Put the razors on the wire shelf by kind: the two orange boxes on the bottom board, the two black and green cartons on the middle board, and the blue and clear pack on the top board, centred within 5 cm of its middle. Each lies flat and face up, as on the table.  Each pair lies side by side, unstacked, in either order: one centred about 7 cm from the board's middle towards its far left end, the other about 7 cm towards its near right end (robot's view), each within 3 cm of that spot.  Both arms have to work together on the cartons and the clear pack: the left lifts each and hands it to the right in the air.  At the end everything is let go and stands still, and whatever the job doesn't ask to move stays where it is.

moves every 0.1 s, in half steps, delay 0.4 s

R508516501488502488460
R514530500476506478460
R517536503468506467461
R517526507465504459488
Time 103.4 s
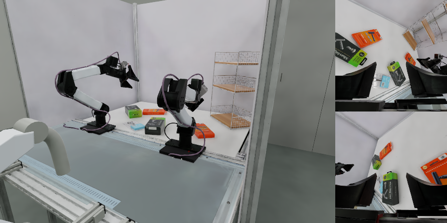C516 R527570545493522597569571489083 L444547593576534555563443448084

R520518509466504453492
R525518506463504450500
R527520503463504448500
R529520501460506446500
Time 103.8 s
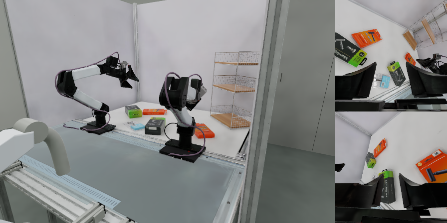C516 R527575545496536593575563479034 L444547593576534555563443448084

R529516501460506446500
R531514501462506446500
R531508501465506447500
R529508501465504447500
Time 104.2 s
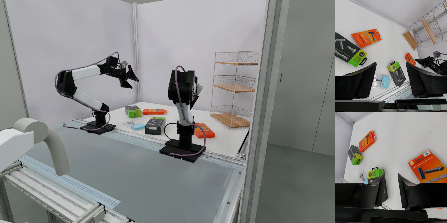C516 R528579547504553585586541470034 L444547593576534555563443448084

R527506502465504449500
R525504504465504449500
R525504504465504449500
R525504504465504449500
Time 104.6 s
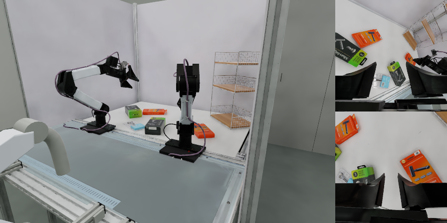C516 R530583547517566573593515466034 L444547593576534555563443448084

R525502504467502449500
R525502504467502449500
R523500504467502449500
R523500504465502449500
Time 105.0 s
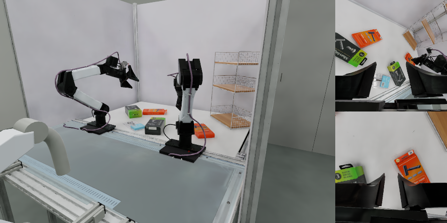C516 R530585549530574560594489467034 L444547593576534555563443448084

R523500504465502447500
R523500504465502447500
R523502504467502447500
R523502504467502447500
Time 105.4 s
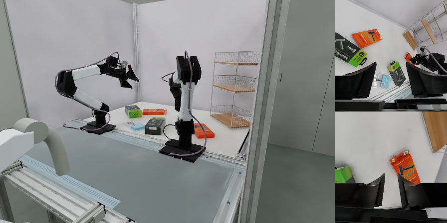C516 R531588551544576548590465473034 L444547593576534555563443448084

R523502504467502447500
R521500506468502447500
R520500509468502447500
R520500509468502447500
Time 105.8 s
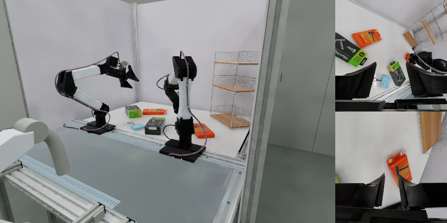C516 R532592553558573535581444482034 L444547593576534555563443448084

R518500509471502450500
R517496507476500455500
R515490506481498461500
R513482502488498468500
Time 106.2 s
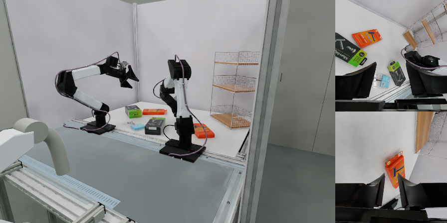C516 R532597556572566523568427494034 L444547593576534555563443448084

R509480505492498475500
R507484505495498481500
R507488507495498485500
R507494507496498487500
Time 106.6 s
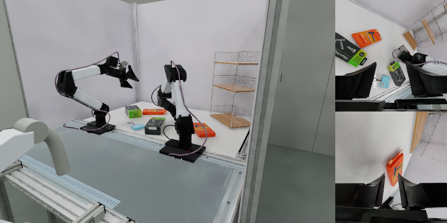C516 R533601558580558516558419502034 L444547593576534555563443448084

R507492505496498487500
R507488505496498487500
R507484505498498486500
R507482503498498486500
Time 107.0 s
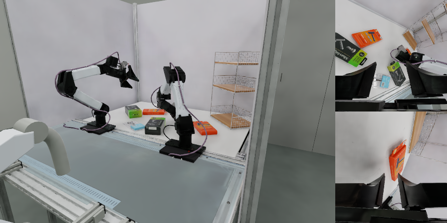C516 R533602558581556514556417504034 L444547593576534555563443448084

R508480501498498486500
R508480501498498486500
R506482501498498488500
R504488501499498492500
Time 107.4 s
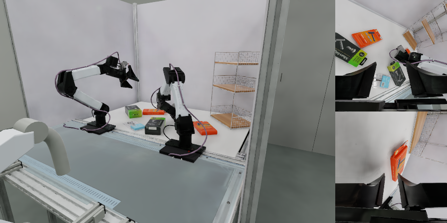C516 R533603559582556514556417505034 L444547593576534555563443448084

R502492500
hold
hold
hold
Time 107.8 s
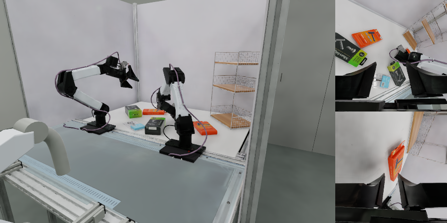C516 R534601559584552514552415506034 L444547593576534555563443448084

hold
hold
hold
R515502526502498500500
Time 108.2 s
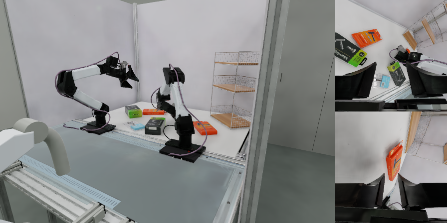C516 R534600559585551514551414506034 L444547593576534555563443448084

R531502551502496498500
R540500566502494498500
R549500571504498497500
R554500568506500497500
R544530543
R534558519502500498500
R523558502
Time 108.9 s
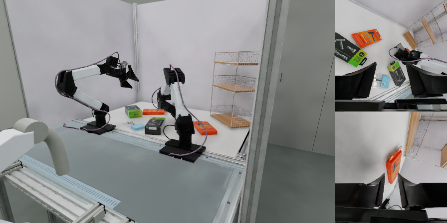C516 R537601565584551516551414507034 L444547593576534555563443448084

R520558497
R520550501496498499500
R542524509500500500500
R561504512502500500500
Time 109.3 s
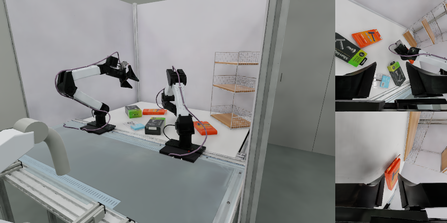C516 R542606570585550516550414506034 L444547593576534555563443448084

R567506501505502503500
R564508493505504507500
R542510485506504511500
R525510481506502513500
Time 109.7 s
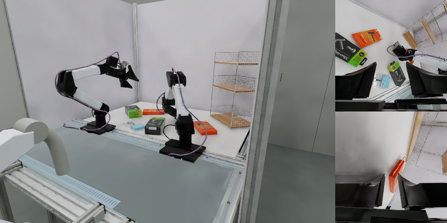C516 R545609570586548517547412508033 L444547593576534555563443448084

R513510482504502513500
R511512480502502514500
R509506484500502512468
R509502484498502513468
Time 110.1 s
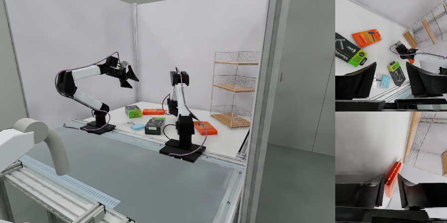C516 R552609568588546515545411508033 L444547593576534555563443448084

R510494486498502511479
R504502487497502517492
R502504489497502519494
R502504489499502516500
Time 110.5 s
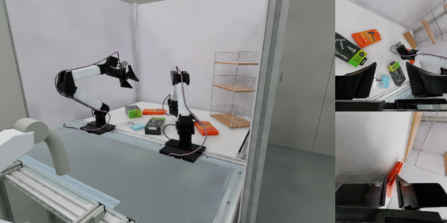C516 R553608566589543515543410509010 L444547593576534555563443448084

R497486494505502505500
R490464500511502492500
R489444498511500482500
R492422499511500472498
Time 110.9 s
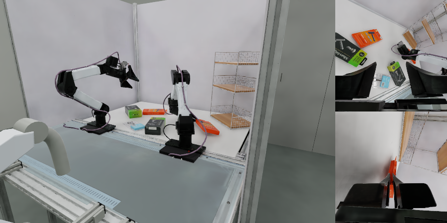C516 R554604565590541514540409508004 L444547593576534555563443448084

R491398497509498472498
R491376495508498478498
R493374493509500484498
R471388483508492490498 L502498500
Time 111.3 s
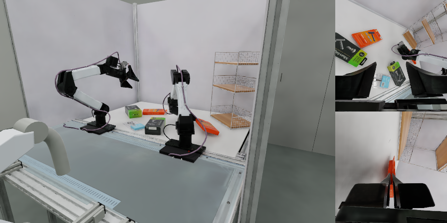C516 R553602564592537514536407507003 L444547593576535555563443448084

R449414472507486493498 L502496500500500498500
R428436460501478494498 L504492501499500496500
R449456462499484494498 L504492501
R451458466499482494498 L520502497495506493460
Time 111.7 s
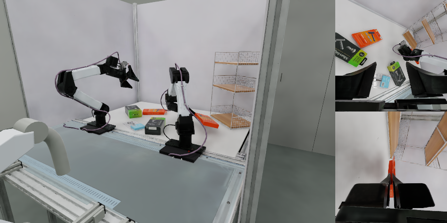C516 R551590565594530517530405505003 L444547593576535555563443448084

R453452472501482496498 L535512492488510488460
R437444474503476495499 L549520488481514485464
R448448481504480497499 L542518487485514486490
R446450483506478497499 L546518484483516485494
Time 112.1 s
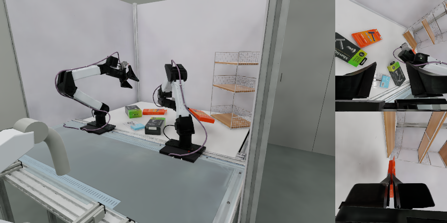C516 R539585561591530528529405508003 L444547593576535554563442448073

R449452484504478497499 L550518483482516481500
R436450485504472499499 L559526480478520479500
R451456486504478499499 L548520484483516485500
R447452487504474497499 L552522481481518483500
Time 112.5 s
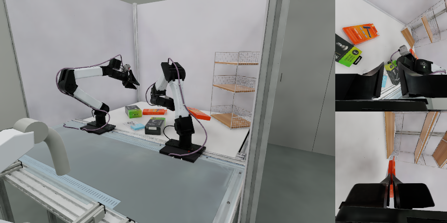C516 R528580560587530539528405510003 L449552592579538548559436451037

R449450488504470497499 L557524478481520481500
R447452489501468496499 L559526476478522479500
R440448494504462497499 L565536475474524480500
R442446504506460499499 L569534474474524478500
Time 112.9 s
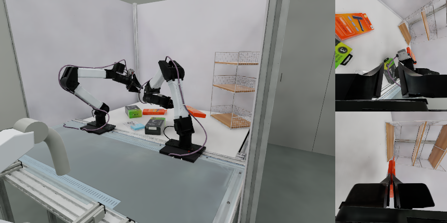C516 R518576559580530551529405510003 L456559590583540538554428456037

R456456505506466497499 L561530475476522480500
R458458513506464499499 L562524473476524476500
R453460522506462501499 L563522475475524474500
R459466521507464503499 L558522474478524477500
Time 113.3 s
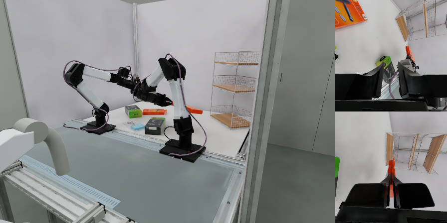C516 R509571557570530565526405515003 L464569587588542525548420463037

R460466525507462505499 L555530468474524480500
R462466527507460507499 L557528468474524478500
R466470524507462507499 L552526471476524480500
R485478519507466505499 L556532474475524482500
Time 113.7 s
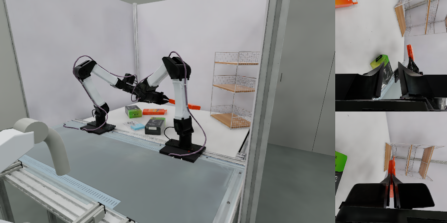C516 R504567557559527576521404518003 L473578585591541511542413473037

R502488514507468503499 L561526477474524480500
R508494511504474501499 L554508483482520479500
R512492522507464503499 L546504486485518482500
R512490536511454506499 L538502487487514486500
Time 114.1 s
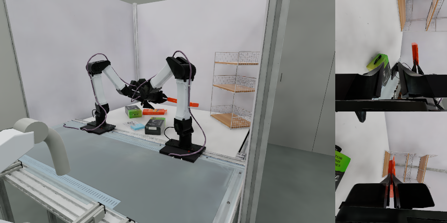C516 R501565559547527584519404520003 L480588582592539497538409484037

R526498546514444508499 L529500491492512489500
R528498554518436509499 L516502489495510495500
R520492559522430508499 L507488491499508494500
R512488561528424507499 L507478493503506491500
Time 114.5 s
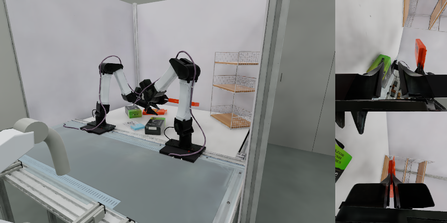C516 R504568559536528589514404525003 L486595580592536487535407492037

R502484559532420507499 L507478493503506491500
R495478556536418506499 L507478493503506491500
R501480551537422502499 L507480495503506491500
R507482543538424497499 L507480495503506491500
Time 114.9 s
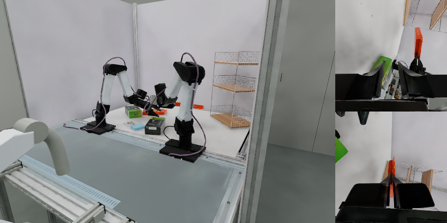C516 R515577564517532593510405531003 L488598579592537485537407495037

R517474540540436495499 L507480495501506494500
R519462539542446495499 L505484495501504494500
R510446537541454493499 L504488497
R493430532541460491499 L500492498
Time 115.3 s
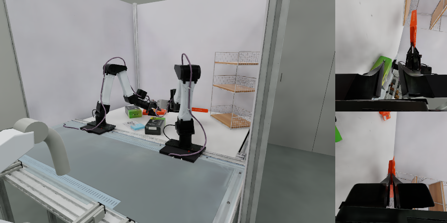C516 R525586570493532595508406532003 L488598579592536484536407494037

R495428527539472491499 L496498501
R497436521533480492499 L494500503500498502500
R507454515525486494499 L495502505
R514460512521490494499 L493504505
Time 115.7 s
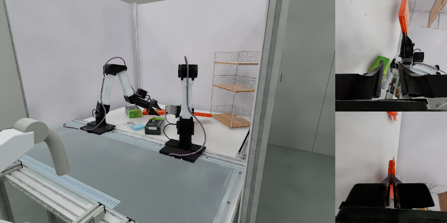C516 R533593573480530593507406532003 L489596579593534483533406493037

R513456514523492492499 L493504505501496504500
R508456513523490492499 L493504505
R506458513523490492499 L492504503
R507456515523490492499 L491506506501496504500
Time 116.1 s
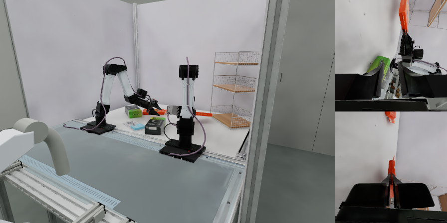C516 R534593574478529593507405531003 L489596578593534482533406493037

R507454515523492492499 L491508506501496506500
R505450515523490492499 L490508504501496506500
R501446516525490492499 L490510504501496506500
R499446516525490492499 L493512505501496506500
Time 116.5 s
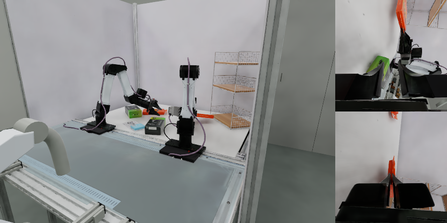C516 R536596573479531593508406533003 L489596579593533483533406493037

R496448515525488492499 L493514505501496506500
R496448515525488492499 L495512505
R496446515525488492499 L495508505
R494446515525490492499 L498504502
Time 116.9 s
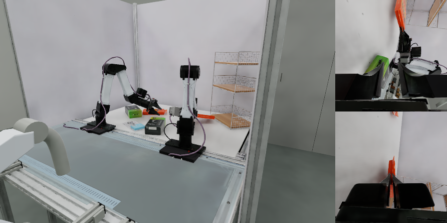C516 R537596573480531593509406533003 L488595578592534483533406493037

R494454511521492492499
R493466507515494495499
R496478503510498496499
R500488502
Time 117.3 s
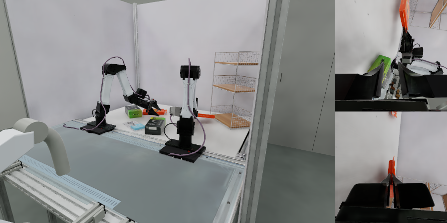C516 R538594574478527594507405529003 L487597579592536484536407493037

R502494500
hold
hold
hold
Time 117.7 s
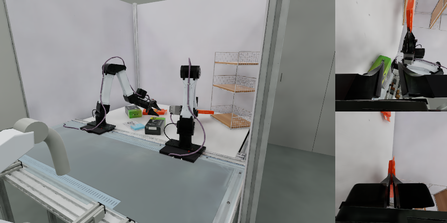C516 R537590575476522595503403523003 L487597579592536484536407493037

R513510514494494499499 L503516493503502493500
R523518528489484498499 L504534489506502489500
R551520536491484497499 L504554485505504491500
R566530531490486500499 L502566486500504498500
R545546513487488504499 L506542487
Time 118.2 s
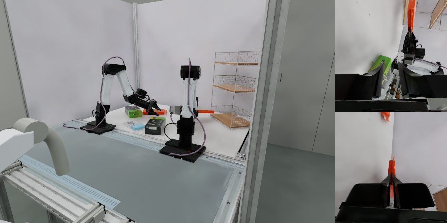C516 R537590576475521595503403523003 L487597579592536485535407493037

R542550507485488507499 L506528489499502496500
R544544511487490506499 L504528489
R549538514489490506499 L502534489496500501500
R565538513489494506499 L500528486494498503500
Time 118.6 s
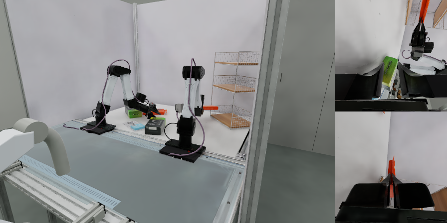C516 R549588582475520595499402521003 L487606578592535485535407492037

R565542511487494508499 L501512482496496503500
R552544509488494510499 L503504481
R557544511488494510499 L503500479
R559544510488494510499 L503494479
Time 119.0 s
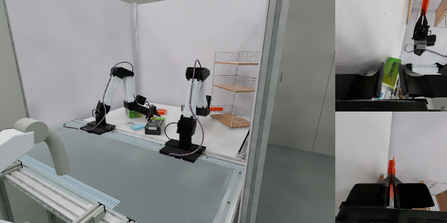C516 R559589585473520594499402521003 L487609577593535485534406491037

R555542511488492510499 L503492479498496498500
R563538512489494508499 L502492473
R563538512491496508499 L501490471
R548538508492496510499 L500490478498500498500
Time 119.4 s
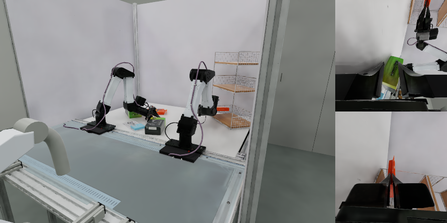C516 R570590588474521594499402521003 L486610575592535486534406492037

R536542506493496507499 L501492482
R523544504495496507499 L502494487
R511548504497496505499 L498498486494502503464
R504550501499496504499 L495504485491502508464
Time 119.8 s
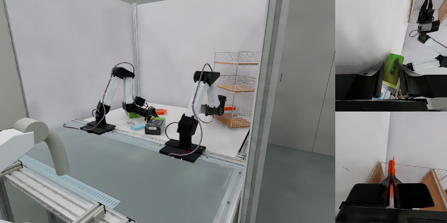C516 R583590591476520595498402520003 L486610570592536486535407492037

R497542496 L495500485491504508477
R497528496 L485530484491502520500
R497520496499496504528 L481540483488502524500
R495520495497496505528 L479542481486502527500
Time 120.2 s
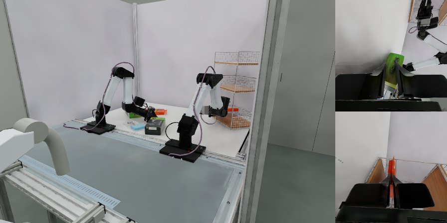C516 R587595592476520595498402521003 L487605570594530486529405491004

R495522493497496505523 L477522482485502529500
R495526493497496505500 L477504482485502531499
R491546485495496507500 L481474481486504527499
R488568480492498510500 L489448482491506516499
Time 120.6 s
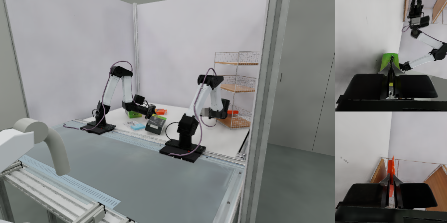C516 R587595592476519595497402519028 L487604570594532486531405492002

R485590472488498512500 L499426484491508506499
R483586472486498515500 L508438488492506501499
R484570476486498515500 L518438509493510495499
R487548482490498514500 L521440527494514489499
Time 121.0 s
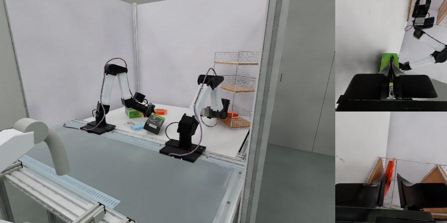C516 R587595592476517595494401516029 L484601569590540485540408494002

R489540486490500512500 L524426543495518481499
R489542486490500514500 L520432535495516481499
R477534486490502514500 L523446539493518481499
R467526485490504514500 L526464542489518484499
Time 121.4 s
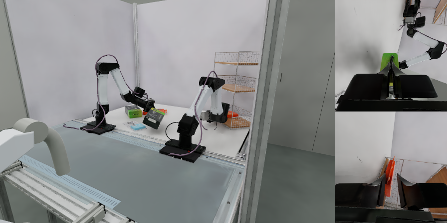C516 R586601591476519595495402518029 L485593570590540484539408493002

R457520487490506514500 L531468560487518484499
R464510492492506514500 L526470554489514486499
R459498497494502511500 L526460554489514484499
R459494495494500511500 L525456551489516482499
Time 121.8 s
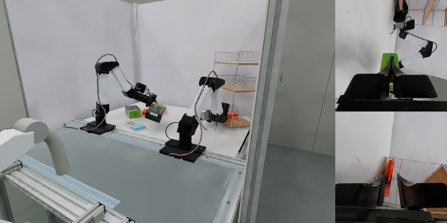C516 R586601590477518596495402517029 L489585579593531481530405491002

R456500489494500511500 L529456564485516482499
R459506489492500512500 L524462555485512484499
R470510493492500512500 L524462555485512484499
R481510495492502512500 L524460555487514484499
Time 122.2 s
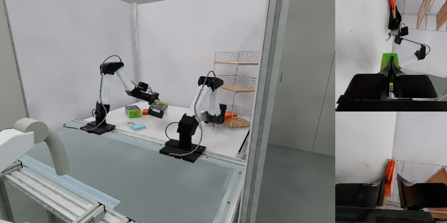C516 R582602589479519596496402519029 L493582590594526480525403492002

R489508496492502512500 L528456566487514482499
R489508496492502512500 L522462557489512486499
R489508498492508512500 L518464558487512486499
R492508501492512514500 L520466557486514488499
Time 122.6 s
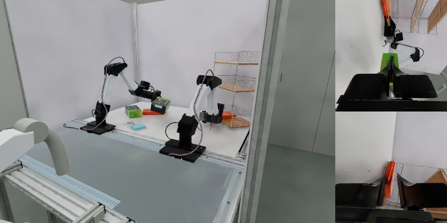C516 R579602588478520596497402519029 L497579600596519478518402493002

R494508503492518514500 L526464571485514486499
R492508501494514513500 L518472556486510490499
R492508501494516513500 L516472558486510490499
R492510501492516514500 L518472558486510492499
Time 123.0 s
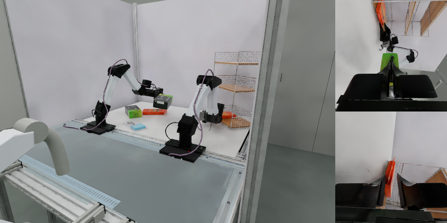C516 R579602588481520596498402520029 L501574611596512476511401494002

R492510501492516514500 L524470569488510490499
R490510504492518514500 L522476571490508492499
R492510503492522514500 L517482566490506492499
R493508505492524514500 L511490543491506495499
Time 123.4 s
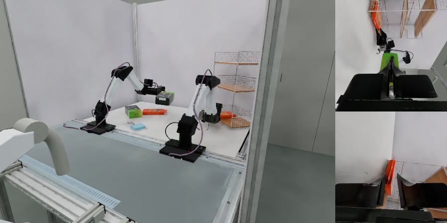C516 R580602589487520597501402520029 L505571622596506474505400495002

R493508505492524514500 L505496519492504499499
R495504507494526511500 L501498504492504501499
R497502509496526511500 L500496500492504501499
R494502511496524511500 L500496502492504501499
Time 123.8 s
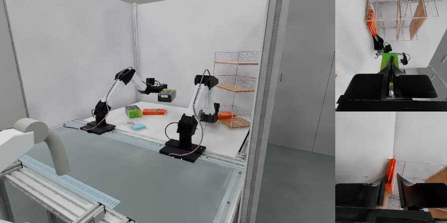C516 R579603591494522597504403522029 L508568633597501474499400494002

R493500515494520511500 L500496502492504501499
R506518513492508514500 L500496502492504501499
R520534511488498514500 L502496502492502501499
R538534510488496512500 L502500502494502501499
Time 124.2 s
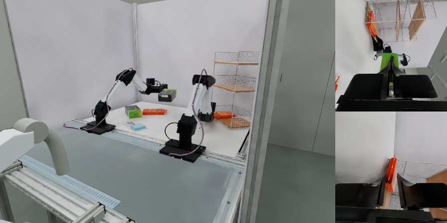C516 R578603593504523597508403523029 L508569633596501474499400494002

R543542505486496513500
R547550500484498511500 L500504502
R541554501484496511500
R537552502486496511500
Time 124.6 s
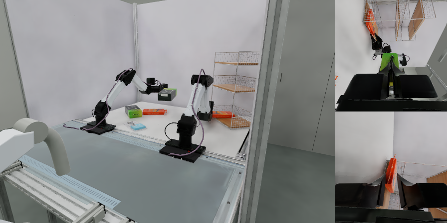C516 R580601597505522597508403522029 L508568633596500472499400497002

R539550501486498511500
R528542499490500510500
R520536497491504508500
R492520487497510507500
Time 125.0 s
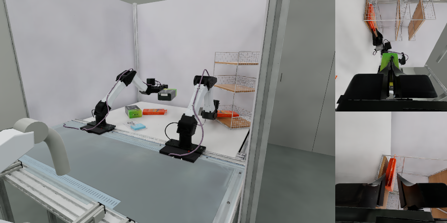C516 R589600598506522597508403522029 L508568633596500472500400498002

R466506481501514506500
R460502479503514506500
R437500476501506508540
R420486483501496506540
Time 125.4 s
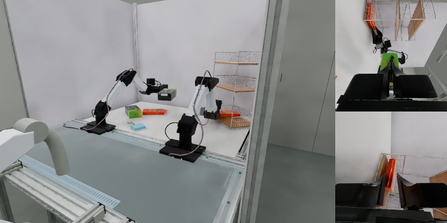C516 R591601599504522597508403522029 L509568633596500472500400498002

R409482479501492508540
R426496480498492511517
R425496478498488511512
R427486476500486510500
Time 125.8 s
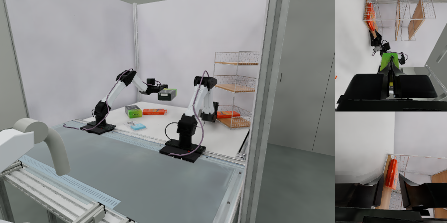C516 R584602596508522597508403521067 L508568633596500472500400498002

R414476470502482510500
R421474479503482508500
R415470480505478507500
R415472476503478508500
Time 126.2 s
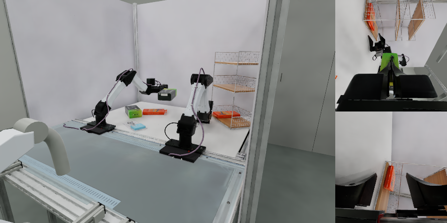C516 R574600593503522598507403521082 L508568634596500472500400498002

R405472470502478510500
R421476477502480510500
R421474479502480510500
R421478475502480510500
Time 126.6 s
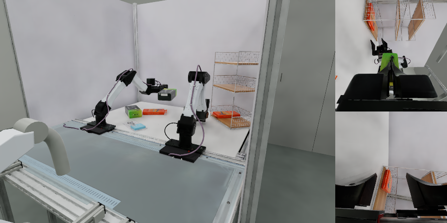C516 R564594590495518598505402518082 L508568634596500472500400498002

R409480467500478510500
R418482471500480510500
R418480471500480510500
R418484471498480511500
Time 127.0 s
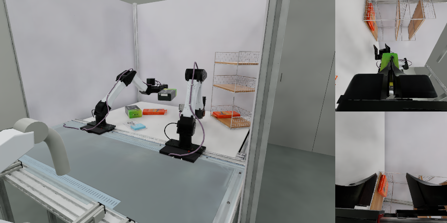C516 R554587587486513598503401514082 L508568634596500472499400498002

R407488465494476511500
R424494472493480509500
R424500472492482510500
R422510473488482510500
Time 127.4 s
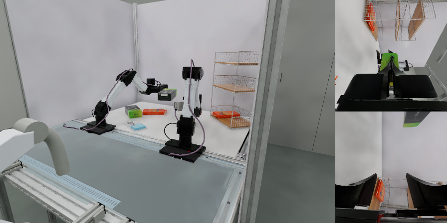C516 R543581584477509597501400510082 L508568634596500472499400498002

R413516468483480509500
R414508470487480508500
R427508476487484508500
R440518480487488506500
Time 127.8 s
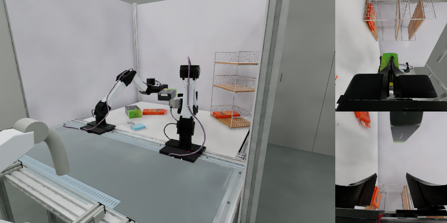C516 R531574581467504594500400505082 L508568634596500472499400498002

R452526482483490507500
R467532485483494507500
R474532488485496507500 L502498500
R476532490485496505500 L502498498
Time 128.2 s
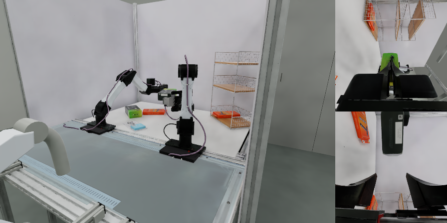C516 R519568579457500590499400500082 L508568634596500472499400498002

R478530492485496505500 L504498497
R481526493487498504500 L504498497500498502499
R481524493489498504500 L505498495
R481524495489496504500 L505498495
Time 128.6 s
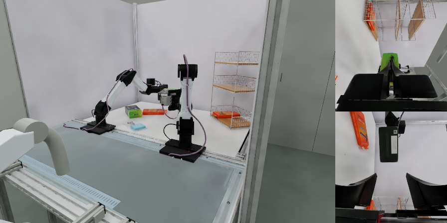C516 R514567578453499588499400499082 L508568634596500472499400498002

R481522495489496504500 L505498495
R487522496489498504500 L505496493
R489522496489498504500 L505496493
R491522497489500504500 L503496493
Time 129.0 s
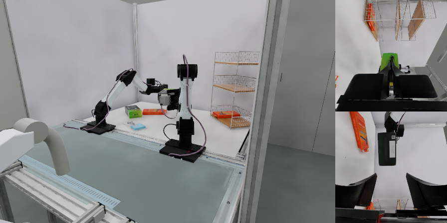C516 R512566578451499587499400498082 L508568634596500472499400497002

R493522497489500504500 L501494496
R493522497489500504500 L501494496
R495522497489500504500 L499492494
R495522497489500504500 L499492494
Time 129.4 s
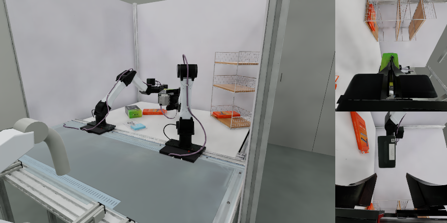C516 R511566578451499587499400498082 L509569634596501473500400497002

R498522498490500504500 L499492494
R500518498492500501500 L501494494
R502516498494500501500 L501500496
R502514498 L502504498
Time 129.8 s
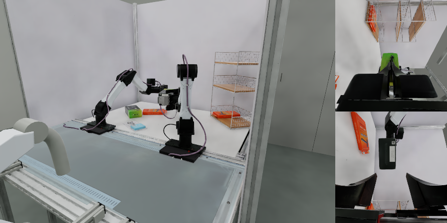C516 R510566578450500587499400499082 L509569634596501474501400498002

R502508498 L500504500
R500504500 L498504500
L498504500
L498504502
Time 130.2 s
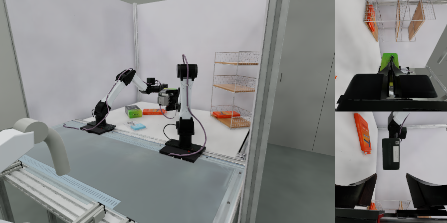C516 R510568577450502587500400502082 L509568633596501473500400497002

hold
hold
hold
R488494526506504499500
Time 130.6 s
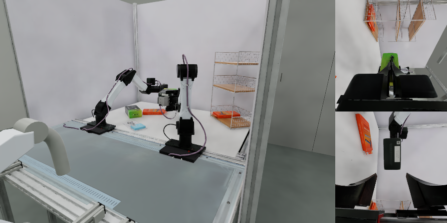C516 R510568577450502587501400503082 L509568633596501473501400498002

R477486553510506498500
R477484555512506498500
R472484564508504497500
R474490561504504497500
R476490549504500497500
R481498530
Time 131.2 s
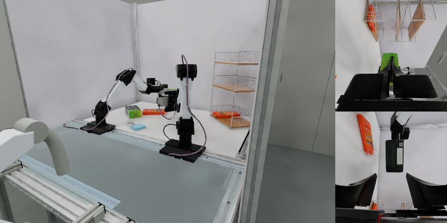C516 R506571582450504587501400504082 L509568633596501473501400498002

R494500511501500496460
R497496509501500496460
R495494509504500497460
R495496509502500498460
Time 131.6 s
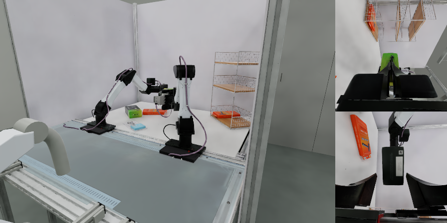C516 R503570588451502587501400503082 L509568633596501473501400498002

R496496511502500498460
R496496511502500498460
R495496509 L502502502496500501539
R497496507 L504502501496500501539
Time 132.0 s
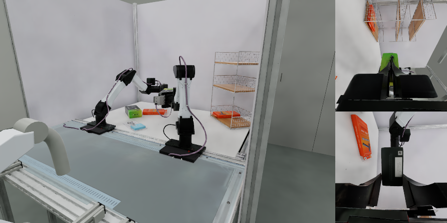C516 R503570589451502587500400503053 L509568633596501473500400497002

R498496502 L506508501496502503532
R500480502508500501490 L504516501496502503500
R504482501506502501490 L506526521495502505500
R508488501504504501490 L507540541493504507500
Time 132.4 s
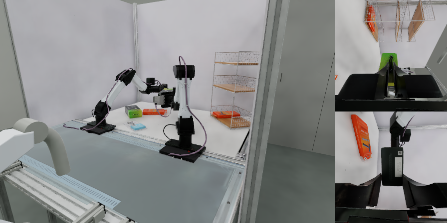C516 R503572590451505587499400506053 L508567634597501474500400498038

R526486483502516500490 L510544557497502507500
R542484462500528500490 L512550561501498504500
R558472445498540500490 L489554532515492506506
R570460433498550502490 L468554503531488503506
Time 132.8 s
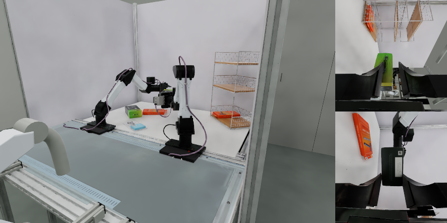C516 R503571590452505588499400504053 L509565636596500471499400498040

R577444438502556502490 L449562474544488507505
R582436443506560501490 L442552455556486507500
R568452458506548501490 L454520467553488503500
R567452464506546501490 L454516467558492504500
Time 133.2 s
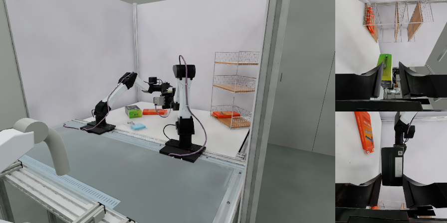C516 R508571584465510593497401510053 L511570640596501471500400494045

R566448468507546503490 L450532466556496507500
R556448472507542503490 L449550464545496513500
R556432472511544504490 L444556455543500515500
R559422476515546504490 L441554449547504516500
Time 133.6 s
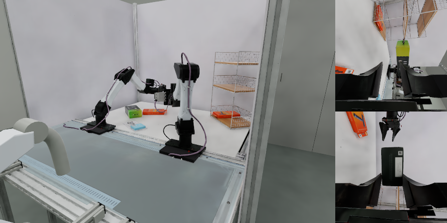C516 R516563579487508599498400508053 L504573632596509474502403474046

R551426479515538504490 L446548455541504515500
R553422481515542506490 L444544447543508515500
R553420481515544506490 L443548441545512515500
R544430484515538506490 L448550444537512516500
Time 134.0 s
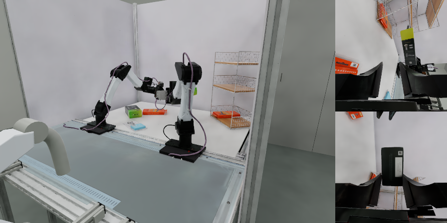C516 R523560575507511599498401511053 L497578625595518476506410457046

R545434490513540504490 L445550438542516517500
R548444496509544503490 L443550431545520517500
R540454499507538503490 L450548435535518516500
R536452506507538503490 L446548432537522516500
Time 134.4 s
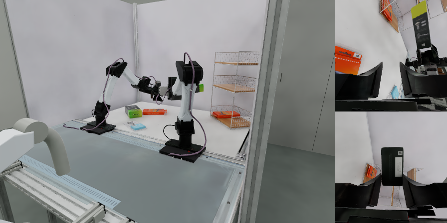C516 R529553574525509596498400510053 L490580618593526476507420440046

R534454508507538503490 L440548435542524517500
R531452513509532503490 L426556425546530520500
R525452514511528504490 L423554418548534520500
R517466507509516505490 L423552420548538520500
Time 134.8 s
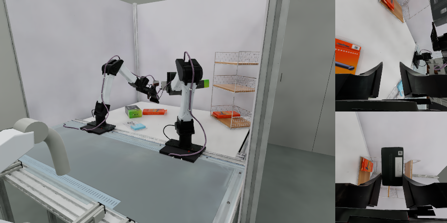C516 R533546575541507591499400508053 L485582611590535475505433426046

R511476502509508503490 L421556418546540520500
R508486499507504503490 L421558420544544521500
R508490497507502503490 L419558421542546521500
R508490497507502503490 L422556422540548520500
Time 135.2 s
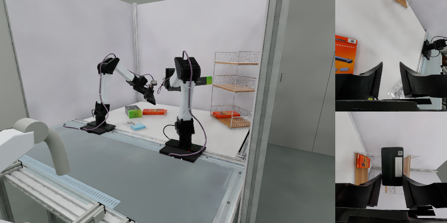C516 R536540578552505585500400506053 L477584603585545473498451413046

R506488497507502503490 L420554422538550520500
R506488497507502503490 L420554422536552518500
R508490497507502503490 L420552422534554519500
R506490497507502503490 L420552422532556519500
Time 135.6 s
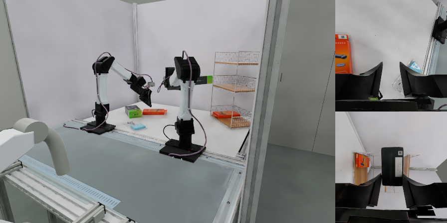C516 R536540579553505585500400506053 L469588594577556469484471406046

R506490497507502503490 L420550422529556517500
R502490498 L418550425527558518500
R502490498 L416550425523558518500
R500492498 L421548428521558517500
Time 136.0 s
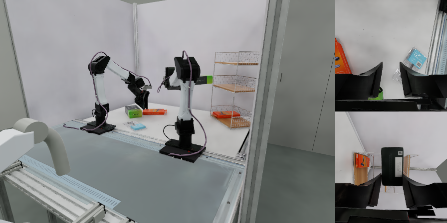C516 R536540579553505585500400506053 L462591585567566465464487408046

R500494500 L424544434517554515500
R500496500 L431540441511546516500
L436536448507540515500
L441534453505534515500
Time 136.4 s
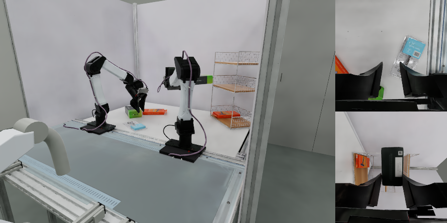C516 R536539578553504585501400504053 L455594577556573461443500418046

L444534455503530516500
L446532459500526514500
L448530460498524514500
L451530466496520515500
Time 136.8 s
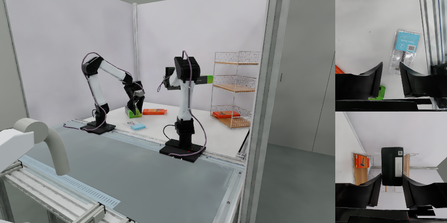C516 R536539578553503585502400503052 L452595572548577458429506430046

R502494498 L459526464496518513500
R504492497504498501490 L467524463493518509500
R504494497 L468522467493516509500
R502494498 L467522471494512511500
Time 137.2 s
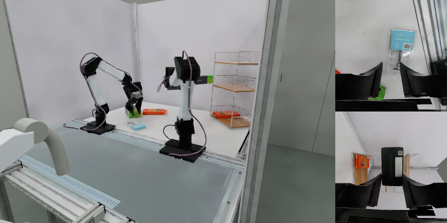C516 R536539578553503585502400503052 L450596570544579457424508436046

R502496498 L467522473492510512500
R502496498 L467522473492510512500
R502496498 L465522476492508512500
L465522476492508512500
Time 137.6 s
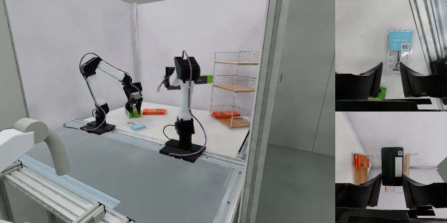C516 R536538578553503585502400502052 L450596568543579456421509439046

L470520477492508512500
L479512483493506509500
R500508500 L488506492497502505500
R498508500 L495504495
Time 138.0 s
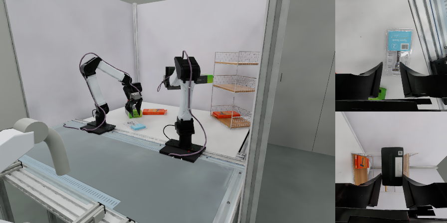C516 R536538578553502585502400501052 L448598567541579455420507440046

R500508500 L497504496
R500508498
R500508498
R500508498
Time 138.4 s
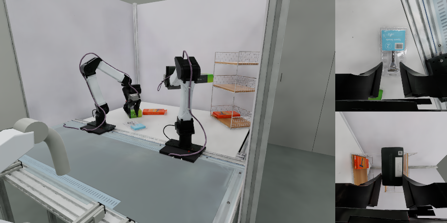C516 R536537578553501585502400500052 L446599565538579452419503442046

R500506500
hold
hold
hold
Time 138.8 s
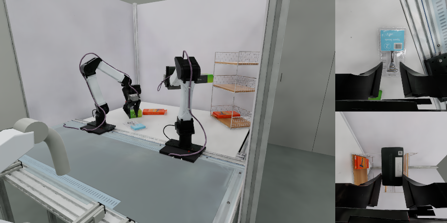C516 R536538578553502585502400501052 L445599565537579452419503442046

R517502515496496501490
R535504528494492503490
R561502536496492503490
R574496542500492502490
R551490538502490502490
R548488542504490499490
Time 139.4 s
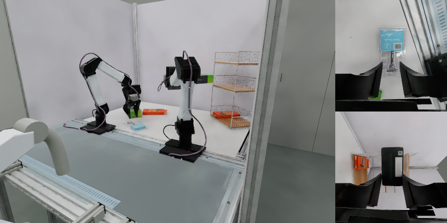C516 R539538579552502586503400501052 L445599565537579452419503442046

R550486544506490499490
R550486542506490499490
R564484540508494499490
R569480537508494497490
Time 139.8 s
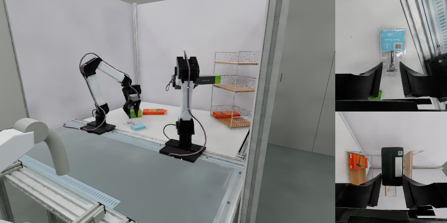C516 R552539581553503585504400502052 L446599565537579452419503441046

R557476537510494496490
R563476538510494496490
R566478539508494497490
R559476538508494497490
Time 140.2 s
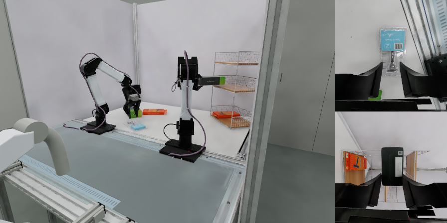C516 R562541584552505585504400503052 L446599565538579452419503441046

R567474535509496494490
R571476534509498494490
R560476532509496494490
R555478527509500494490
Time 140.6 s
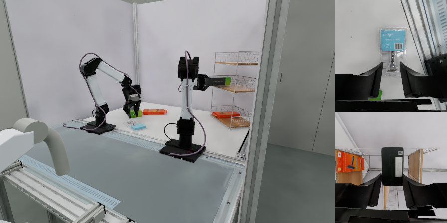C516 R574541588552505585505400503052 L446599565538579452419503441046

R546476522511500492490
R530494519509500494490 L505500503502502498500
R520514513507500495490 L509498507503502495500
R510526508505500495490 L511524504503502495500
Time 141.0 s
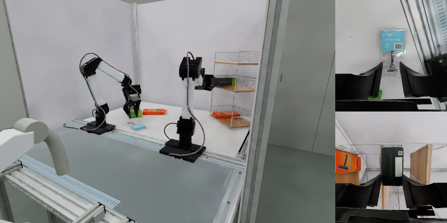C516 R584543589553506584505400503052 L446599565538579452419503441046

R503534508 L513548502503504495500
R503534508500500498490 L508558497
R503534508 L506552497
R501538508492500501532 L511536504505502493500
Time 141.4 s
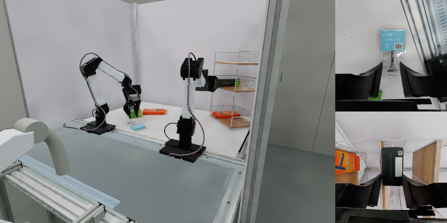C516 R588544591554504584505400501052 L446600565538579452419503442046

R501542508492500501532 L513532506505502493500
R501546506492502501530 L509530505501500496500
R501558504488504502500 L505530503
R477548494488506502500 L498524500500500500460
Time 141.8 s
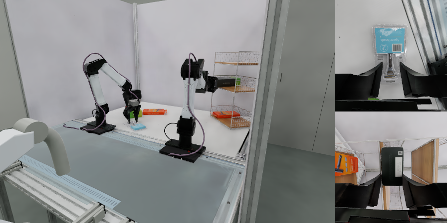C516 R588544590554500584503400498053 L445609563536579451418502443046

R453534484490510504500 L492526501501502504460
R438530482490508504500 L491524508507502503466
R426514484494502501500 L490524512509502505485
R449506488 L490526512509502505485
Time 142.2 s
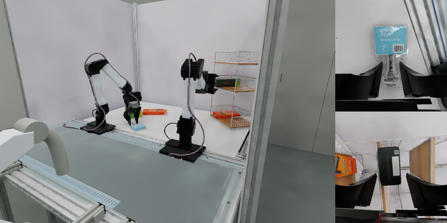C516 R588544590554497584502400495083 L446611562537577448418501442035

R476512492494502501500 L490526512509502505485
R496526511486504502460 L483526507507502507490
R500536526480504503460 L476526502506502511490
R500532533480502501460 L472496501504502513490
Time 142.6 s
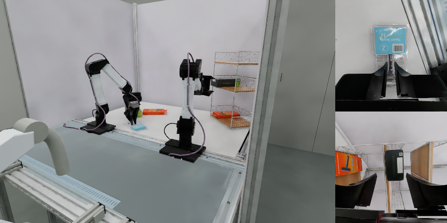C516 R578545588554498584503400496083 L446611562537576447418500442016

R499528539480502501486 L470468501503500516490
R496536533480500501490 L470452501505500515490
R492538534480500501500 L490432514508498511490
R490538534480498501500 L517418528512494500490
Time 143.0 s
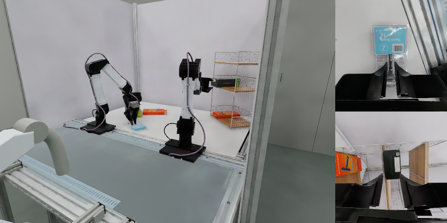C516 R578543588556497583502400495040 L446611562537576447418500442016

R490534536482498501500 L530422531512492498490
R504536534482496501500 L543436537512484500490
R516540532482494503500 L554448541511478506490
R528542532482492503500 L567454547510472508490
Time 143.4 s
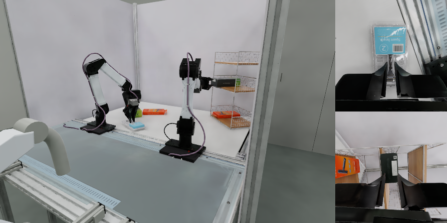C516 R578542591555497583502400496031 L445604563535579449419498442016

R525544528482492503500 L558466543508476509490
R531544525482496503500 L561470546509470507490
R530544523484498503500 L563468550509468507490
R533544525484500503500 L579462559513464504490
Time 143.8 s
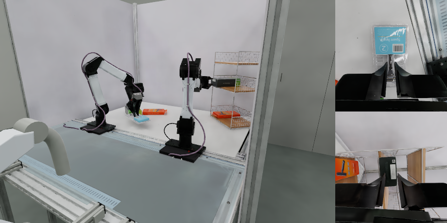C516 R579541594553497584501400496031 L453596568538581455423501436016

R532544519484502503500 L570464555512470500490
R527544514485504505500 L572464555512466500490
R520544509485504505500 L572464555510464500490
R517542507485506505500 L587458560512460498490
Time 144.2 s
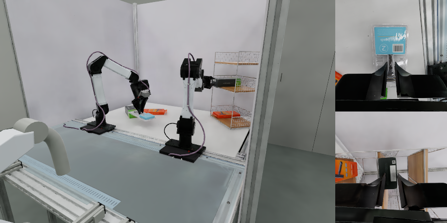C516 R583541596552497586501400496031 L461593572538583460431497427016

R517542507485506505500 L572464553511468496490
R498540498487508504500 L572462553511466496490
R476536488487510504500 L574458554509464494490
R457534477489514504500 L588452562509462494490
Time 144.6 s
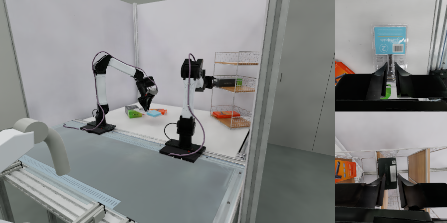C516 R584541596552497585501400496031 L470590578541585468443497418016

R463534476489512504500 L569460549509470492490
R459528464485506505540 L567460549509468492490
R465522451481504505540 L569458549507466493490
R463528439475502506540 L585450556507462491490
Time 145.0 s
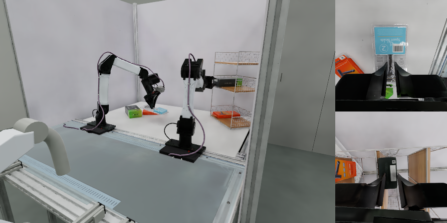C516 R583542594555498584501400497031 L480586584545586476455498411016

R480520432475500506515 L590448562507458491490
R502518431473496509510 L584450561503456493490
R520526438473496509500 L570456553503460495490
R523528447477498508500 L565458550503464493490
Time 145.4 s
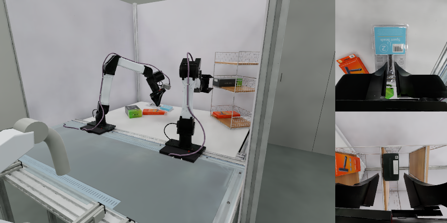C516 R578542588556501583502400500073 L490583589549585483468499405016

R520534462479500508500 L556460543503468493490
R510542476479498508500 L554460541503470491490
R509542480479498508500 L549460538505474491490
R506542487481500507500 L534466531505480493490
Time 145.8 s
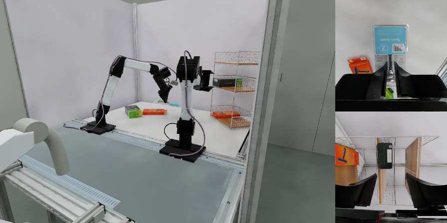C516 R579536576556502583502400501082 L502579596553584491485499401016

R503538493485500507500 L527466528507486493490
R500538502487500506500 L525466526508492490490
R501538504487500506500 L527464526510494488490
R501536506487502506500 L527462528510494486490
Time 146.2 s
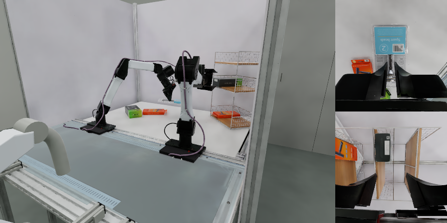C516 R581535572556504582503400503082 L508577599555583495495497400016

R501534506489502504500 L527462528510494486490
R501532506489502504500 L527462528510494486490
R501530508490502504500 L529462529510494486490
R503530508490502504500 L525464528510496486490
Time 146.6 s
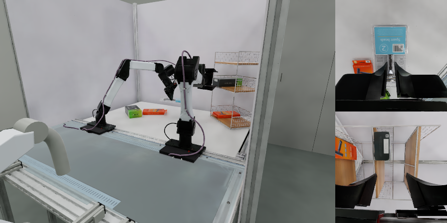C516 R581534572556504582502400503082 L510576600556583496497497400016

R503530508490502504500 L521466527510496488490
R503530506490502504500 L516468522508496488490
R501530508490502504500 L516468522508496488490
R501530508490502504500 L514468522508496488490
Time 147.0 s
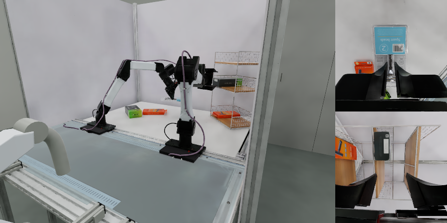C516 R581534572556504582502400503082 L513574601558582497497498400016

R503530506490502504500 L514468522508496488490
R505528505490502504500 L513472518508496490490
R503522504492502503500 L511478516507496493490
R500514502494502503500 L508484513507496495490
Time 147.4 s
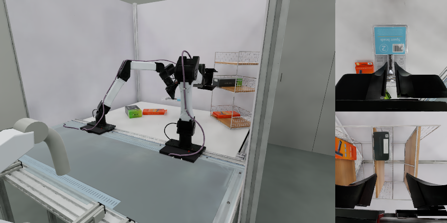C516 R581534572557504582502400503082 L513574602558581497497498400016

R500508500 L504492510504498497490
L501496506
hold
R498496500
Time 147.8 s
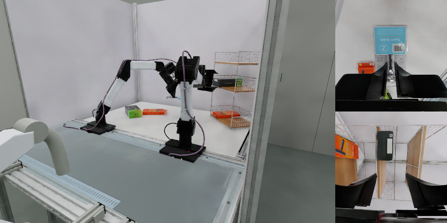C516 R582538573558507581504400506082 L515571603561579500498501400016

R498496502
R498496502 L498504500
R498494502
R498494502 L498504500
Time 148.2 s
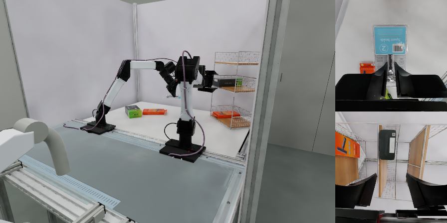C516 R582539572558509581504400508082 L515570604562579501498502400016

R498494502 L498504500
R498494502
R498494502
R498494502
R476496480504500497472 L491482485500484498490
R454498459506500497472 L483462472501468494490
R458500458506502497479 L483462470501470494490
R452502445506502497500 L476434457504468489490
R452504443506502497500 L481406450505468483490
R441520439 L473404448505464483490
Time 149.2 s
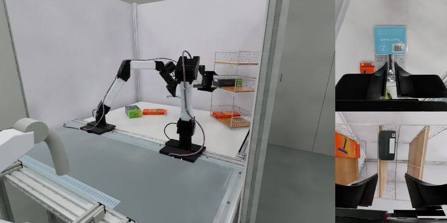C516 R579539572557509581504400508056 L514572604560580504504501400016

R431524439502500500500 L470416446504470485490
R433526441502500500500 L467436451503478491490
R433534441 L468454457501484496490
R460532454 L473472470502490498490
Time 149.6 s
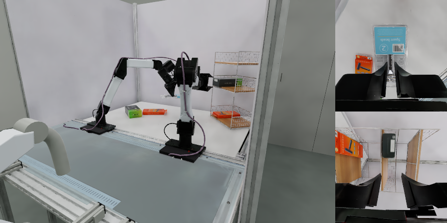C516 R569540566555507583503400506055 L511565598560579513519502402016

R458528456498506500500 L476484478
R454528457500504500500 L479486483500500500490
R437530452 L485482484502504500490
R428530458502498502500 L485482484
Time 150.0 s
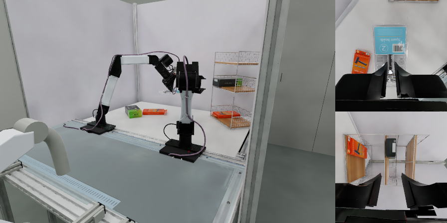C516 R556541559552505586503400504055 L509558592562576519527502404016

R431524463504498501500 L485482484
R432528469504496501500 L487480486
R457524475 L487480486
R458522479504500501500 L487480486
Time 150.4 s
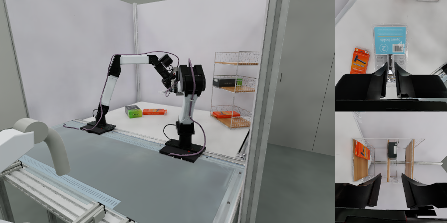C516 R545543555548504588502400503055 L508559591561577519528502404016

R452526482502500502500 L489480486
R431534488500496500500 L490484490
R443536489498496500500 L495494495
R448532491500498500500 L498506500
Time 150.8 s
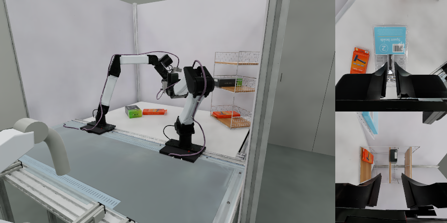C516 R534545553543503590503400501055 L507558591561577519527502404016

R448524493505498503500 L500512502
R431524498505494503500 L500512502
R447520497505496503500 L503508504
R450514503507496503500 L503508504
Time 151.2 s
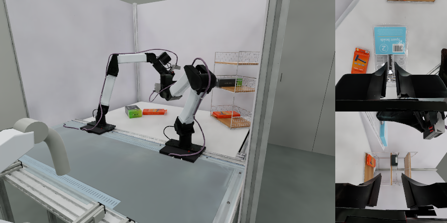C516 R522548553537503593503400502055 L506555589563576518526502403016

R447506509507494505500 L503506504
R430510518507490503500 L503506504
R440506516504492501500 L502506502
R445504522506490501500 L502506502
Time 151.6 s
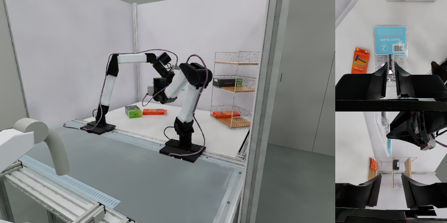C516 R511552554531503595503400502055 L506555589562576518526502403016

R453500524506490501500 L502506502
R454500526506488501500 L502506502
R454502526504488499500 L502506502
R461500521504488497500 L502506502
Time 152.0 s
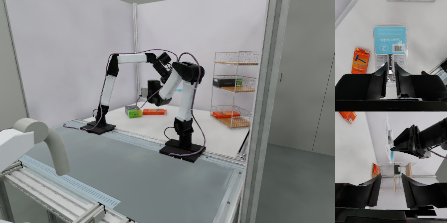C516 R500555557525502597504400501055 L506555589562576518526502403016

R467500518504488497500 L502506502
R478500512503490495500 L502504502
R484502511501492496500 L504500501
R488504510499496494500 L504498501
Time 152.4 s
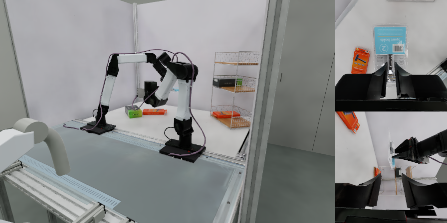C516 R493556561521501598505400500055 L506556589562576518526502403016

R488508514497498492500 L507496503499500496490
R490512514497498492500 L507494505
R492514514494498491500 L509490505
R496514513494498491500 L511490504501502494490
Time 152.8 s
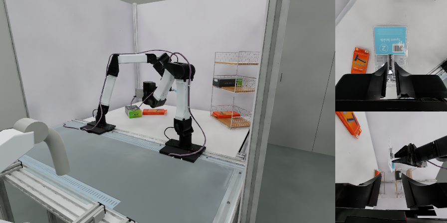C516 R491557562519500598505400499055 L506557589561577518526502403016

R498508511497498492500 L509490505501502494490
R499508508497500492500 L509490503501502494490
R501508506497500492500 L509488503499502494490
R503506506497500494500 L509488503499502494490
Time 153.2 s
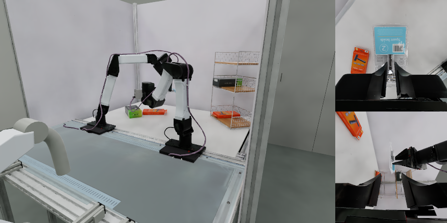C516 R489558564519501598504400500055 L506557589561577518526502403016

R505504503497500494500 L509490503
R505504503497500494500 L509490503
R505504503497500494500 L507490503
R502504502497498494500 L504492501
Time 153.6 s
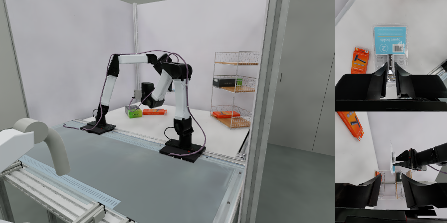C516 R488559565518501598504400501055 L506557589561577518525502403016

L504492499
L502494500
R504502499
R506502499
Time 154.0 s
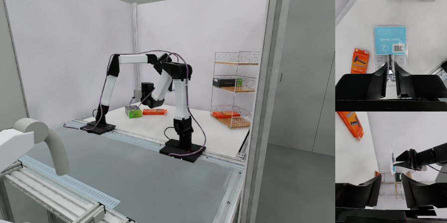C516 R488559565518502598503400501055 L507557589563576517525502403016

R506500499
R504500497 L498504500
L498504500
L498504500
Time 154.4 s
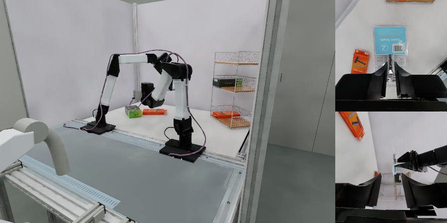C516 R488559565517502599501400502055 L508556589564575517524501403016

L498504500
hold
hold
hold
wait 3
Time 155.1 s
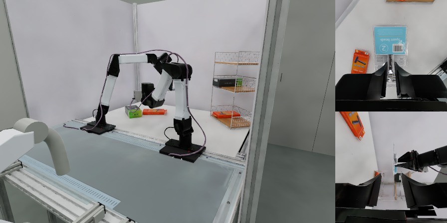C516 R488560565517503598501400502055 L508556589563575517524501403016

hold
hold
R496496525499498494500
R492490548496496489500
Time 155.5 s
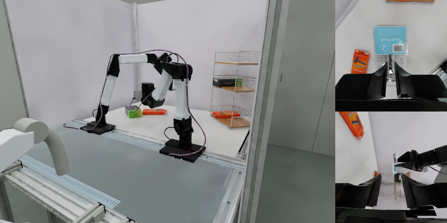C516 R488559565517502599501400502055 L508556590563575517524501403016

R498488569496496489500
R498488582499496492500
R501500575497496494500
R501508567497498494500
R498506545
R495504529500500498500
R493502517500500498460
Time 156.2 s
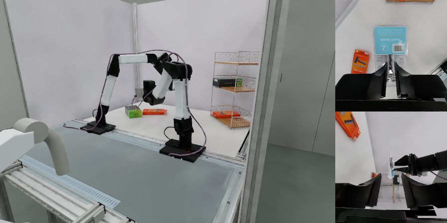C516 R491557574518502598499400502055 L508556590563575517524501403016

R493502515500500500460
R493502515500500500460
R493502515500500500481
R493502515500500500482
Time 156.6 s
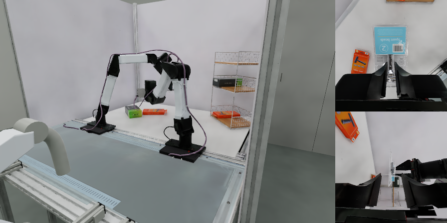C516 R492557578518502598498400503044 L508556590563575517524501403016

R494502513500500500482
R497500509 L503498493
R499500506 L503498493
R499500504 L503496491500500500525
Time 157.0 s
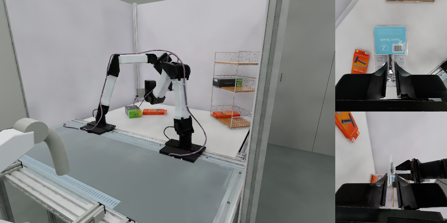C516 R491557579518503598497400503020 L507556590563576517525502403016

R499500504 L503494491500500500525
L496498489498500502523
L486500492497500507500
R503498495501502504490 L486480500497500507500
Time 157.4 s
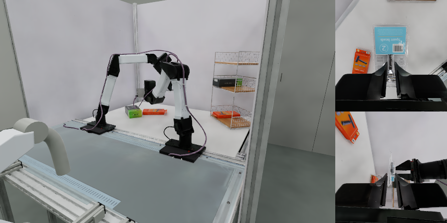C516 R491557580518502598497400503020 L507556591563576518525502403017

R505500495 L488458500499504506500
R518524499496514513490 L472462505503518508534
R531546503494524521490 L450480507508532511534
R544568495488530524490 L434514507509538519524
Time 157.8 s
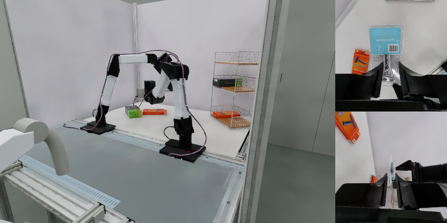C516 R490558581517503598497400504020 L507556589562577517524502403040

R556584484483532521490 L427522511509536519500
R562588471481532519490 L429512512510536512500
R554572470484526515490 L444498508509528507500
R559570451482524513490 L446496505509530507500
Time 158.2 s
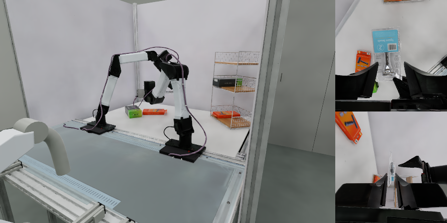C516 R492562582522507597503400507020 L505555589560579512514504401073

R563566432482522511490 L444500506509532507500
R571560417480524512490 L434512505510536510500
R559530433490520510490 L444504506508528509500
R557510429494520511490 L446502507507528507500
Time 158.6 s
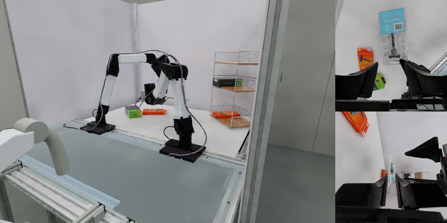C516 R498571580531517594513402513020 L499559591556583507500508400073

R555510419491518508490 L448502505507530507500
R562520402485518507490 L438512505508532511500
R554516414486516502490 L446506505507528507500
R554514412486514500490 L446506503508528509500
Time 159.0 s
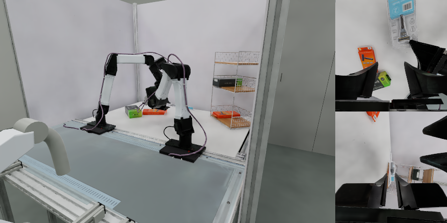C516 R504579572534527590518404521020 L493564592551586503487512402073

R553514406481512497490 L444508504508530509500
R556514391477508496490 L436514505506534511500
R544510411481506495490 L444508504504526510500
R538498414481500497490 L436514505506532511500
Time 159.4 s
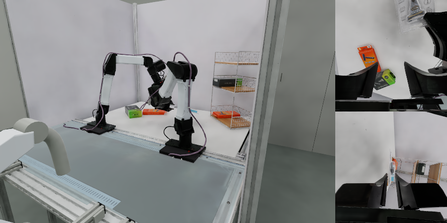C516 R511580562537534587524407526020 L487568593547588500474514404073

R536492415479494496490 L428522504509540515500
R530496428481494495490 L435516501506534511500
R530476440487494496490 L438512505506534513500
R529466456489494494490 L444510508508532511500
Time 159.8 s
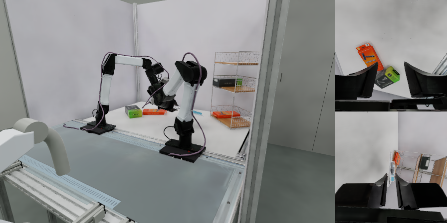C516 R517578551538540584527409531020 L482572595541591498461515409073

R530448462491492493490 L437516509509534515500
R525440471497494496490 L438514507508526513500
R524428484501492496490 L441512508508526513500
R525430492499490492490 L441512508509526515500
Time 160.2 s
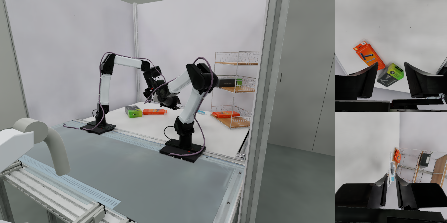C516 R520573543533545583527411537020 L475577596535594495447516417073

R526424498498488490490 L437516511509528515500
R520434499501488492490 L443512510508524513500
R515432507501486492490 L441514510509526515500
R513432516500482488490 L441514512511528514500
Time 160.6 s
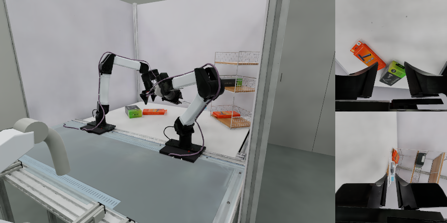C516 R522562541528544586529411536020 L469582597529596494436514425073

R513422526500480488490 L438518515513532514500
R508438523502484489490 L447512513510526512500
R504438526502484489490 L450510517512528510500
R507440529502486489490 L452512518514530510500
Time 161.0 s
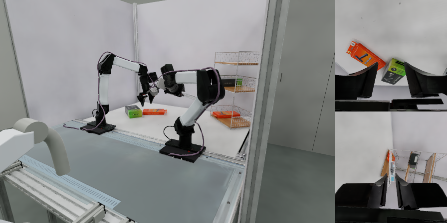C516 R525551542524542588527410535020 L464586598522597494427512433073

R514424536506488489490 L443520520515532514500
R511438529507490491490 L450512517512526512500
R509436527508490490490 L454508518512526512500
R509432527510490490490 L452510518512526512500
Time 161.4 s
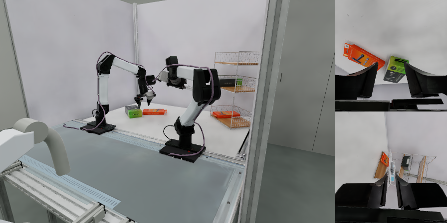C516 R528540546519539590523409535020 L459590599516599495418511444073

R518412531513492492490 L444514518513528514500
R513426526513494492490 L450510515510522512500
R513426526513492492490 L455506510506518511500
R511428527512492490490 L461502507504514510500
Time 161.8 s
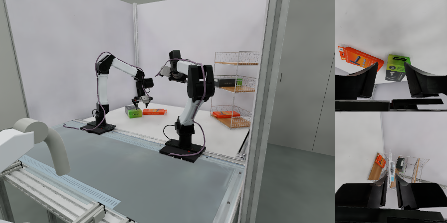C516 R530531551517537591519408534020 L454594601511599499411509455073

R520414531514494489490 L458506501502510510500
R514428524512494490490 L462502501502508510500
R512430520512494490490 L467498498499504508500
R511436518512494490490 L473492498499502506500
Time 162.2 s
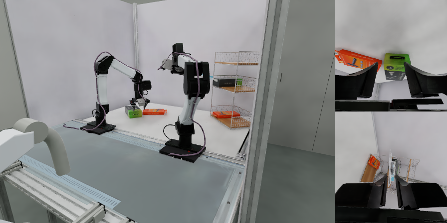C516 R533520555516532593516406530020 L450597603507600501407507463073

R513434518512496490490 L475490496
R513438516512498490490 L475492496499498504500
R506452511511498492490 L475492496
R505458507511500494490 L477492494497498505500
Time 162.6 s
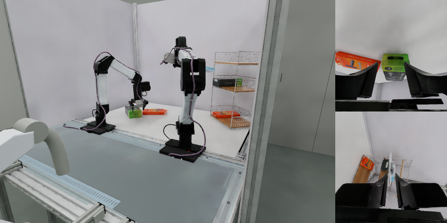C516 R536510559515527595513404525020 L448599603505600502406506466073

R509464505510502496490 L476492492495498507500
R511464502511504496490 L480492489495498507500
R510462500511504496490 L484496489495500507500
R510464498511504496490 L488496488495500505500
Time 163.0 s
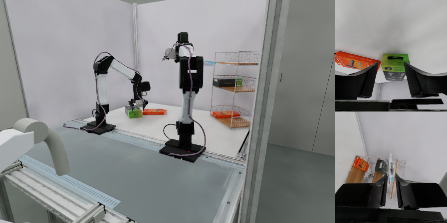C516 R537503561515523596510403521020 L448599603506600502406506466073

R510462500512504498490 L490496490495500505500
R512462500514506498490 L492498487494500503500
R508468501512504498490 L494496489494500503500
R506474501510504498490 L494496489494500503500
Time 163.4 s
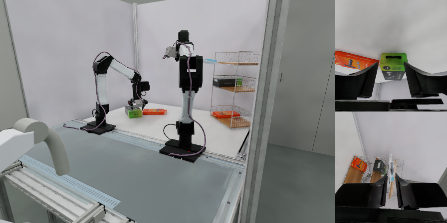C516 R538501562516521596510402519020 L446598603505600501406505465073

R506476499510504498490 L494496489494500503500
R506476499510504498490 L494496489494500503500
R506478497510504496490 L494496491494500503500
R506478497510504496490 L496496490
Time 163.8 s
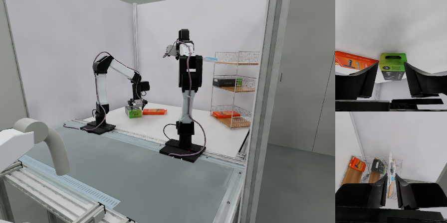C516 R539499562517520597510402518020 L446598602504600501406504465073

R506478497510504498490 L501496494
R506482497508502499490 L504496497
R504486497506502499490 L506496501
R502492498 L504498501
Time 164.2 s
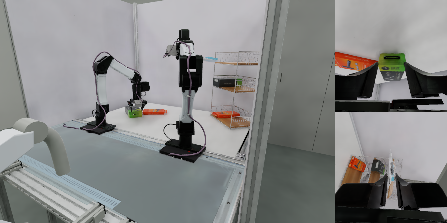C516 R539498562517519597510402517020 L445599601502600499406502465073

R502496498
hold
hold
hold
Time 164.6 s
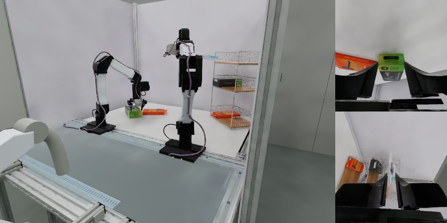C516 R540496562519515597509401514020 L445598601503600498406502465073

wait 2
R512494512502490498490 L504530511504500497500
R525486526503482495490 L510558521505500495500
R526484532505478495490 L510566521505500493500
R533486537505478495490 L501572516
R539494540503478495490 L496564513502502500500
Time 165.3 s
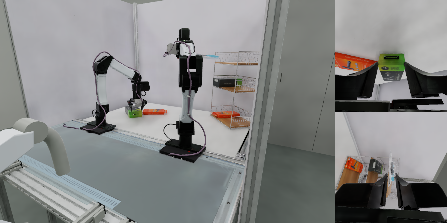C516 R540496562519515597509401513020 L445598601503600498406502465073

R545498537502482498490 L495554509
R557498535500486498490 L491550508498504502500
R555496535500486498490 L486544511499504504500
R554496533502486498490 L484540513499504504500
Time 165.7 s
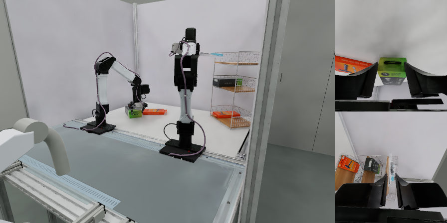C516 R550494564516512598507401511020 L446606603505600500407505464073

R562500532502490498490 L483534517499504504500
R565504534500488498490 L481530519499504504500
R560502532500490498490 L481526521
R566500531500490498490 L485522517499502504460
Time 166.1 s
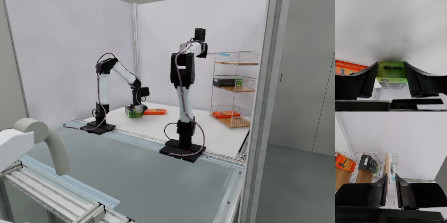C516 R563493567517512598506401511020 L445610604505600500407505464073

R566504531500490500490 L488518512501502504460
R564502530500490500490 L491516508501500504460
R568504529500492500490 L493514507501502504460
R570504531500494500490 L493514507501502504460
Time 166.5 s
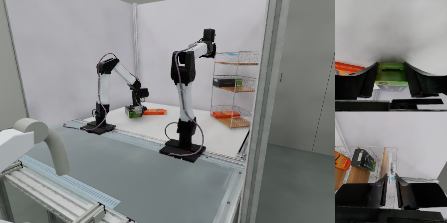C516 R575494570518512598506401512020 L443612607504600499407504464063

R557504527500494500490 L493514507501502504460
R546524522498496500490 L493514507
R534546521496496503490 L491514508
R512542510498494502490 L484514501497500507490
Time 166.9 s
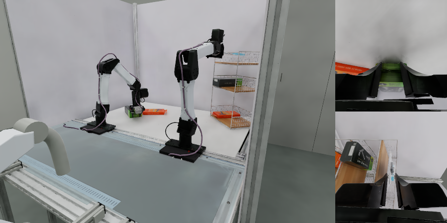C516 R588494572519512598505401511020 L443612607504600499407503464050

R498540502498494502490 L479514496495500509490
R494536501496494503490 L474486488494500511490
R489522498 L469456483492500514490
R485504496500496500490 L466436481492498514490
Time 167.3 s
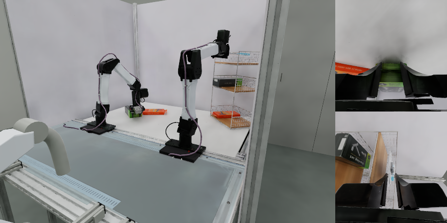C516 R595495574520511597504401510020 L443612607504600498407503464050

R485502494500496500527 L473410482496496511490
R487506496500496502527 L484390489501496504490
R489510498500496502525 L491384493504494499490
R490518500 L508382497507482493490
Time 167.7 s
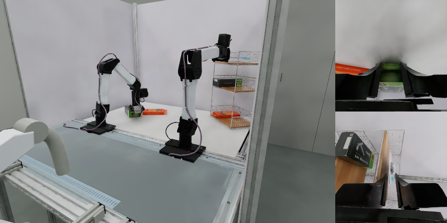C516 R596499574520513597505401512019 L441611606500600495406498465050

R492520501499496504500 L519390495505470491490
R492532501499496504500 L527416491503456491490
R492538499 L531440489501450492490
R492544499 L526460483497444494490
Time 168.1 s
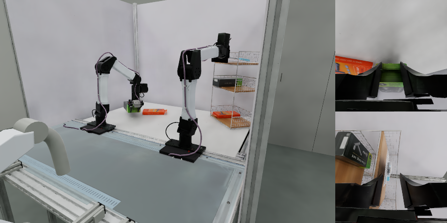C516 R595497573520510597503401510045 L441599607500600495407498464050

R494542499499496504500 L523470480491442497490
R496532499497498505500 L526470483491438497490
R500534500493500507500 L528466483493438497490
R481526495495504509500 L527464481493438497490
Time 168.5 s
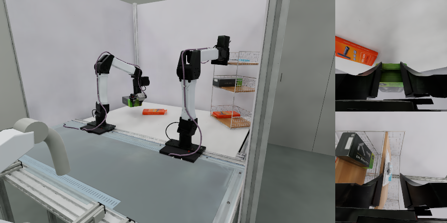C516 R594502573519511598504401511045 L446590608506600496416503446050

R460526491493508509500 L527464479491438497490
R434534485492508514500 L525464479489438498490
R420534481489506516500 L527466479489438498490
R412534483488500514538 L524466476488440500490
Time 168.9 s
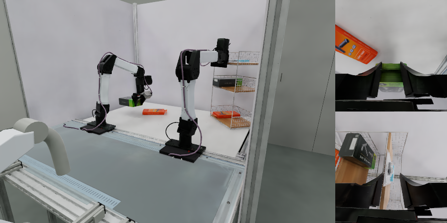C516 R594505573519511598503401510045 L449589608508599494433501426050

R416536484488496510538 L524466476488442500490
R436540491487496508527 L518468475490454500490
R434550493489492504500 L516470473490456500490
R430556496492488499500 L513470471488458500490
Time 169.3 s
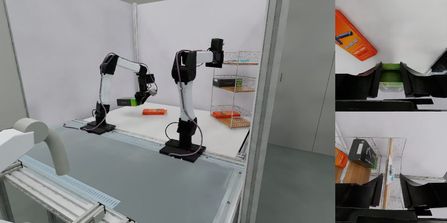C516 R582504569520511597503401510056 L453587608512599493456499410050

R424560497493486495500 L518468473488458500490
R420552495495484495500 L518468475488458500490
R422546495495486493500 L518468473488458500490
R424550493493486495500 L517468471486458500490
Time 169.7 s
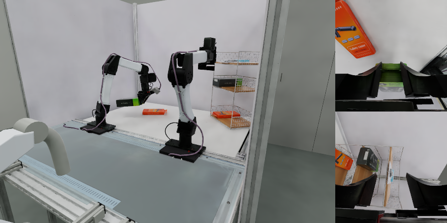C516 R570506567515512598502401512083 L456586608514599492476495403050

R447544499493492497500 L511472472488468500490
R449548499491492497500 L512472474488468500490
R445552497491492497500 L512470474488466500490
R428564496489488498500 L516466475488462500490
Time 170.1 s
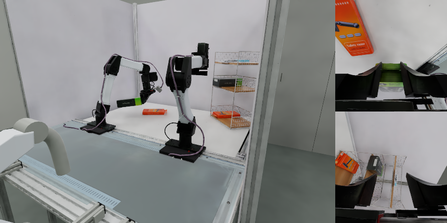C516 R557512565506512599497401513083 L459584607516598491493492401050

R447552497492492499500 L512468476490470500490
R449546497493492497500 L512470476488468500490
R447548497493494497500 L512470474486466500490
R428560496491490497500 L516468475486462500490
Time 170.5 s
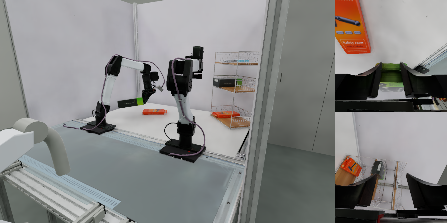C516 R547518563500514599495401514083 L461583607517598490507489401050

R420562495491486497500 L516468475484460501490
R424558495491488497500 L516466475484460501490
R426558496491488497500 L514466473482458501490
R445550499491492497500 L510468474484466501490
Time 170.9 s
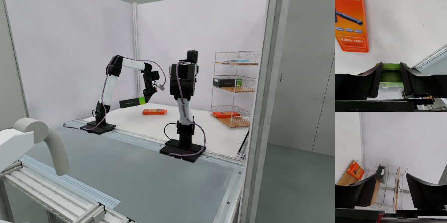C516 R537523562493515599492401515083 L463583607518598489520486403050

R445550499491492497500 L508468474484464501490
R443550498491492497500 L510466474484464499490
R426556494489486498500 L514466475482462499490
R438550496489490498500 L512466476484466499490
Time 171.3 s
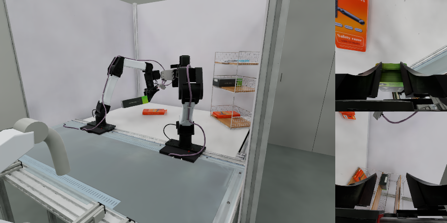C516 R523530560483517597489402516083 L466581606520597488535482408050

R442550496491492497500 L514468475484468499490
R441552498491492497500 L512468474484468499490
R426562496489490498500 L516466475484466499490
R441554500490494500500 L512466476486470498490
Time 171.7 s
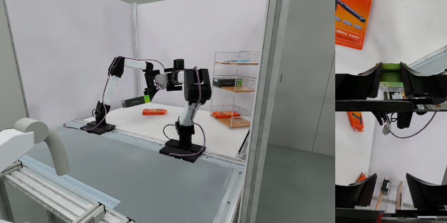C516 R513535559475520595486402517083 L468580606521597487548478415050

R441554500492496499500 L514464475484468499490
R439554500494498501500 L516464473482464499490
R424556497494494501500 L520462474480460499490
R418558494494492501500 L520464472478458500490
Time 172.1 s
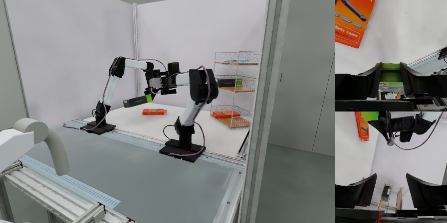C516 R502541557468522592482403517083 L470580606522597487558476422050

R422554493494492501500 L518464473476458500490
R423552491494490501500 L515462471473458498490
R442542494494494501500 L513462471477466498490
R442546494494494499500 L511464472479472497490
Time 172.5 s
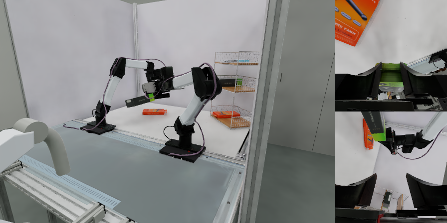C516 R490547556463524590479404517083 L472578606524596486569473432050

R444546491494494499500 L511464472483478497490
R441550490491492497500 L509466472485482496490
R450550490491492497500 L507468472485486496490
R462542492492494499500 L508468474487488496490
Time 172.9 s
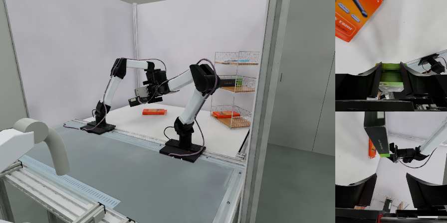C516 R480552554457525587477404517083 L474578605525596484578471445050

R468536493494496499500 L506468475489492496490
R470536493491496497500 L506468475491494495490
R474534492491496495500 L504468475493496495490
R477534494491496495500 L504470477495498495490
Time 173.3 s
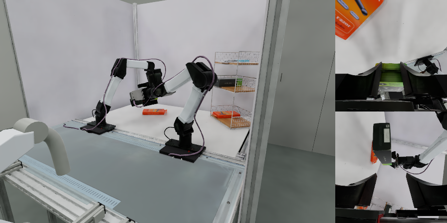C516 R472556553452527584475405516083 L475577605525595484581470450050

R479532494491496495500 L503474481
R477530494491494495500 L502478487503504495490
R474530492491494495500 L501480494505504495490
R477526494493494495500 L502482498507504495490
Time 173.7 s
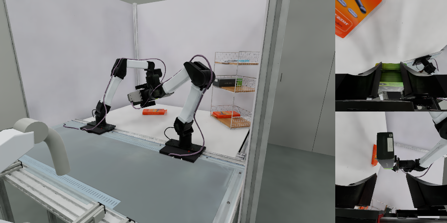C516 R469558552450528582474405517083 L475576604526595482582468452050

R479522494493496497500 L502482498507504495490
R483518497493496497500 L502482498507504495490
R485514496496498499500 L500486498507504495490
R487514498 L500492500506504497490
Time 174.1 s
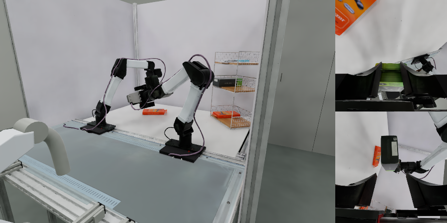C516 R467560552449530581472406518083 L475576603526595480582468453050

R487514498
R489512498 L501510504
R494506499 L501514506
L501512504
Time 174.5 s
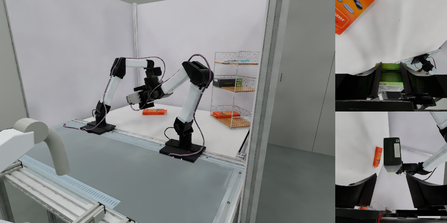C516 R466561552449531580471406518083 L475572602529594482581466452050

L501512504
R500496502 L501512504
R500496502 L498512502
R500496502 L498512502
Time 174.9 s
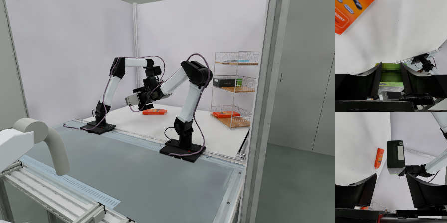C516 R465563551448533579470407519083 L475572602529594483580466451050

L498512502
L498512502
L498510500
L500510500
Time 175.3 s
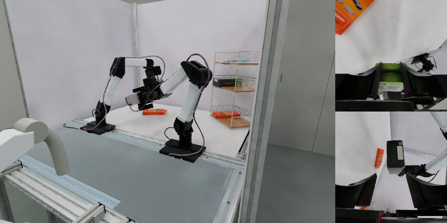C516 R465562551448532579471406519083 L475572602529594483580466451050

L500508500
hold
hold
hold
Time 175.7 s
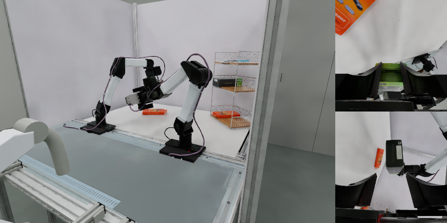C516 R465562551448532579471406519083 L475573602528594483581467451050

hold
hold
R484496513498502500500
R466490526496506501500
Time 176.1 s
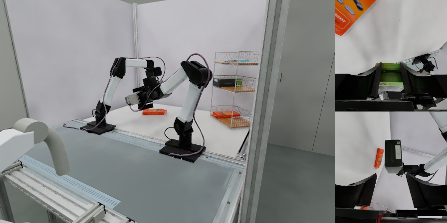C516 R465562551449532579471406519083 L475574602528595483581467451050

R453490545499502504500
R452496551501496506500
R468512548501496504500
R473514543502496502500
R487504531
R495498517504498499500
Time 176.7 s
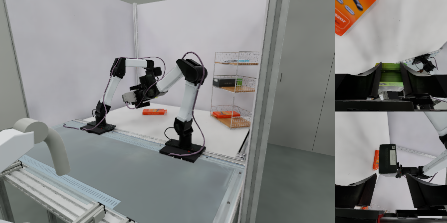C516 R458561557449533580472406520083 L475574602528595483581467451050

R501492508504498499460
R501492508504498499460
R501492508502498500460
R502488510504498501460
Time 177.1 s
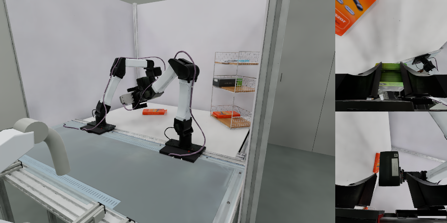C516 R455565561449533579472406521083 L475574602528595483581467451050

R502488510504498501460
R502488510504498501460
R502488510 L500498502500500500522
R502488510 L501498504500500500522
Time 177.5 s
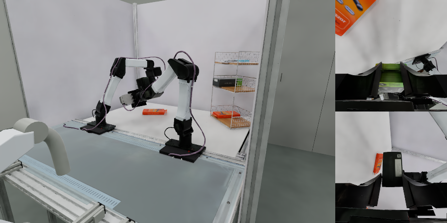C516 R454565561449534579471407522052 L475574602528595483581467450050

R502488510 L498500502498500502520
R501484508 L496500499495500505500
R506482509506504501490 L500498514495502505500
R510484508506506501490 L503496530493502505500
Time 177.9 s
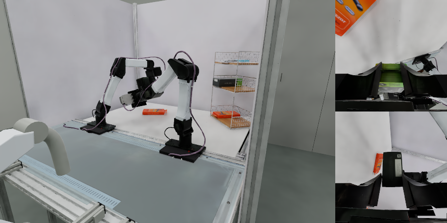C516 R454566562448535578471407522052 L475574603528595483581467451068

R532486488506518501490 L514500548498502500500
R555490466506528499490 L523506561503502495500
R574492449506536499490 L522510569507500491500
R586488434506538501490 L519520578512500486500
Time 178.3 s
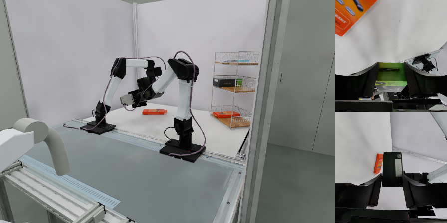C516 R455565563448535578471407522052 L476573603526595481581468451070

R592482431508542501490 L514534593516498485500
R594484435508544501490 L515542599519498481500
R578494446506536499490 L521538586519500482500
R577500454506534499490 L523542587521502480500
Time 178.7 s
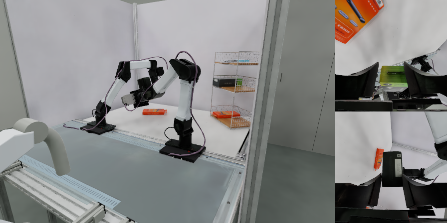C516 R462564558457533584473406522053 L481574611529594483581466451070

R576500459506534499490 L525544589521502478500
R578496456506534499490 L523554600521502478500
R564496461506528499490 L517548588517502481500
R564496471506530499490 L518546590519502481460
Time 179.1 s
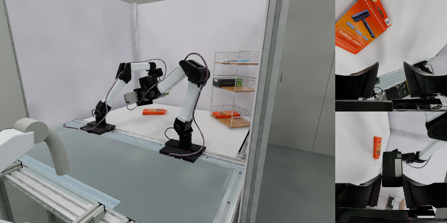C516 R471558551469526592479404520053 L482579622535593489580464452070

R567500478504530497490 L522542592523502478460
R574500479504532497490 L525544599524502476460
R564504481504526497490 L522540590521502478468
R573496487506528499490 L519540596523502478473
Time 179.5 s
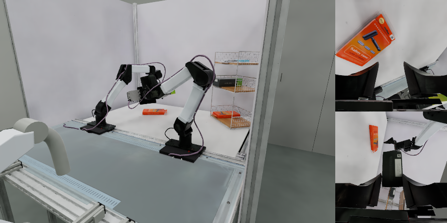C516 R478554547480520596484403517053 L483586632541591495578462451059

R581492496508532499490 L519534600525500478489
R583488500508532499490 L524524603528502475500
R595480508510532500490 L518520594525500478500
R595478512510528500490 L514518583521500482500
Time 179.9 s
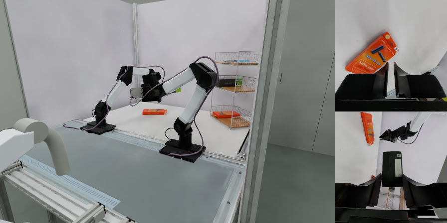C516 R485550546490516598489402515053 L485592642548588501576459449000

R585484512510524500490 L510512567518500485500
R579490513508518499490 L509502551514502489500
R570494516506512499490 L504498538513502492500
R568496519504510497490 L503492530511504494500
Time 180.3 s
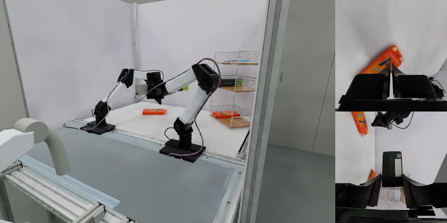C516 R497545549505510599495401510053 L487599652554584507574457448000

R572490518504510499490 L500492524509504494500
R568488517506508499490 L502492524509502494500
R570482516506508501490 L500496522509502494500
R546484510506504501490 L500496522509502494500
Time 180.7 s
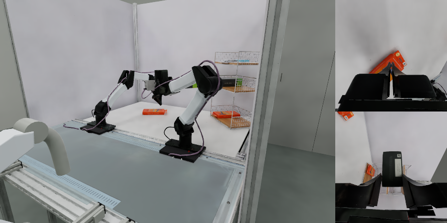C516 R512541552518505598499400505053 L487600655555583509574457448000

R546482510506504501490 L500498522509502494500
R542480509506502501490 L499498520507502495500
R548476510508504501490 L499500516506502497500
R546474508509506503490 L500500510
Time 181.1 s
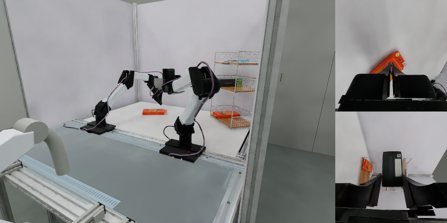C516 R525539555528503596500400503053 L488600656555583509573457447000

R523478506506500501490 L503502504
R513486504504498501490 L504500499
R511496502502500502490 L503496495500500500500
R514502502500502502490 L503494493
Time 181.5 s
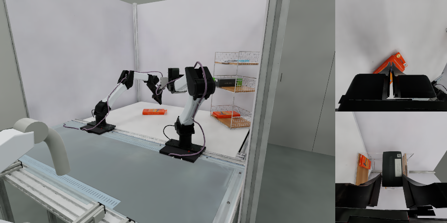C516 R534538556534502594501400502053 L487599658557581511572457446000

R514504500500504502490 L501496492498498502500
R512506500498504502490 L500496490
R510508500 L500496488
R512508500498504500490 L500496488497498505500
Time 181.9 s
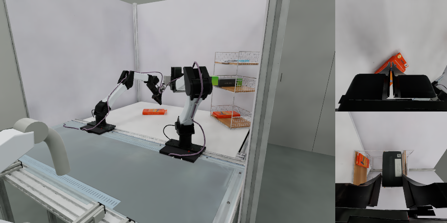C516 R538536556536501593501400500053 L487600658557581511572457445000

R512508500 L498496488497498505500
R506508501 L496496489497496505500
R500506500 L496496489497496505500
R496506501 L496496489497496505500
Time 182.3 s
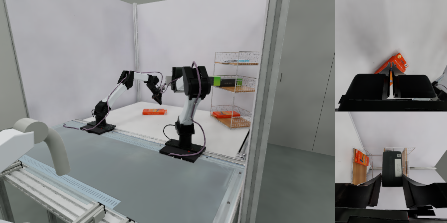C516 R541537556540501592501400501053 L487600659557581511572457445000

R492506501 L496496490497496505500
R492506501 L496496490497496505500
R494506501 L496494490
R494506501 L499494494
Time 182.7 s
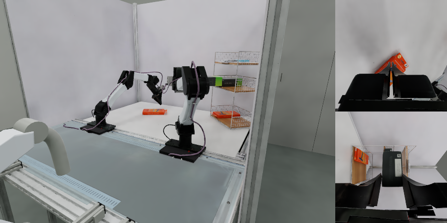C516 R542537556541502591501400501053 L487600659557581511572457445000

R494506501 L499492496
R496504499 L500488500
R498506498 L500488502
R500506498 L500486502
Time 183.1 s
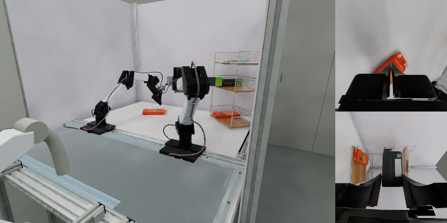C516 R542537556541502591501400501053 L487601657555583510574458447000

R500506498 L501486504
R500504498 L501488504
R500504498 L500490502
L500492502
hold
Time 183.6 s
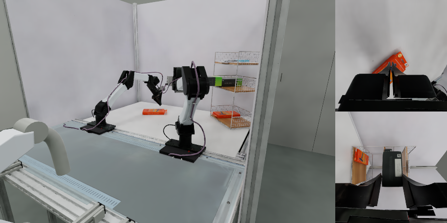C516 R542537556540502591501400501053 L486601657554583510574458448000

hold
hold
hold
hold
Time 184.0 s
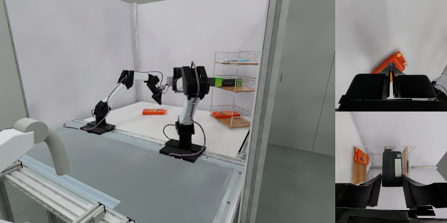C516 R542538556540502591501400502053 L487599657555583511574458447000

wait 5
R509504503498494500490 L508530509502500498500
R519508503496486499490 L515558518506500497500
R523510502493484497490 L518570521506500497500
R539512501493486497490 L521582517
R542512507496484499490 L520592513502500500500
R551512516498482498490 L516578497500500502500
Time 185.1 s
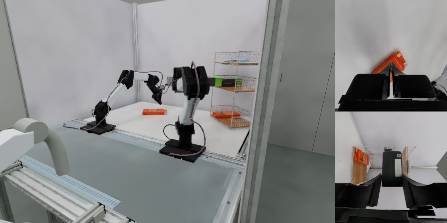C516 R542537557537501593501400501053 L487601657555583511574458447000

R556510519500484498490 L513552483500498502500
R556496519502482498490 L515536467500500502500
R554486521506480497490 L520514460504504499500
R556470519509480494490 L529486456510508496500
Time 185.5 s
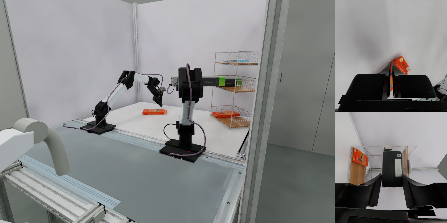C516 R551538556534502594501400502053 L488606659557581514573458446000

R560454516515480491490 L536482447510512496500
R564448515515480491490 L534488439508514497500
R569448514514480489490 L528492438508514497500
R575450513514480489490 L520496438505512495500
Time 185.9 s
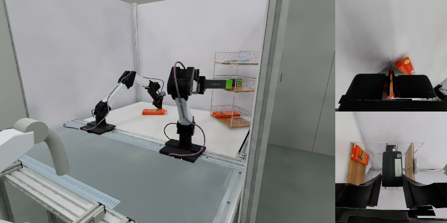C516 R562542556531506595503400505053 L489612652555583511573458446000

R577454511512480490490 L516494440505514495500
R551452512512484488490 L514492463507510495500
R550454510512486488490 L514492463507510495500
R558458506510488488490 L511494456507512495500
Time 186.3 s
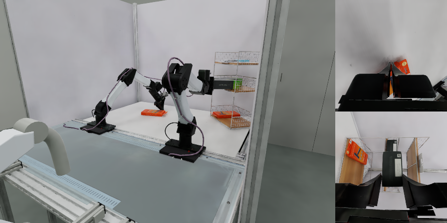C516 R575542557527505596503400504053 L492612640556583507569459441000

R554460505510490488490 L507498460505512495500
R565466499508498490490 L506496452505514495500
R559468498510498488490 L505496448505516495500
R544488498508500490490 L497498436503516495500
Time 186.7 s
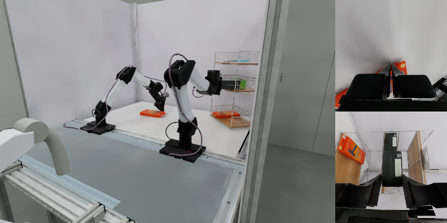C516 R584542558521504598503400503053 L492611633556582505566458438000

R535512494505502493490 L496496430503518495500
R519524495503504495490 L494496430503518493500
R511534494 L490498433503518493500
R511532494500502500490 L485500434501516494500
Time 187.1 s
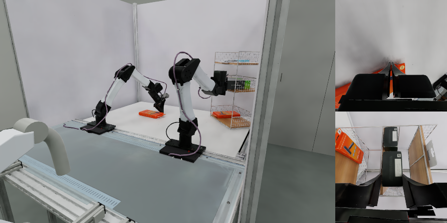C516 R593543558521503598503400502053 L491611625556583503563459434000

R511530496 L483500436499514496500
R511532496495502507532 L488502451498512498500
R511534496495504507532 L493504469496508499500
R511542494493504507530 L502486487494506503500
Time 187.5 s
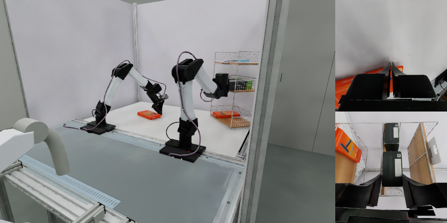C516 R594544557521499598499400499053 L488611614557582499559459430000

R513554494490506512500 L505466493493504505500
R499558492488506514500 L495442505499500506540
R486554488487508517500 L483422517505496503540
R475550484487512517500 L468416524511490502540
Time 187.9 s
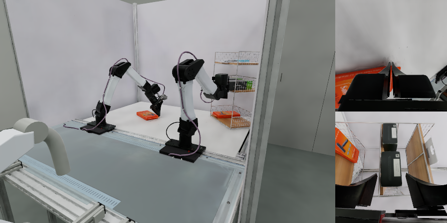C516 R594543557521496598496400497083 L485610609556583497557458429000

R479536485488510514500 L472434523511492502540
R478532488490508512500 L459444535516486501540
R483542487488508514500 L448454541518482499528
R478554488487506517500 L434454544522478498506
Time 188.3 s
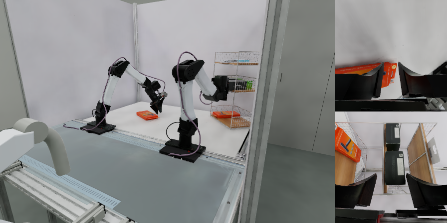C516 R592546556523498597498400499083 L484601609555583497558459430042

R484552491487504517500 L430450542522476498500
R495546495488504514500 L435444546524478496500
R506546497486504515500 L445448544522480496500
R513538506486506515460 L446456540520482497500
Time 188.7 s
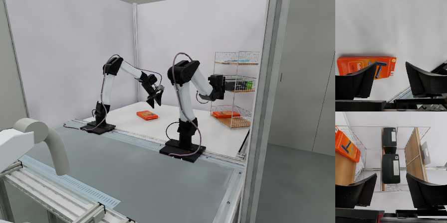C516 R586544554523497597497400498083 L478591613557582508562463431082

R517526515488506514460 L449464535516484499500
R518524521488506514460 L466484524510490500500
R521522525488506514486 L481500518505494503500
R521526525486504515490 L492516510
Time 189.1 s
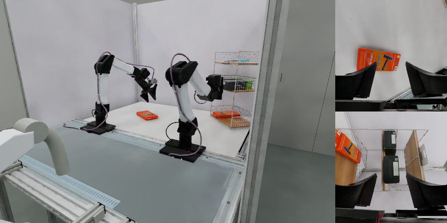C516 R585544554523497597497400497072 L469580618559577523568468434082

R517528526486502515500 L493522507
R530520521492500510500 L493522507
R542510519495496505500 L495522507
R556516517495498507500 L495520507
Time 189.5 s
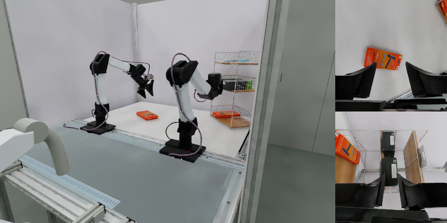C516 R585542557523497597497400497032 L465575620560574529570469435082

R561516514495500507500 L497518507
R552518505493504507500 L497518505
R540520499493508509500 L499514504
R504534487490510512500 L500506502
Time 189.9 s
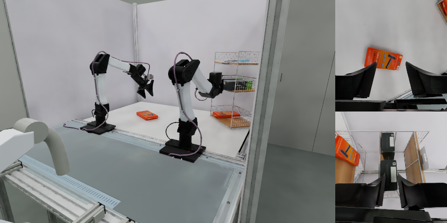C516 R588541560520497598498400498031 L465575620559575530570470435082

R474546478486512515500
R465552476485514517500
R446552481484506515500
R438552492486498511500
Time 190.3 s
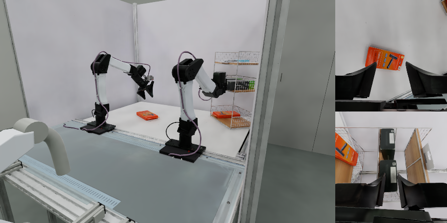C516 R591541561520497598497400498031 L464578621557576529571471436082

R429562498484492511500
R451562498484494511500
R452566506481490509500
R451574512479486510500
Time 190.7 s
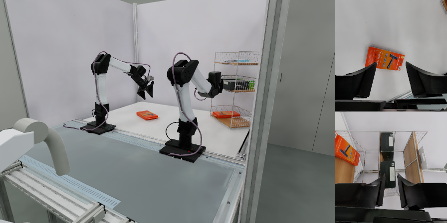C516 R582541558521497598497400497031 L464578621557577529571471436082

R434588519475478510500
R442578516477480510500
R440576516477478508500
R436578517477476508500
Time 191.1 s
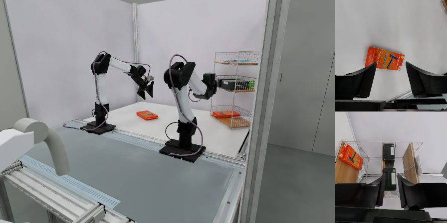C516 R573544559514498599497400499031 L464578621557577529571471436082

R424588519475472506500
R438584515477476508500
R436584517477476506500
R434584517479474506500
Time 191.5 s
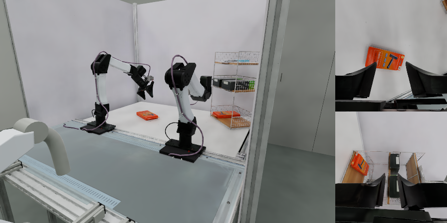C516 R563549562503503600496400503031 L464578621557577529571471436082

R421586522478470504500
R436574515482476503500
R436570515482476503500
R434570515482476501500
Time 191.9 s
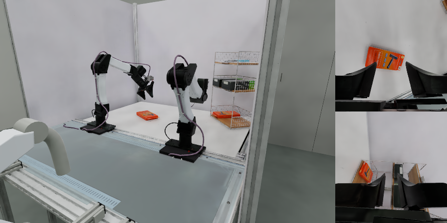C516 R552556565489508599496400507031 L464578621557577529571471436082

R422576518480472501500
R441570510480478503500
R441566512480478503500
R436562515482478503500
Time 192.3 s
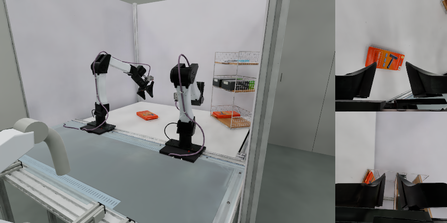C516 R542562568476511597494401510031 L464578621557577529571471436082

R421568522482472501500
R413570525482470501500
R419562526482470501500
R420554528486470500500
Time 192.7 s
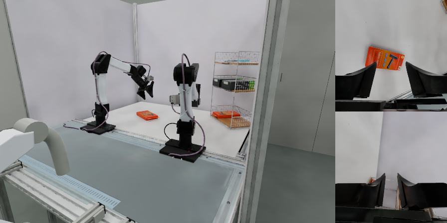C516 R532567571465515592492401513031 L464578621557577529571471436082

R443536522490478500500
R442544518488478500500
R438552515484476501500
R424562519482470501500
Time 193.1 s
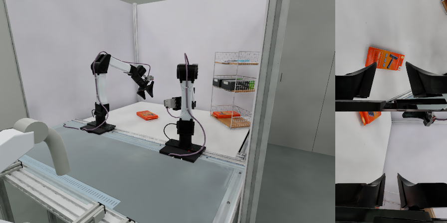C516 R518576575451521585490402519031 L465578621557576529571471436082

R436558515482474501500
R437560511480474499500
R435562509480474499500
R423572511476470500500
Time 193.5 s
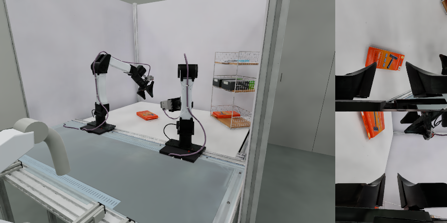C516 R509580578442523578487403520031 L465578621557576529571471436082

R434576505474476500500
R441578500471478499500
R451572496471480499500
R451570498473480498500
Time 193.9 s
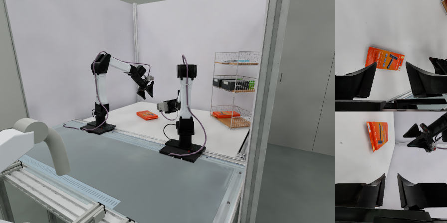C516 R499584581432526569484403520031 L465578621557576529571471436082

R457572495471482499500
R464570490473484498500
R470564489473486498500
R478554490478488500500
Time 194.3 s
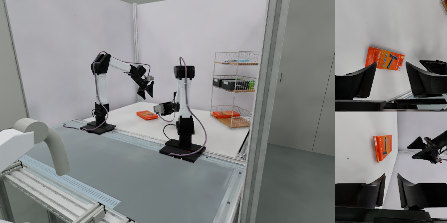C516 R491590583426529561482404523031 L465578621557576529571471436082

R481548493478492500500 L502500500500500498500
R483548495480492499500 L506498499
R481548497480494499500 L510496498499502496500
R482550499480494499500 L514496500499502494500
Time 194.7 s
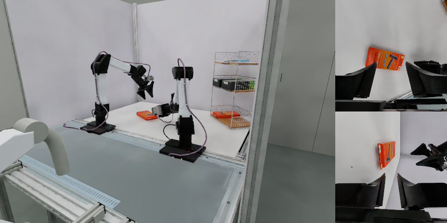C516 R486594584423531556480405526031 L465578621557576529571471436082

R484550499479494497500 L514494502499502494500
R489546496479496497500 L513496502
R493544493482496499500 L511496502
R496544489479498497500 L508498501
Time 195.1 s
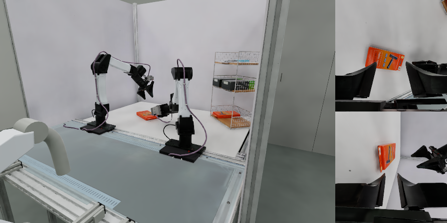C516 R484595585422531554480406526031 L465577621558576529571471436082

R496546489479498497500 L508498501
R496542489482498499500 L509498503
R498542488482498499500 L507498503
R498540490482498499500 L504498501
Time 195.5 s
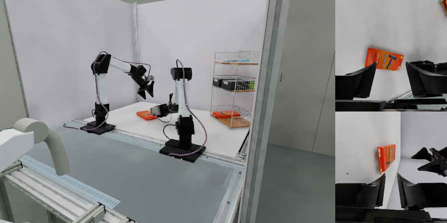C516 R483595586422532554480406526031 L465577621559576528570470435082

R498530490486498498500 L504498501
R499516494490498500500
R499506494
R497502496
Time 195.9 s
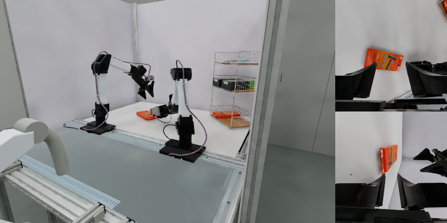C516 R483598585422534552479407530031 L466577621559575528570469436082

hold
hold
hold
hold
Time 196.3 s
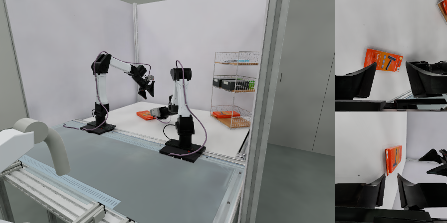C516 R483601585422537550478409534031 L466577621560575528570469435082

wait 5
R487490520504506501500 L473484511510490498500
R475482541509512503500 L451470521518480499500
R475480543509514503500 L447468519518480499500
R486506537508512501500 L428454520522476498500
R500534526506510501500 L421446522524474496500
R506544523504508499500 L423460515522474498500
R505552517500508498500 L429462512520476499500
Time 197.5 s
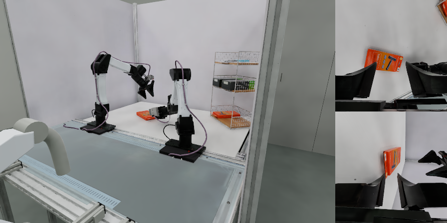C516 R478599587421535551479407532031 L464575622559573533571471436082

R505546517500508498500 L437466509518480499500
R499536520498508498500 L453482508512484500500
R496538521489506498500 L465496506506488501500
R492528526489506496500 L476504502504492501500
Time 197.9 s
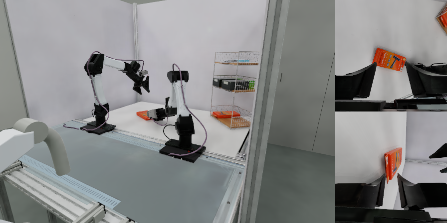C516 R477606589422536551480408533031 L456566624558567546576475441082

R490530526487506496500 L480510501502494502500
R490528526489506496500 L480510501502494502500
R490528524489506496500 L480506503502494502500
R497528517489508496500 L484502503502494502500
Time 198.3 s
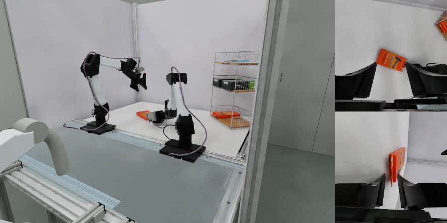C516 R475609592422535551480407532031 L452563625557564551578476442082

R502528510489508496500 L490496504
R507516503491508497470 L496498501
R507504503493506497470
R507492503496506499481 L498504500
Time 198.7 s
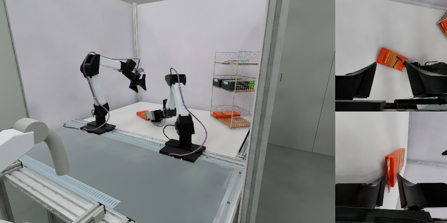C516 R472609597421535551480408532031 L450564625556565552579476444082

R509490503496506499483
R507482503498506500484
R505472505500506502484
R504446499514502510490
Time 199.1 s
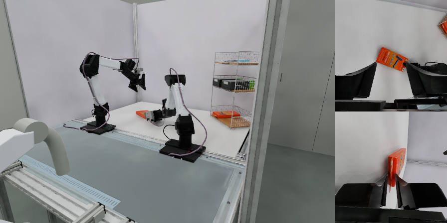C516 R472608597422535552480407532018 L450564625555564553580477445082

R503424491525500518490
R506424487528500524490
R511436482524500524488
R520430484515506518492
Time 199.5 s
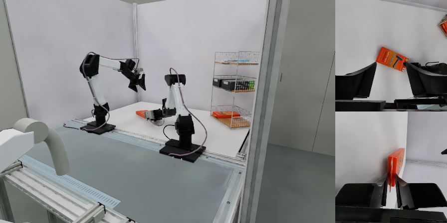C516 R472606598421533552480407530016 L450564625555564553580477445082

R525410492512512512500
R524404500514514508500
R540406483517526505500
R556430462515538504499
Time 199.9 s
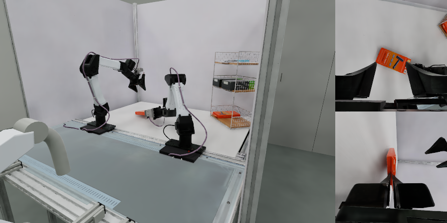C516 R471600595418521554488403521003 L450564625555564553580477445082

R562462449509542503499
R562470447509548505499
R565456450515550506499
R562446459519548505499
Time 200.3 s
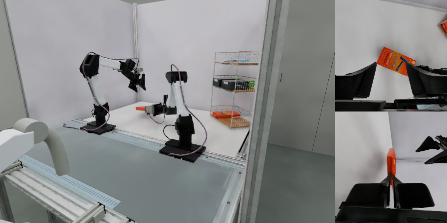C516 R475591592422518560492402519003 L450564625555564553580477445082

R568440460521552504499
R574436461521556506499
R568440468519548507499
R575442465517552507499
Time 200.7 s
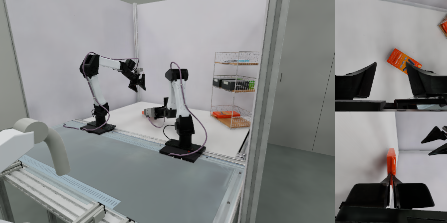C516 R481596579433524571493404526003 L450564625555564553580477445082

R581442466519558507499
R570446472517550507499
R575450467515554506499
R585454465515560506499
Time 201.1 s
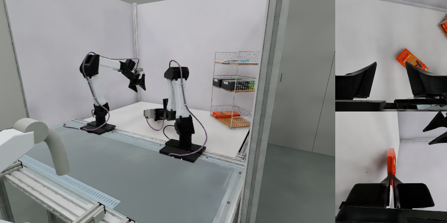C516 R488594572448524582496404526003 L450564625555564553580477445082

R594454455513566504499
R595456453513568504499
R602458458511572504499
R610466457509576505499
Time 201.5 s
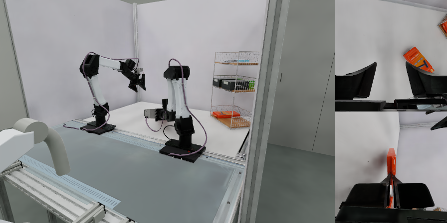C516 R495593565465524590499403526003 L450564625555564553580477445082

R613476458505576503499
R611480459504576501499
R609482461502576502499
R607484463502576502499
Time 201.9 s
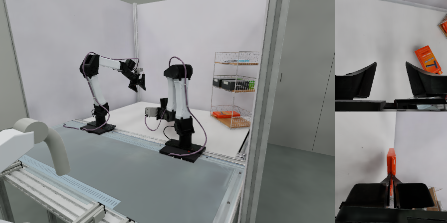C516 R504588559489521597506403522003 L450564625555564553580477445082

R604484468502576502499
R601482473504576501499
R601488474504576499499
R605492472502578498499
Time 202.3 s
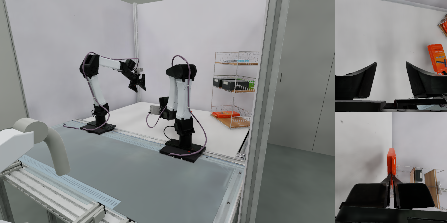C516 R516587554518522596511403520003 L450564625555564553580477445082

R603498472501576496499
R593504474499572496499
R576504473499560494499
R567502474499552494499
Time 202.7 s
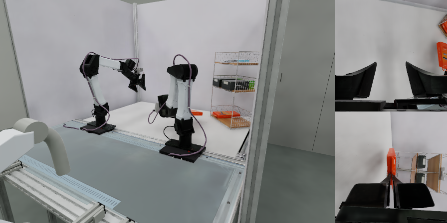C516 R525585553543522587518403516003 L450564625555564553580477445082

R559498478501546494499
R555498480501542494499
R550498481501538492499
R541494479503534491499
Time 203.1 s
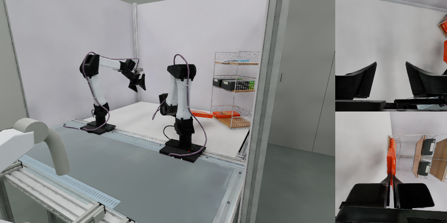C516 R534587553563523574522403512003 L450564625555564553580477445082

R536492484503528493499 L504502497498502500500
R532488488505526493499 L507502495496504501500
R531486493505524495499 L510504490496506501500
R527488491505522493499 L509500492496504501500
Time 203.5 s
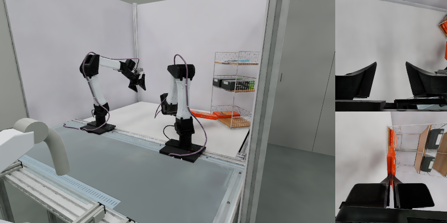C516 R538588554571524566523403511003 L450564625555564553580477445082

R524488488503520493499 L507496493
R523490482503518493499 L505494493
R523488482503518493499 L505494495
R523488482503518493499 L507492495
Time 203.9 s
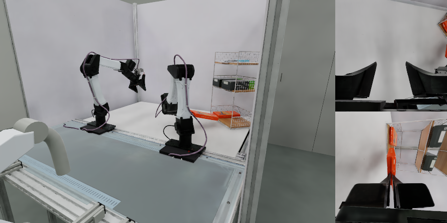C516 R540588555573524564525403509003 L450565625556565552580476444082

R523488482503518491499 L507492495
R521488482503516491499 L506492497
R516490485501512494499 L506494497
R508492490501508496499 L504496497
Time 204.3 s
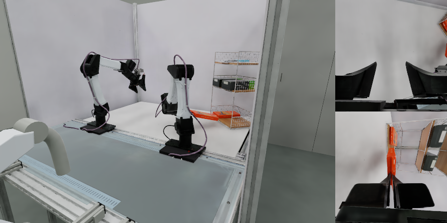C516 R540588555574524563525403509003 L450565625555566551580476444082

R503494495
R502496498
hold
hold
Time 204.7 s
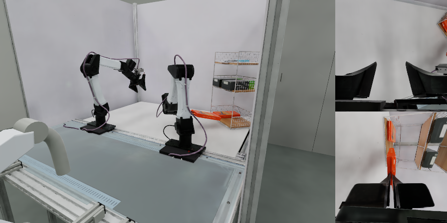C516 R542587553578522559522403506003 L450565624556566551579476444082

hold
R513500518500490500499
R528500534498482500499
R554502541500480500499
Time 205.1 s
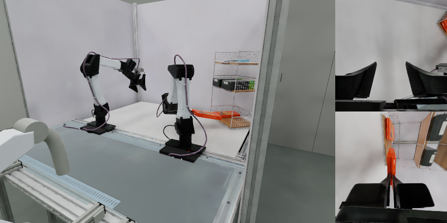C516 R543587553579521557522403506003 L450564624556566551579476444082

R566506541498478498499
R572508540498478498499
R572506540500478498499
R555504539502478498499
R554500541504478497499
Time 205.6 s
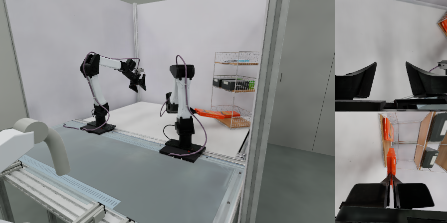C516 R551586556579521557522403505003 L450564624556566551579476444082

R554496545506478499499
R555490547508480499499
R563488548508482499499
R563490548508482499499
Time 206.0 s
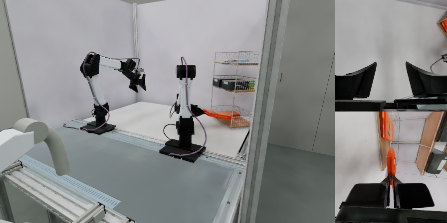C516 R564588558579522558521403508003 L450564624556566551579476444082

R556494543506482497499
R562496540506482497499
R564496542506482497499
R558492541508482497499
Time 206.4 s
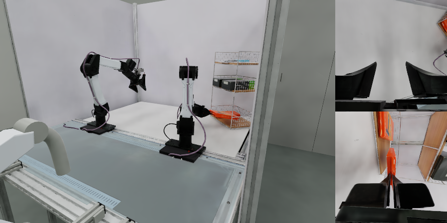C516 R577589560578523558522403508003 L450564624556566551579476444082

R564490540508486497499
R565492537506486497499
R551492536506486497499
R540496530507488495499
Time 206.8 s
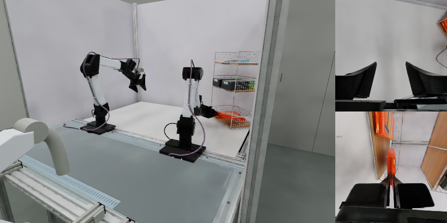C516 R589591562579524557523403509003 L450564624556566551579476444082

R525500526509488494499
R510514525507488495499
R504516522509488494499
R499504520509490494499
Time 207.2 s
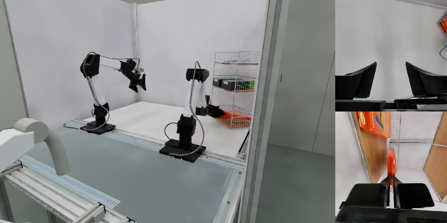C516 R600591563580523555523403507003 L450564624556566551579476444082

R497500519507490495499
R495500517506490497528
R494502515504490497528
R494500515506490497523
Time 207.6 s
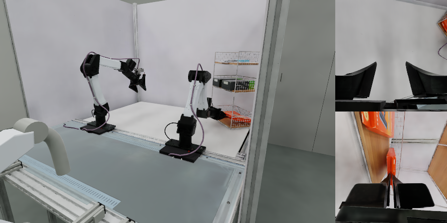C516 R601596564580522556522403507003 L450564624556566551579476444082

R494494515507490495500
R488508512509492494500
R481524507509492494500
R476540504506494497500
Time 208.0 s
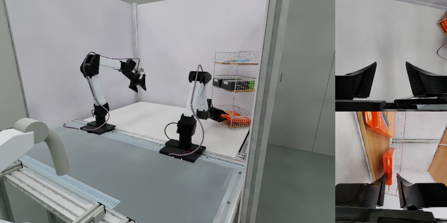C516 R601597564580523556523403508029 L450564624556566551579476444082

R474546500502494498500
R478526502504494497500
R478510504504494497500
R457494497506496499500
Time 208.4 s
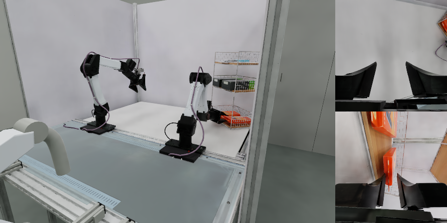C516 R601602563581522555522403507029 L450564624556566551579476444082

R435484489508496501500
R416484482503496504500
R411486479495494509500
R416450482501496504540
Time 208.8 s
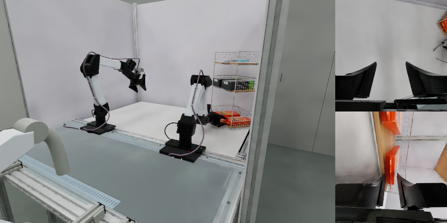C516 R601605562582521553521402506029 L450564624556566551579476444082

R413430480503498504540
R427440490506496501540
R445462497505494503516
R465492500503492504512
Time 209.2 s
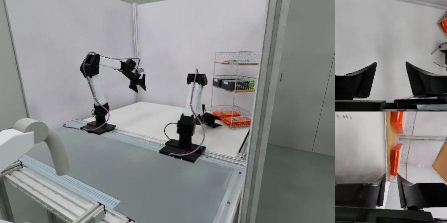C516 R589603558582525552523403510040 L450564624556566551579476444082

R471508499499492504500
R468500503500488502500
R467494510504486501500
R468490512506486501500
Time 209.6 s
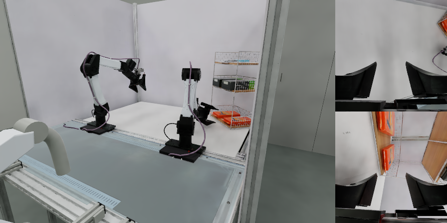C516 R581594558582522553521403507082 L450564624556566551579476444082

R471488511506488501500
R477486510508490501500
R481486507508490501500
R483486507506490501500
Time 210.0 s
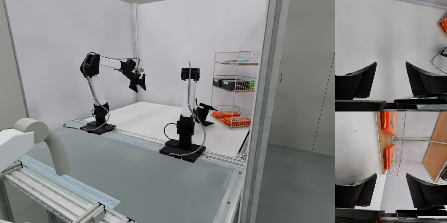C516 R579595557581523554522403509082 L450564624556566551579476444082

R483486507506490501500
R483486507508490501500
R485490507506492501500
R489494508504492501500
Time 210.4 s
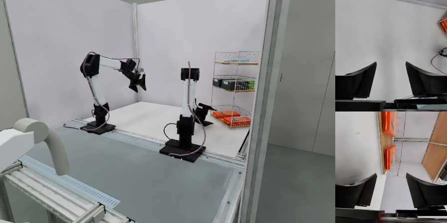C516 R578595558581523554521403509082 L450564624556566551579476444083

R493498509504494501500
R497498507
hold
hold
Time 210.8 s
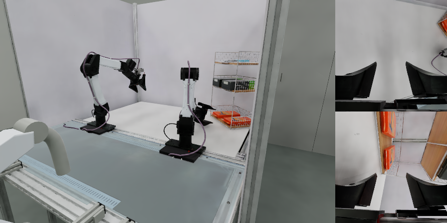C516 R576594558580522556521403508082 L450564624556566551579476444083

hold
hold
R502504498
R502504498
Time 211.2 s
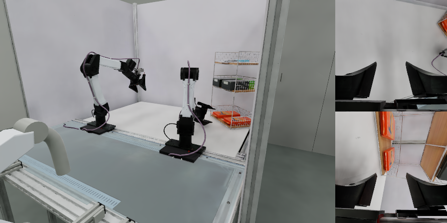C516 R576593559578521558521402506082 L450564624556566551579476444083

hold
R500504498
R500504498
R502504498
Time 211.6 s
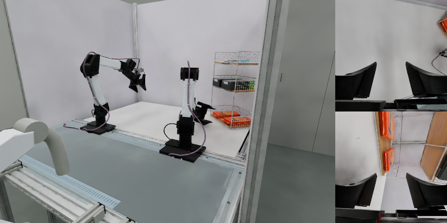C516 R576593559578521559521402506082 L450564624556566551579476444083

hold
hold
hold
hold
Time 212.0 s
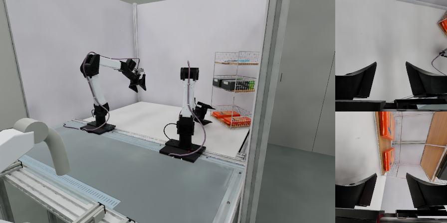C516 R576593559578521559521402506082 L450564624556566551579476444083

hold
hold
hold
hold
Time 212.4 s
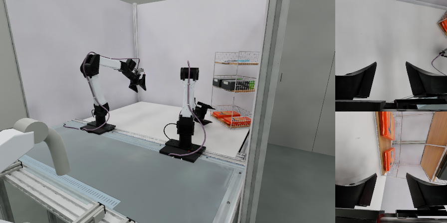C516 R576593559578521559521402506082 L450564624556566551579476444083

done
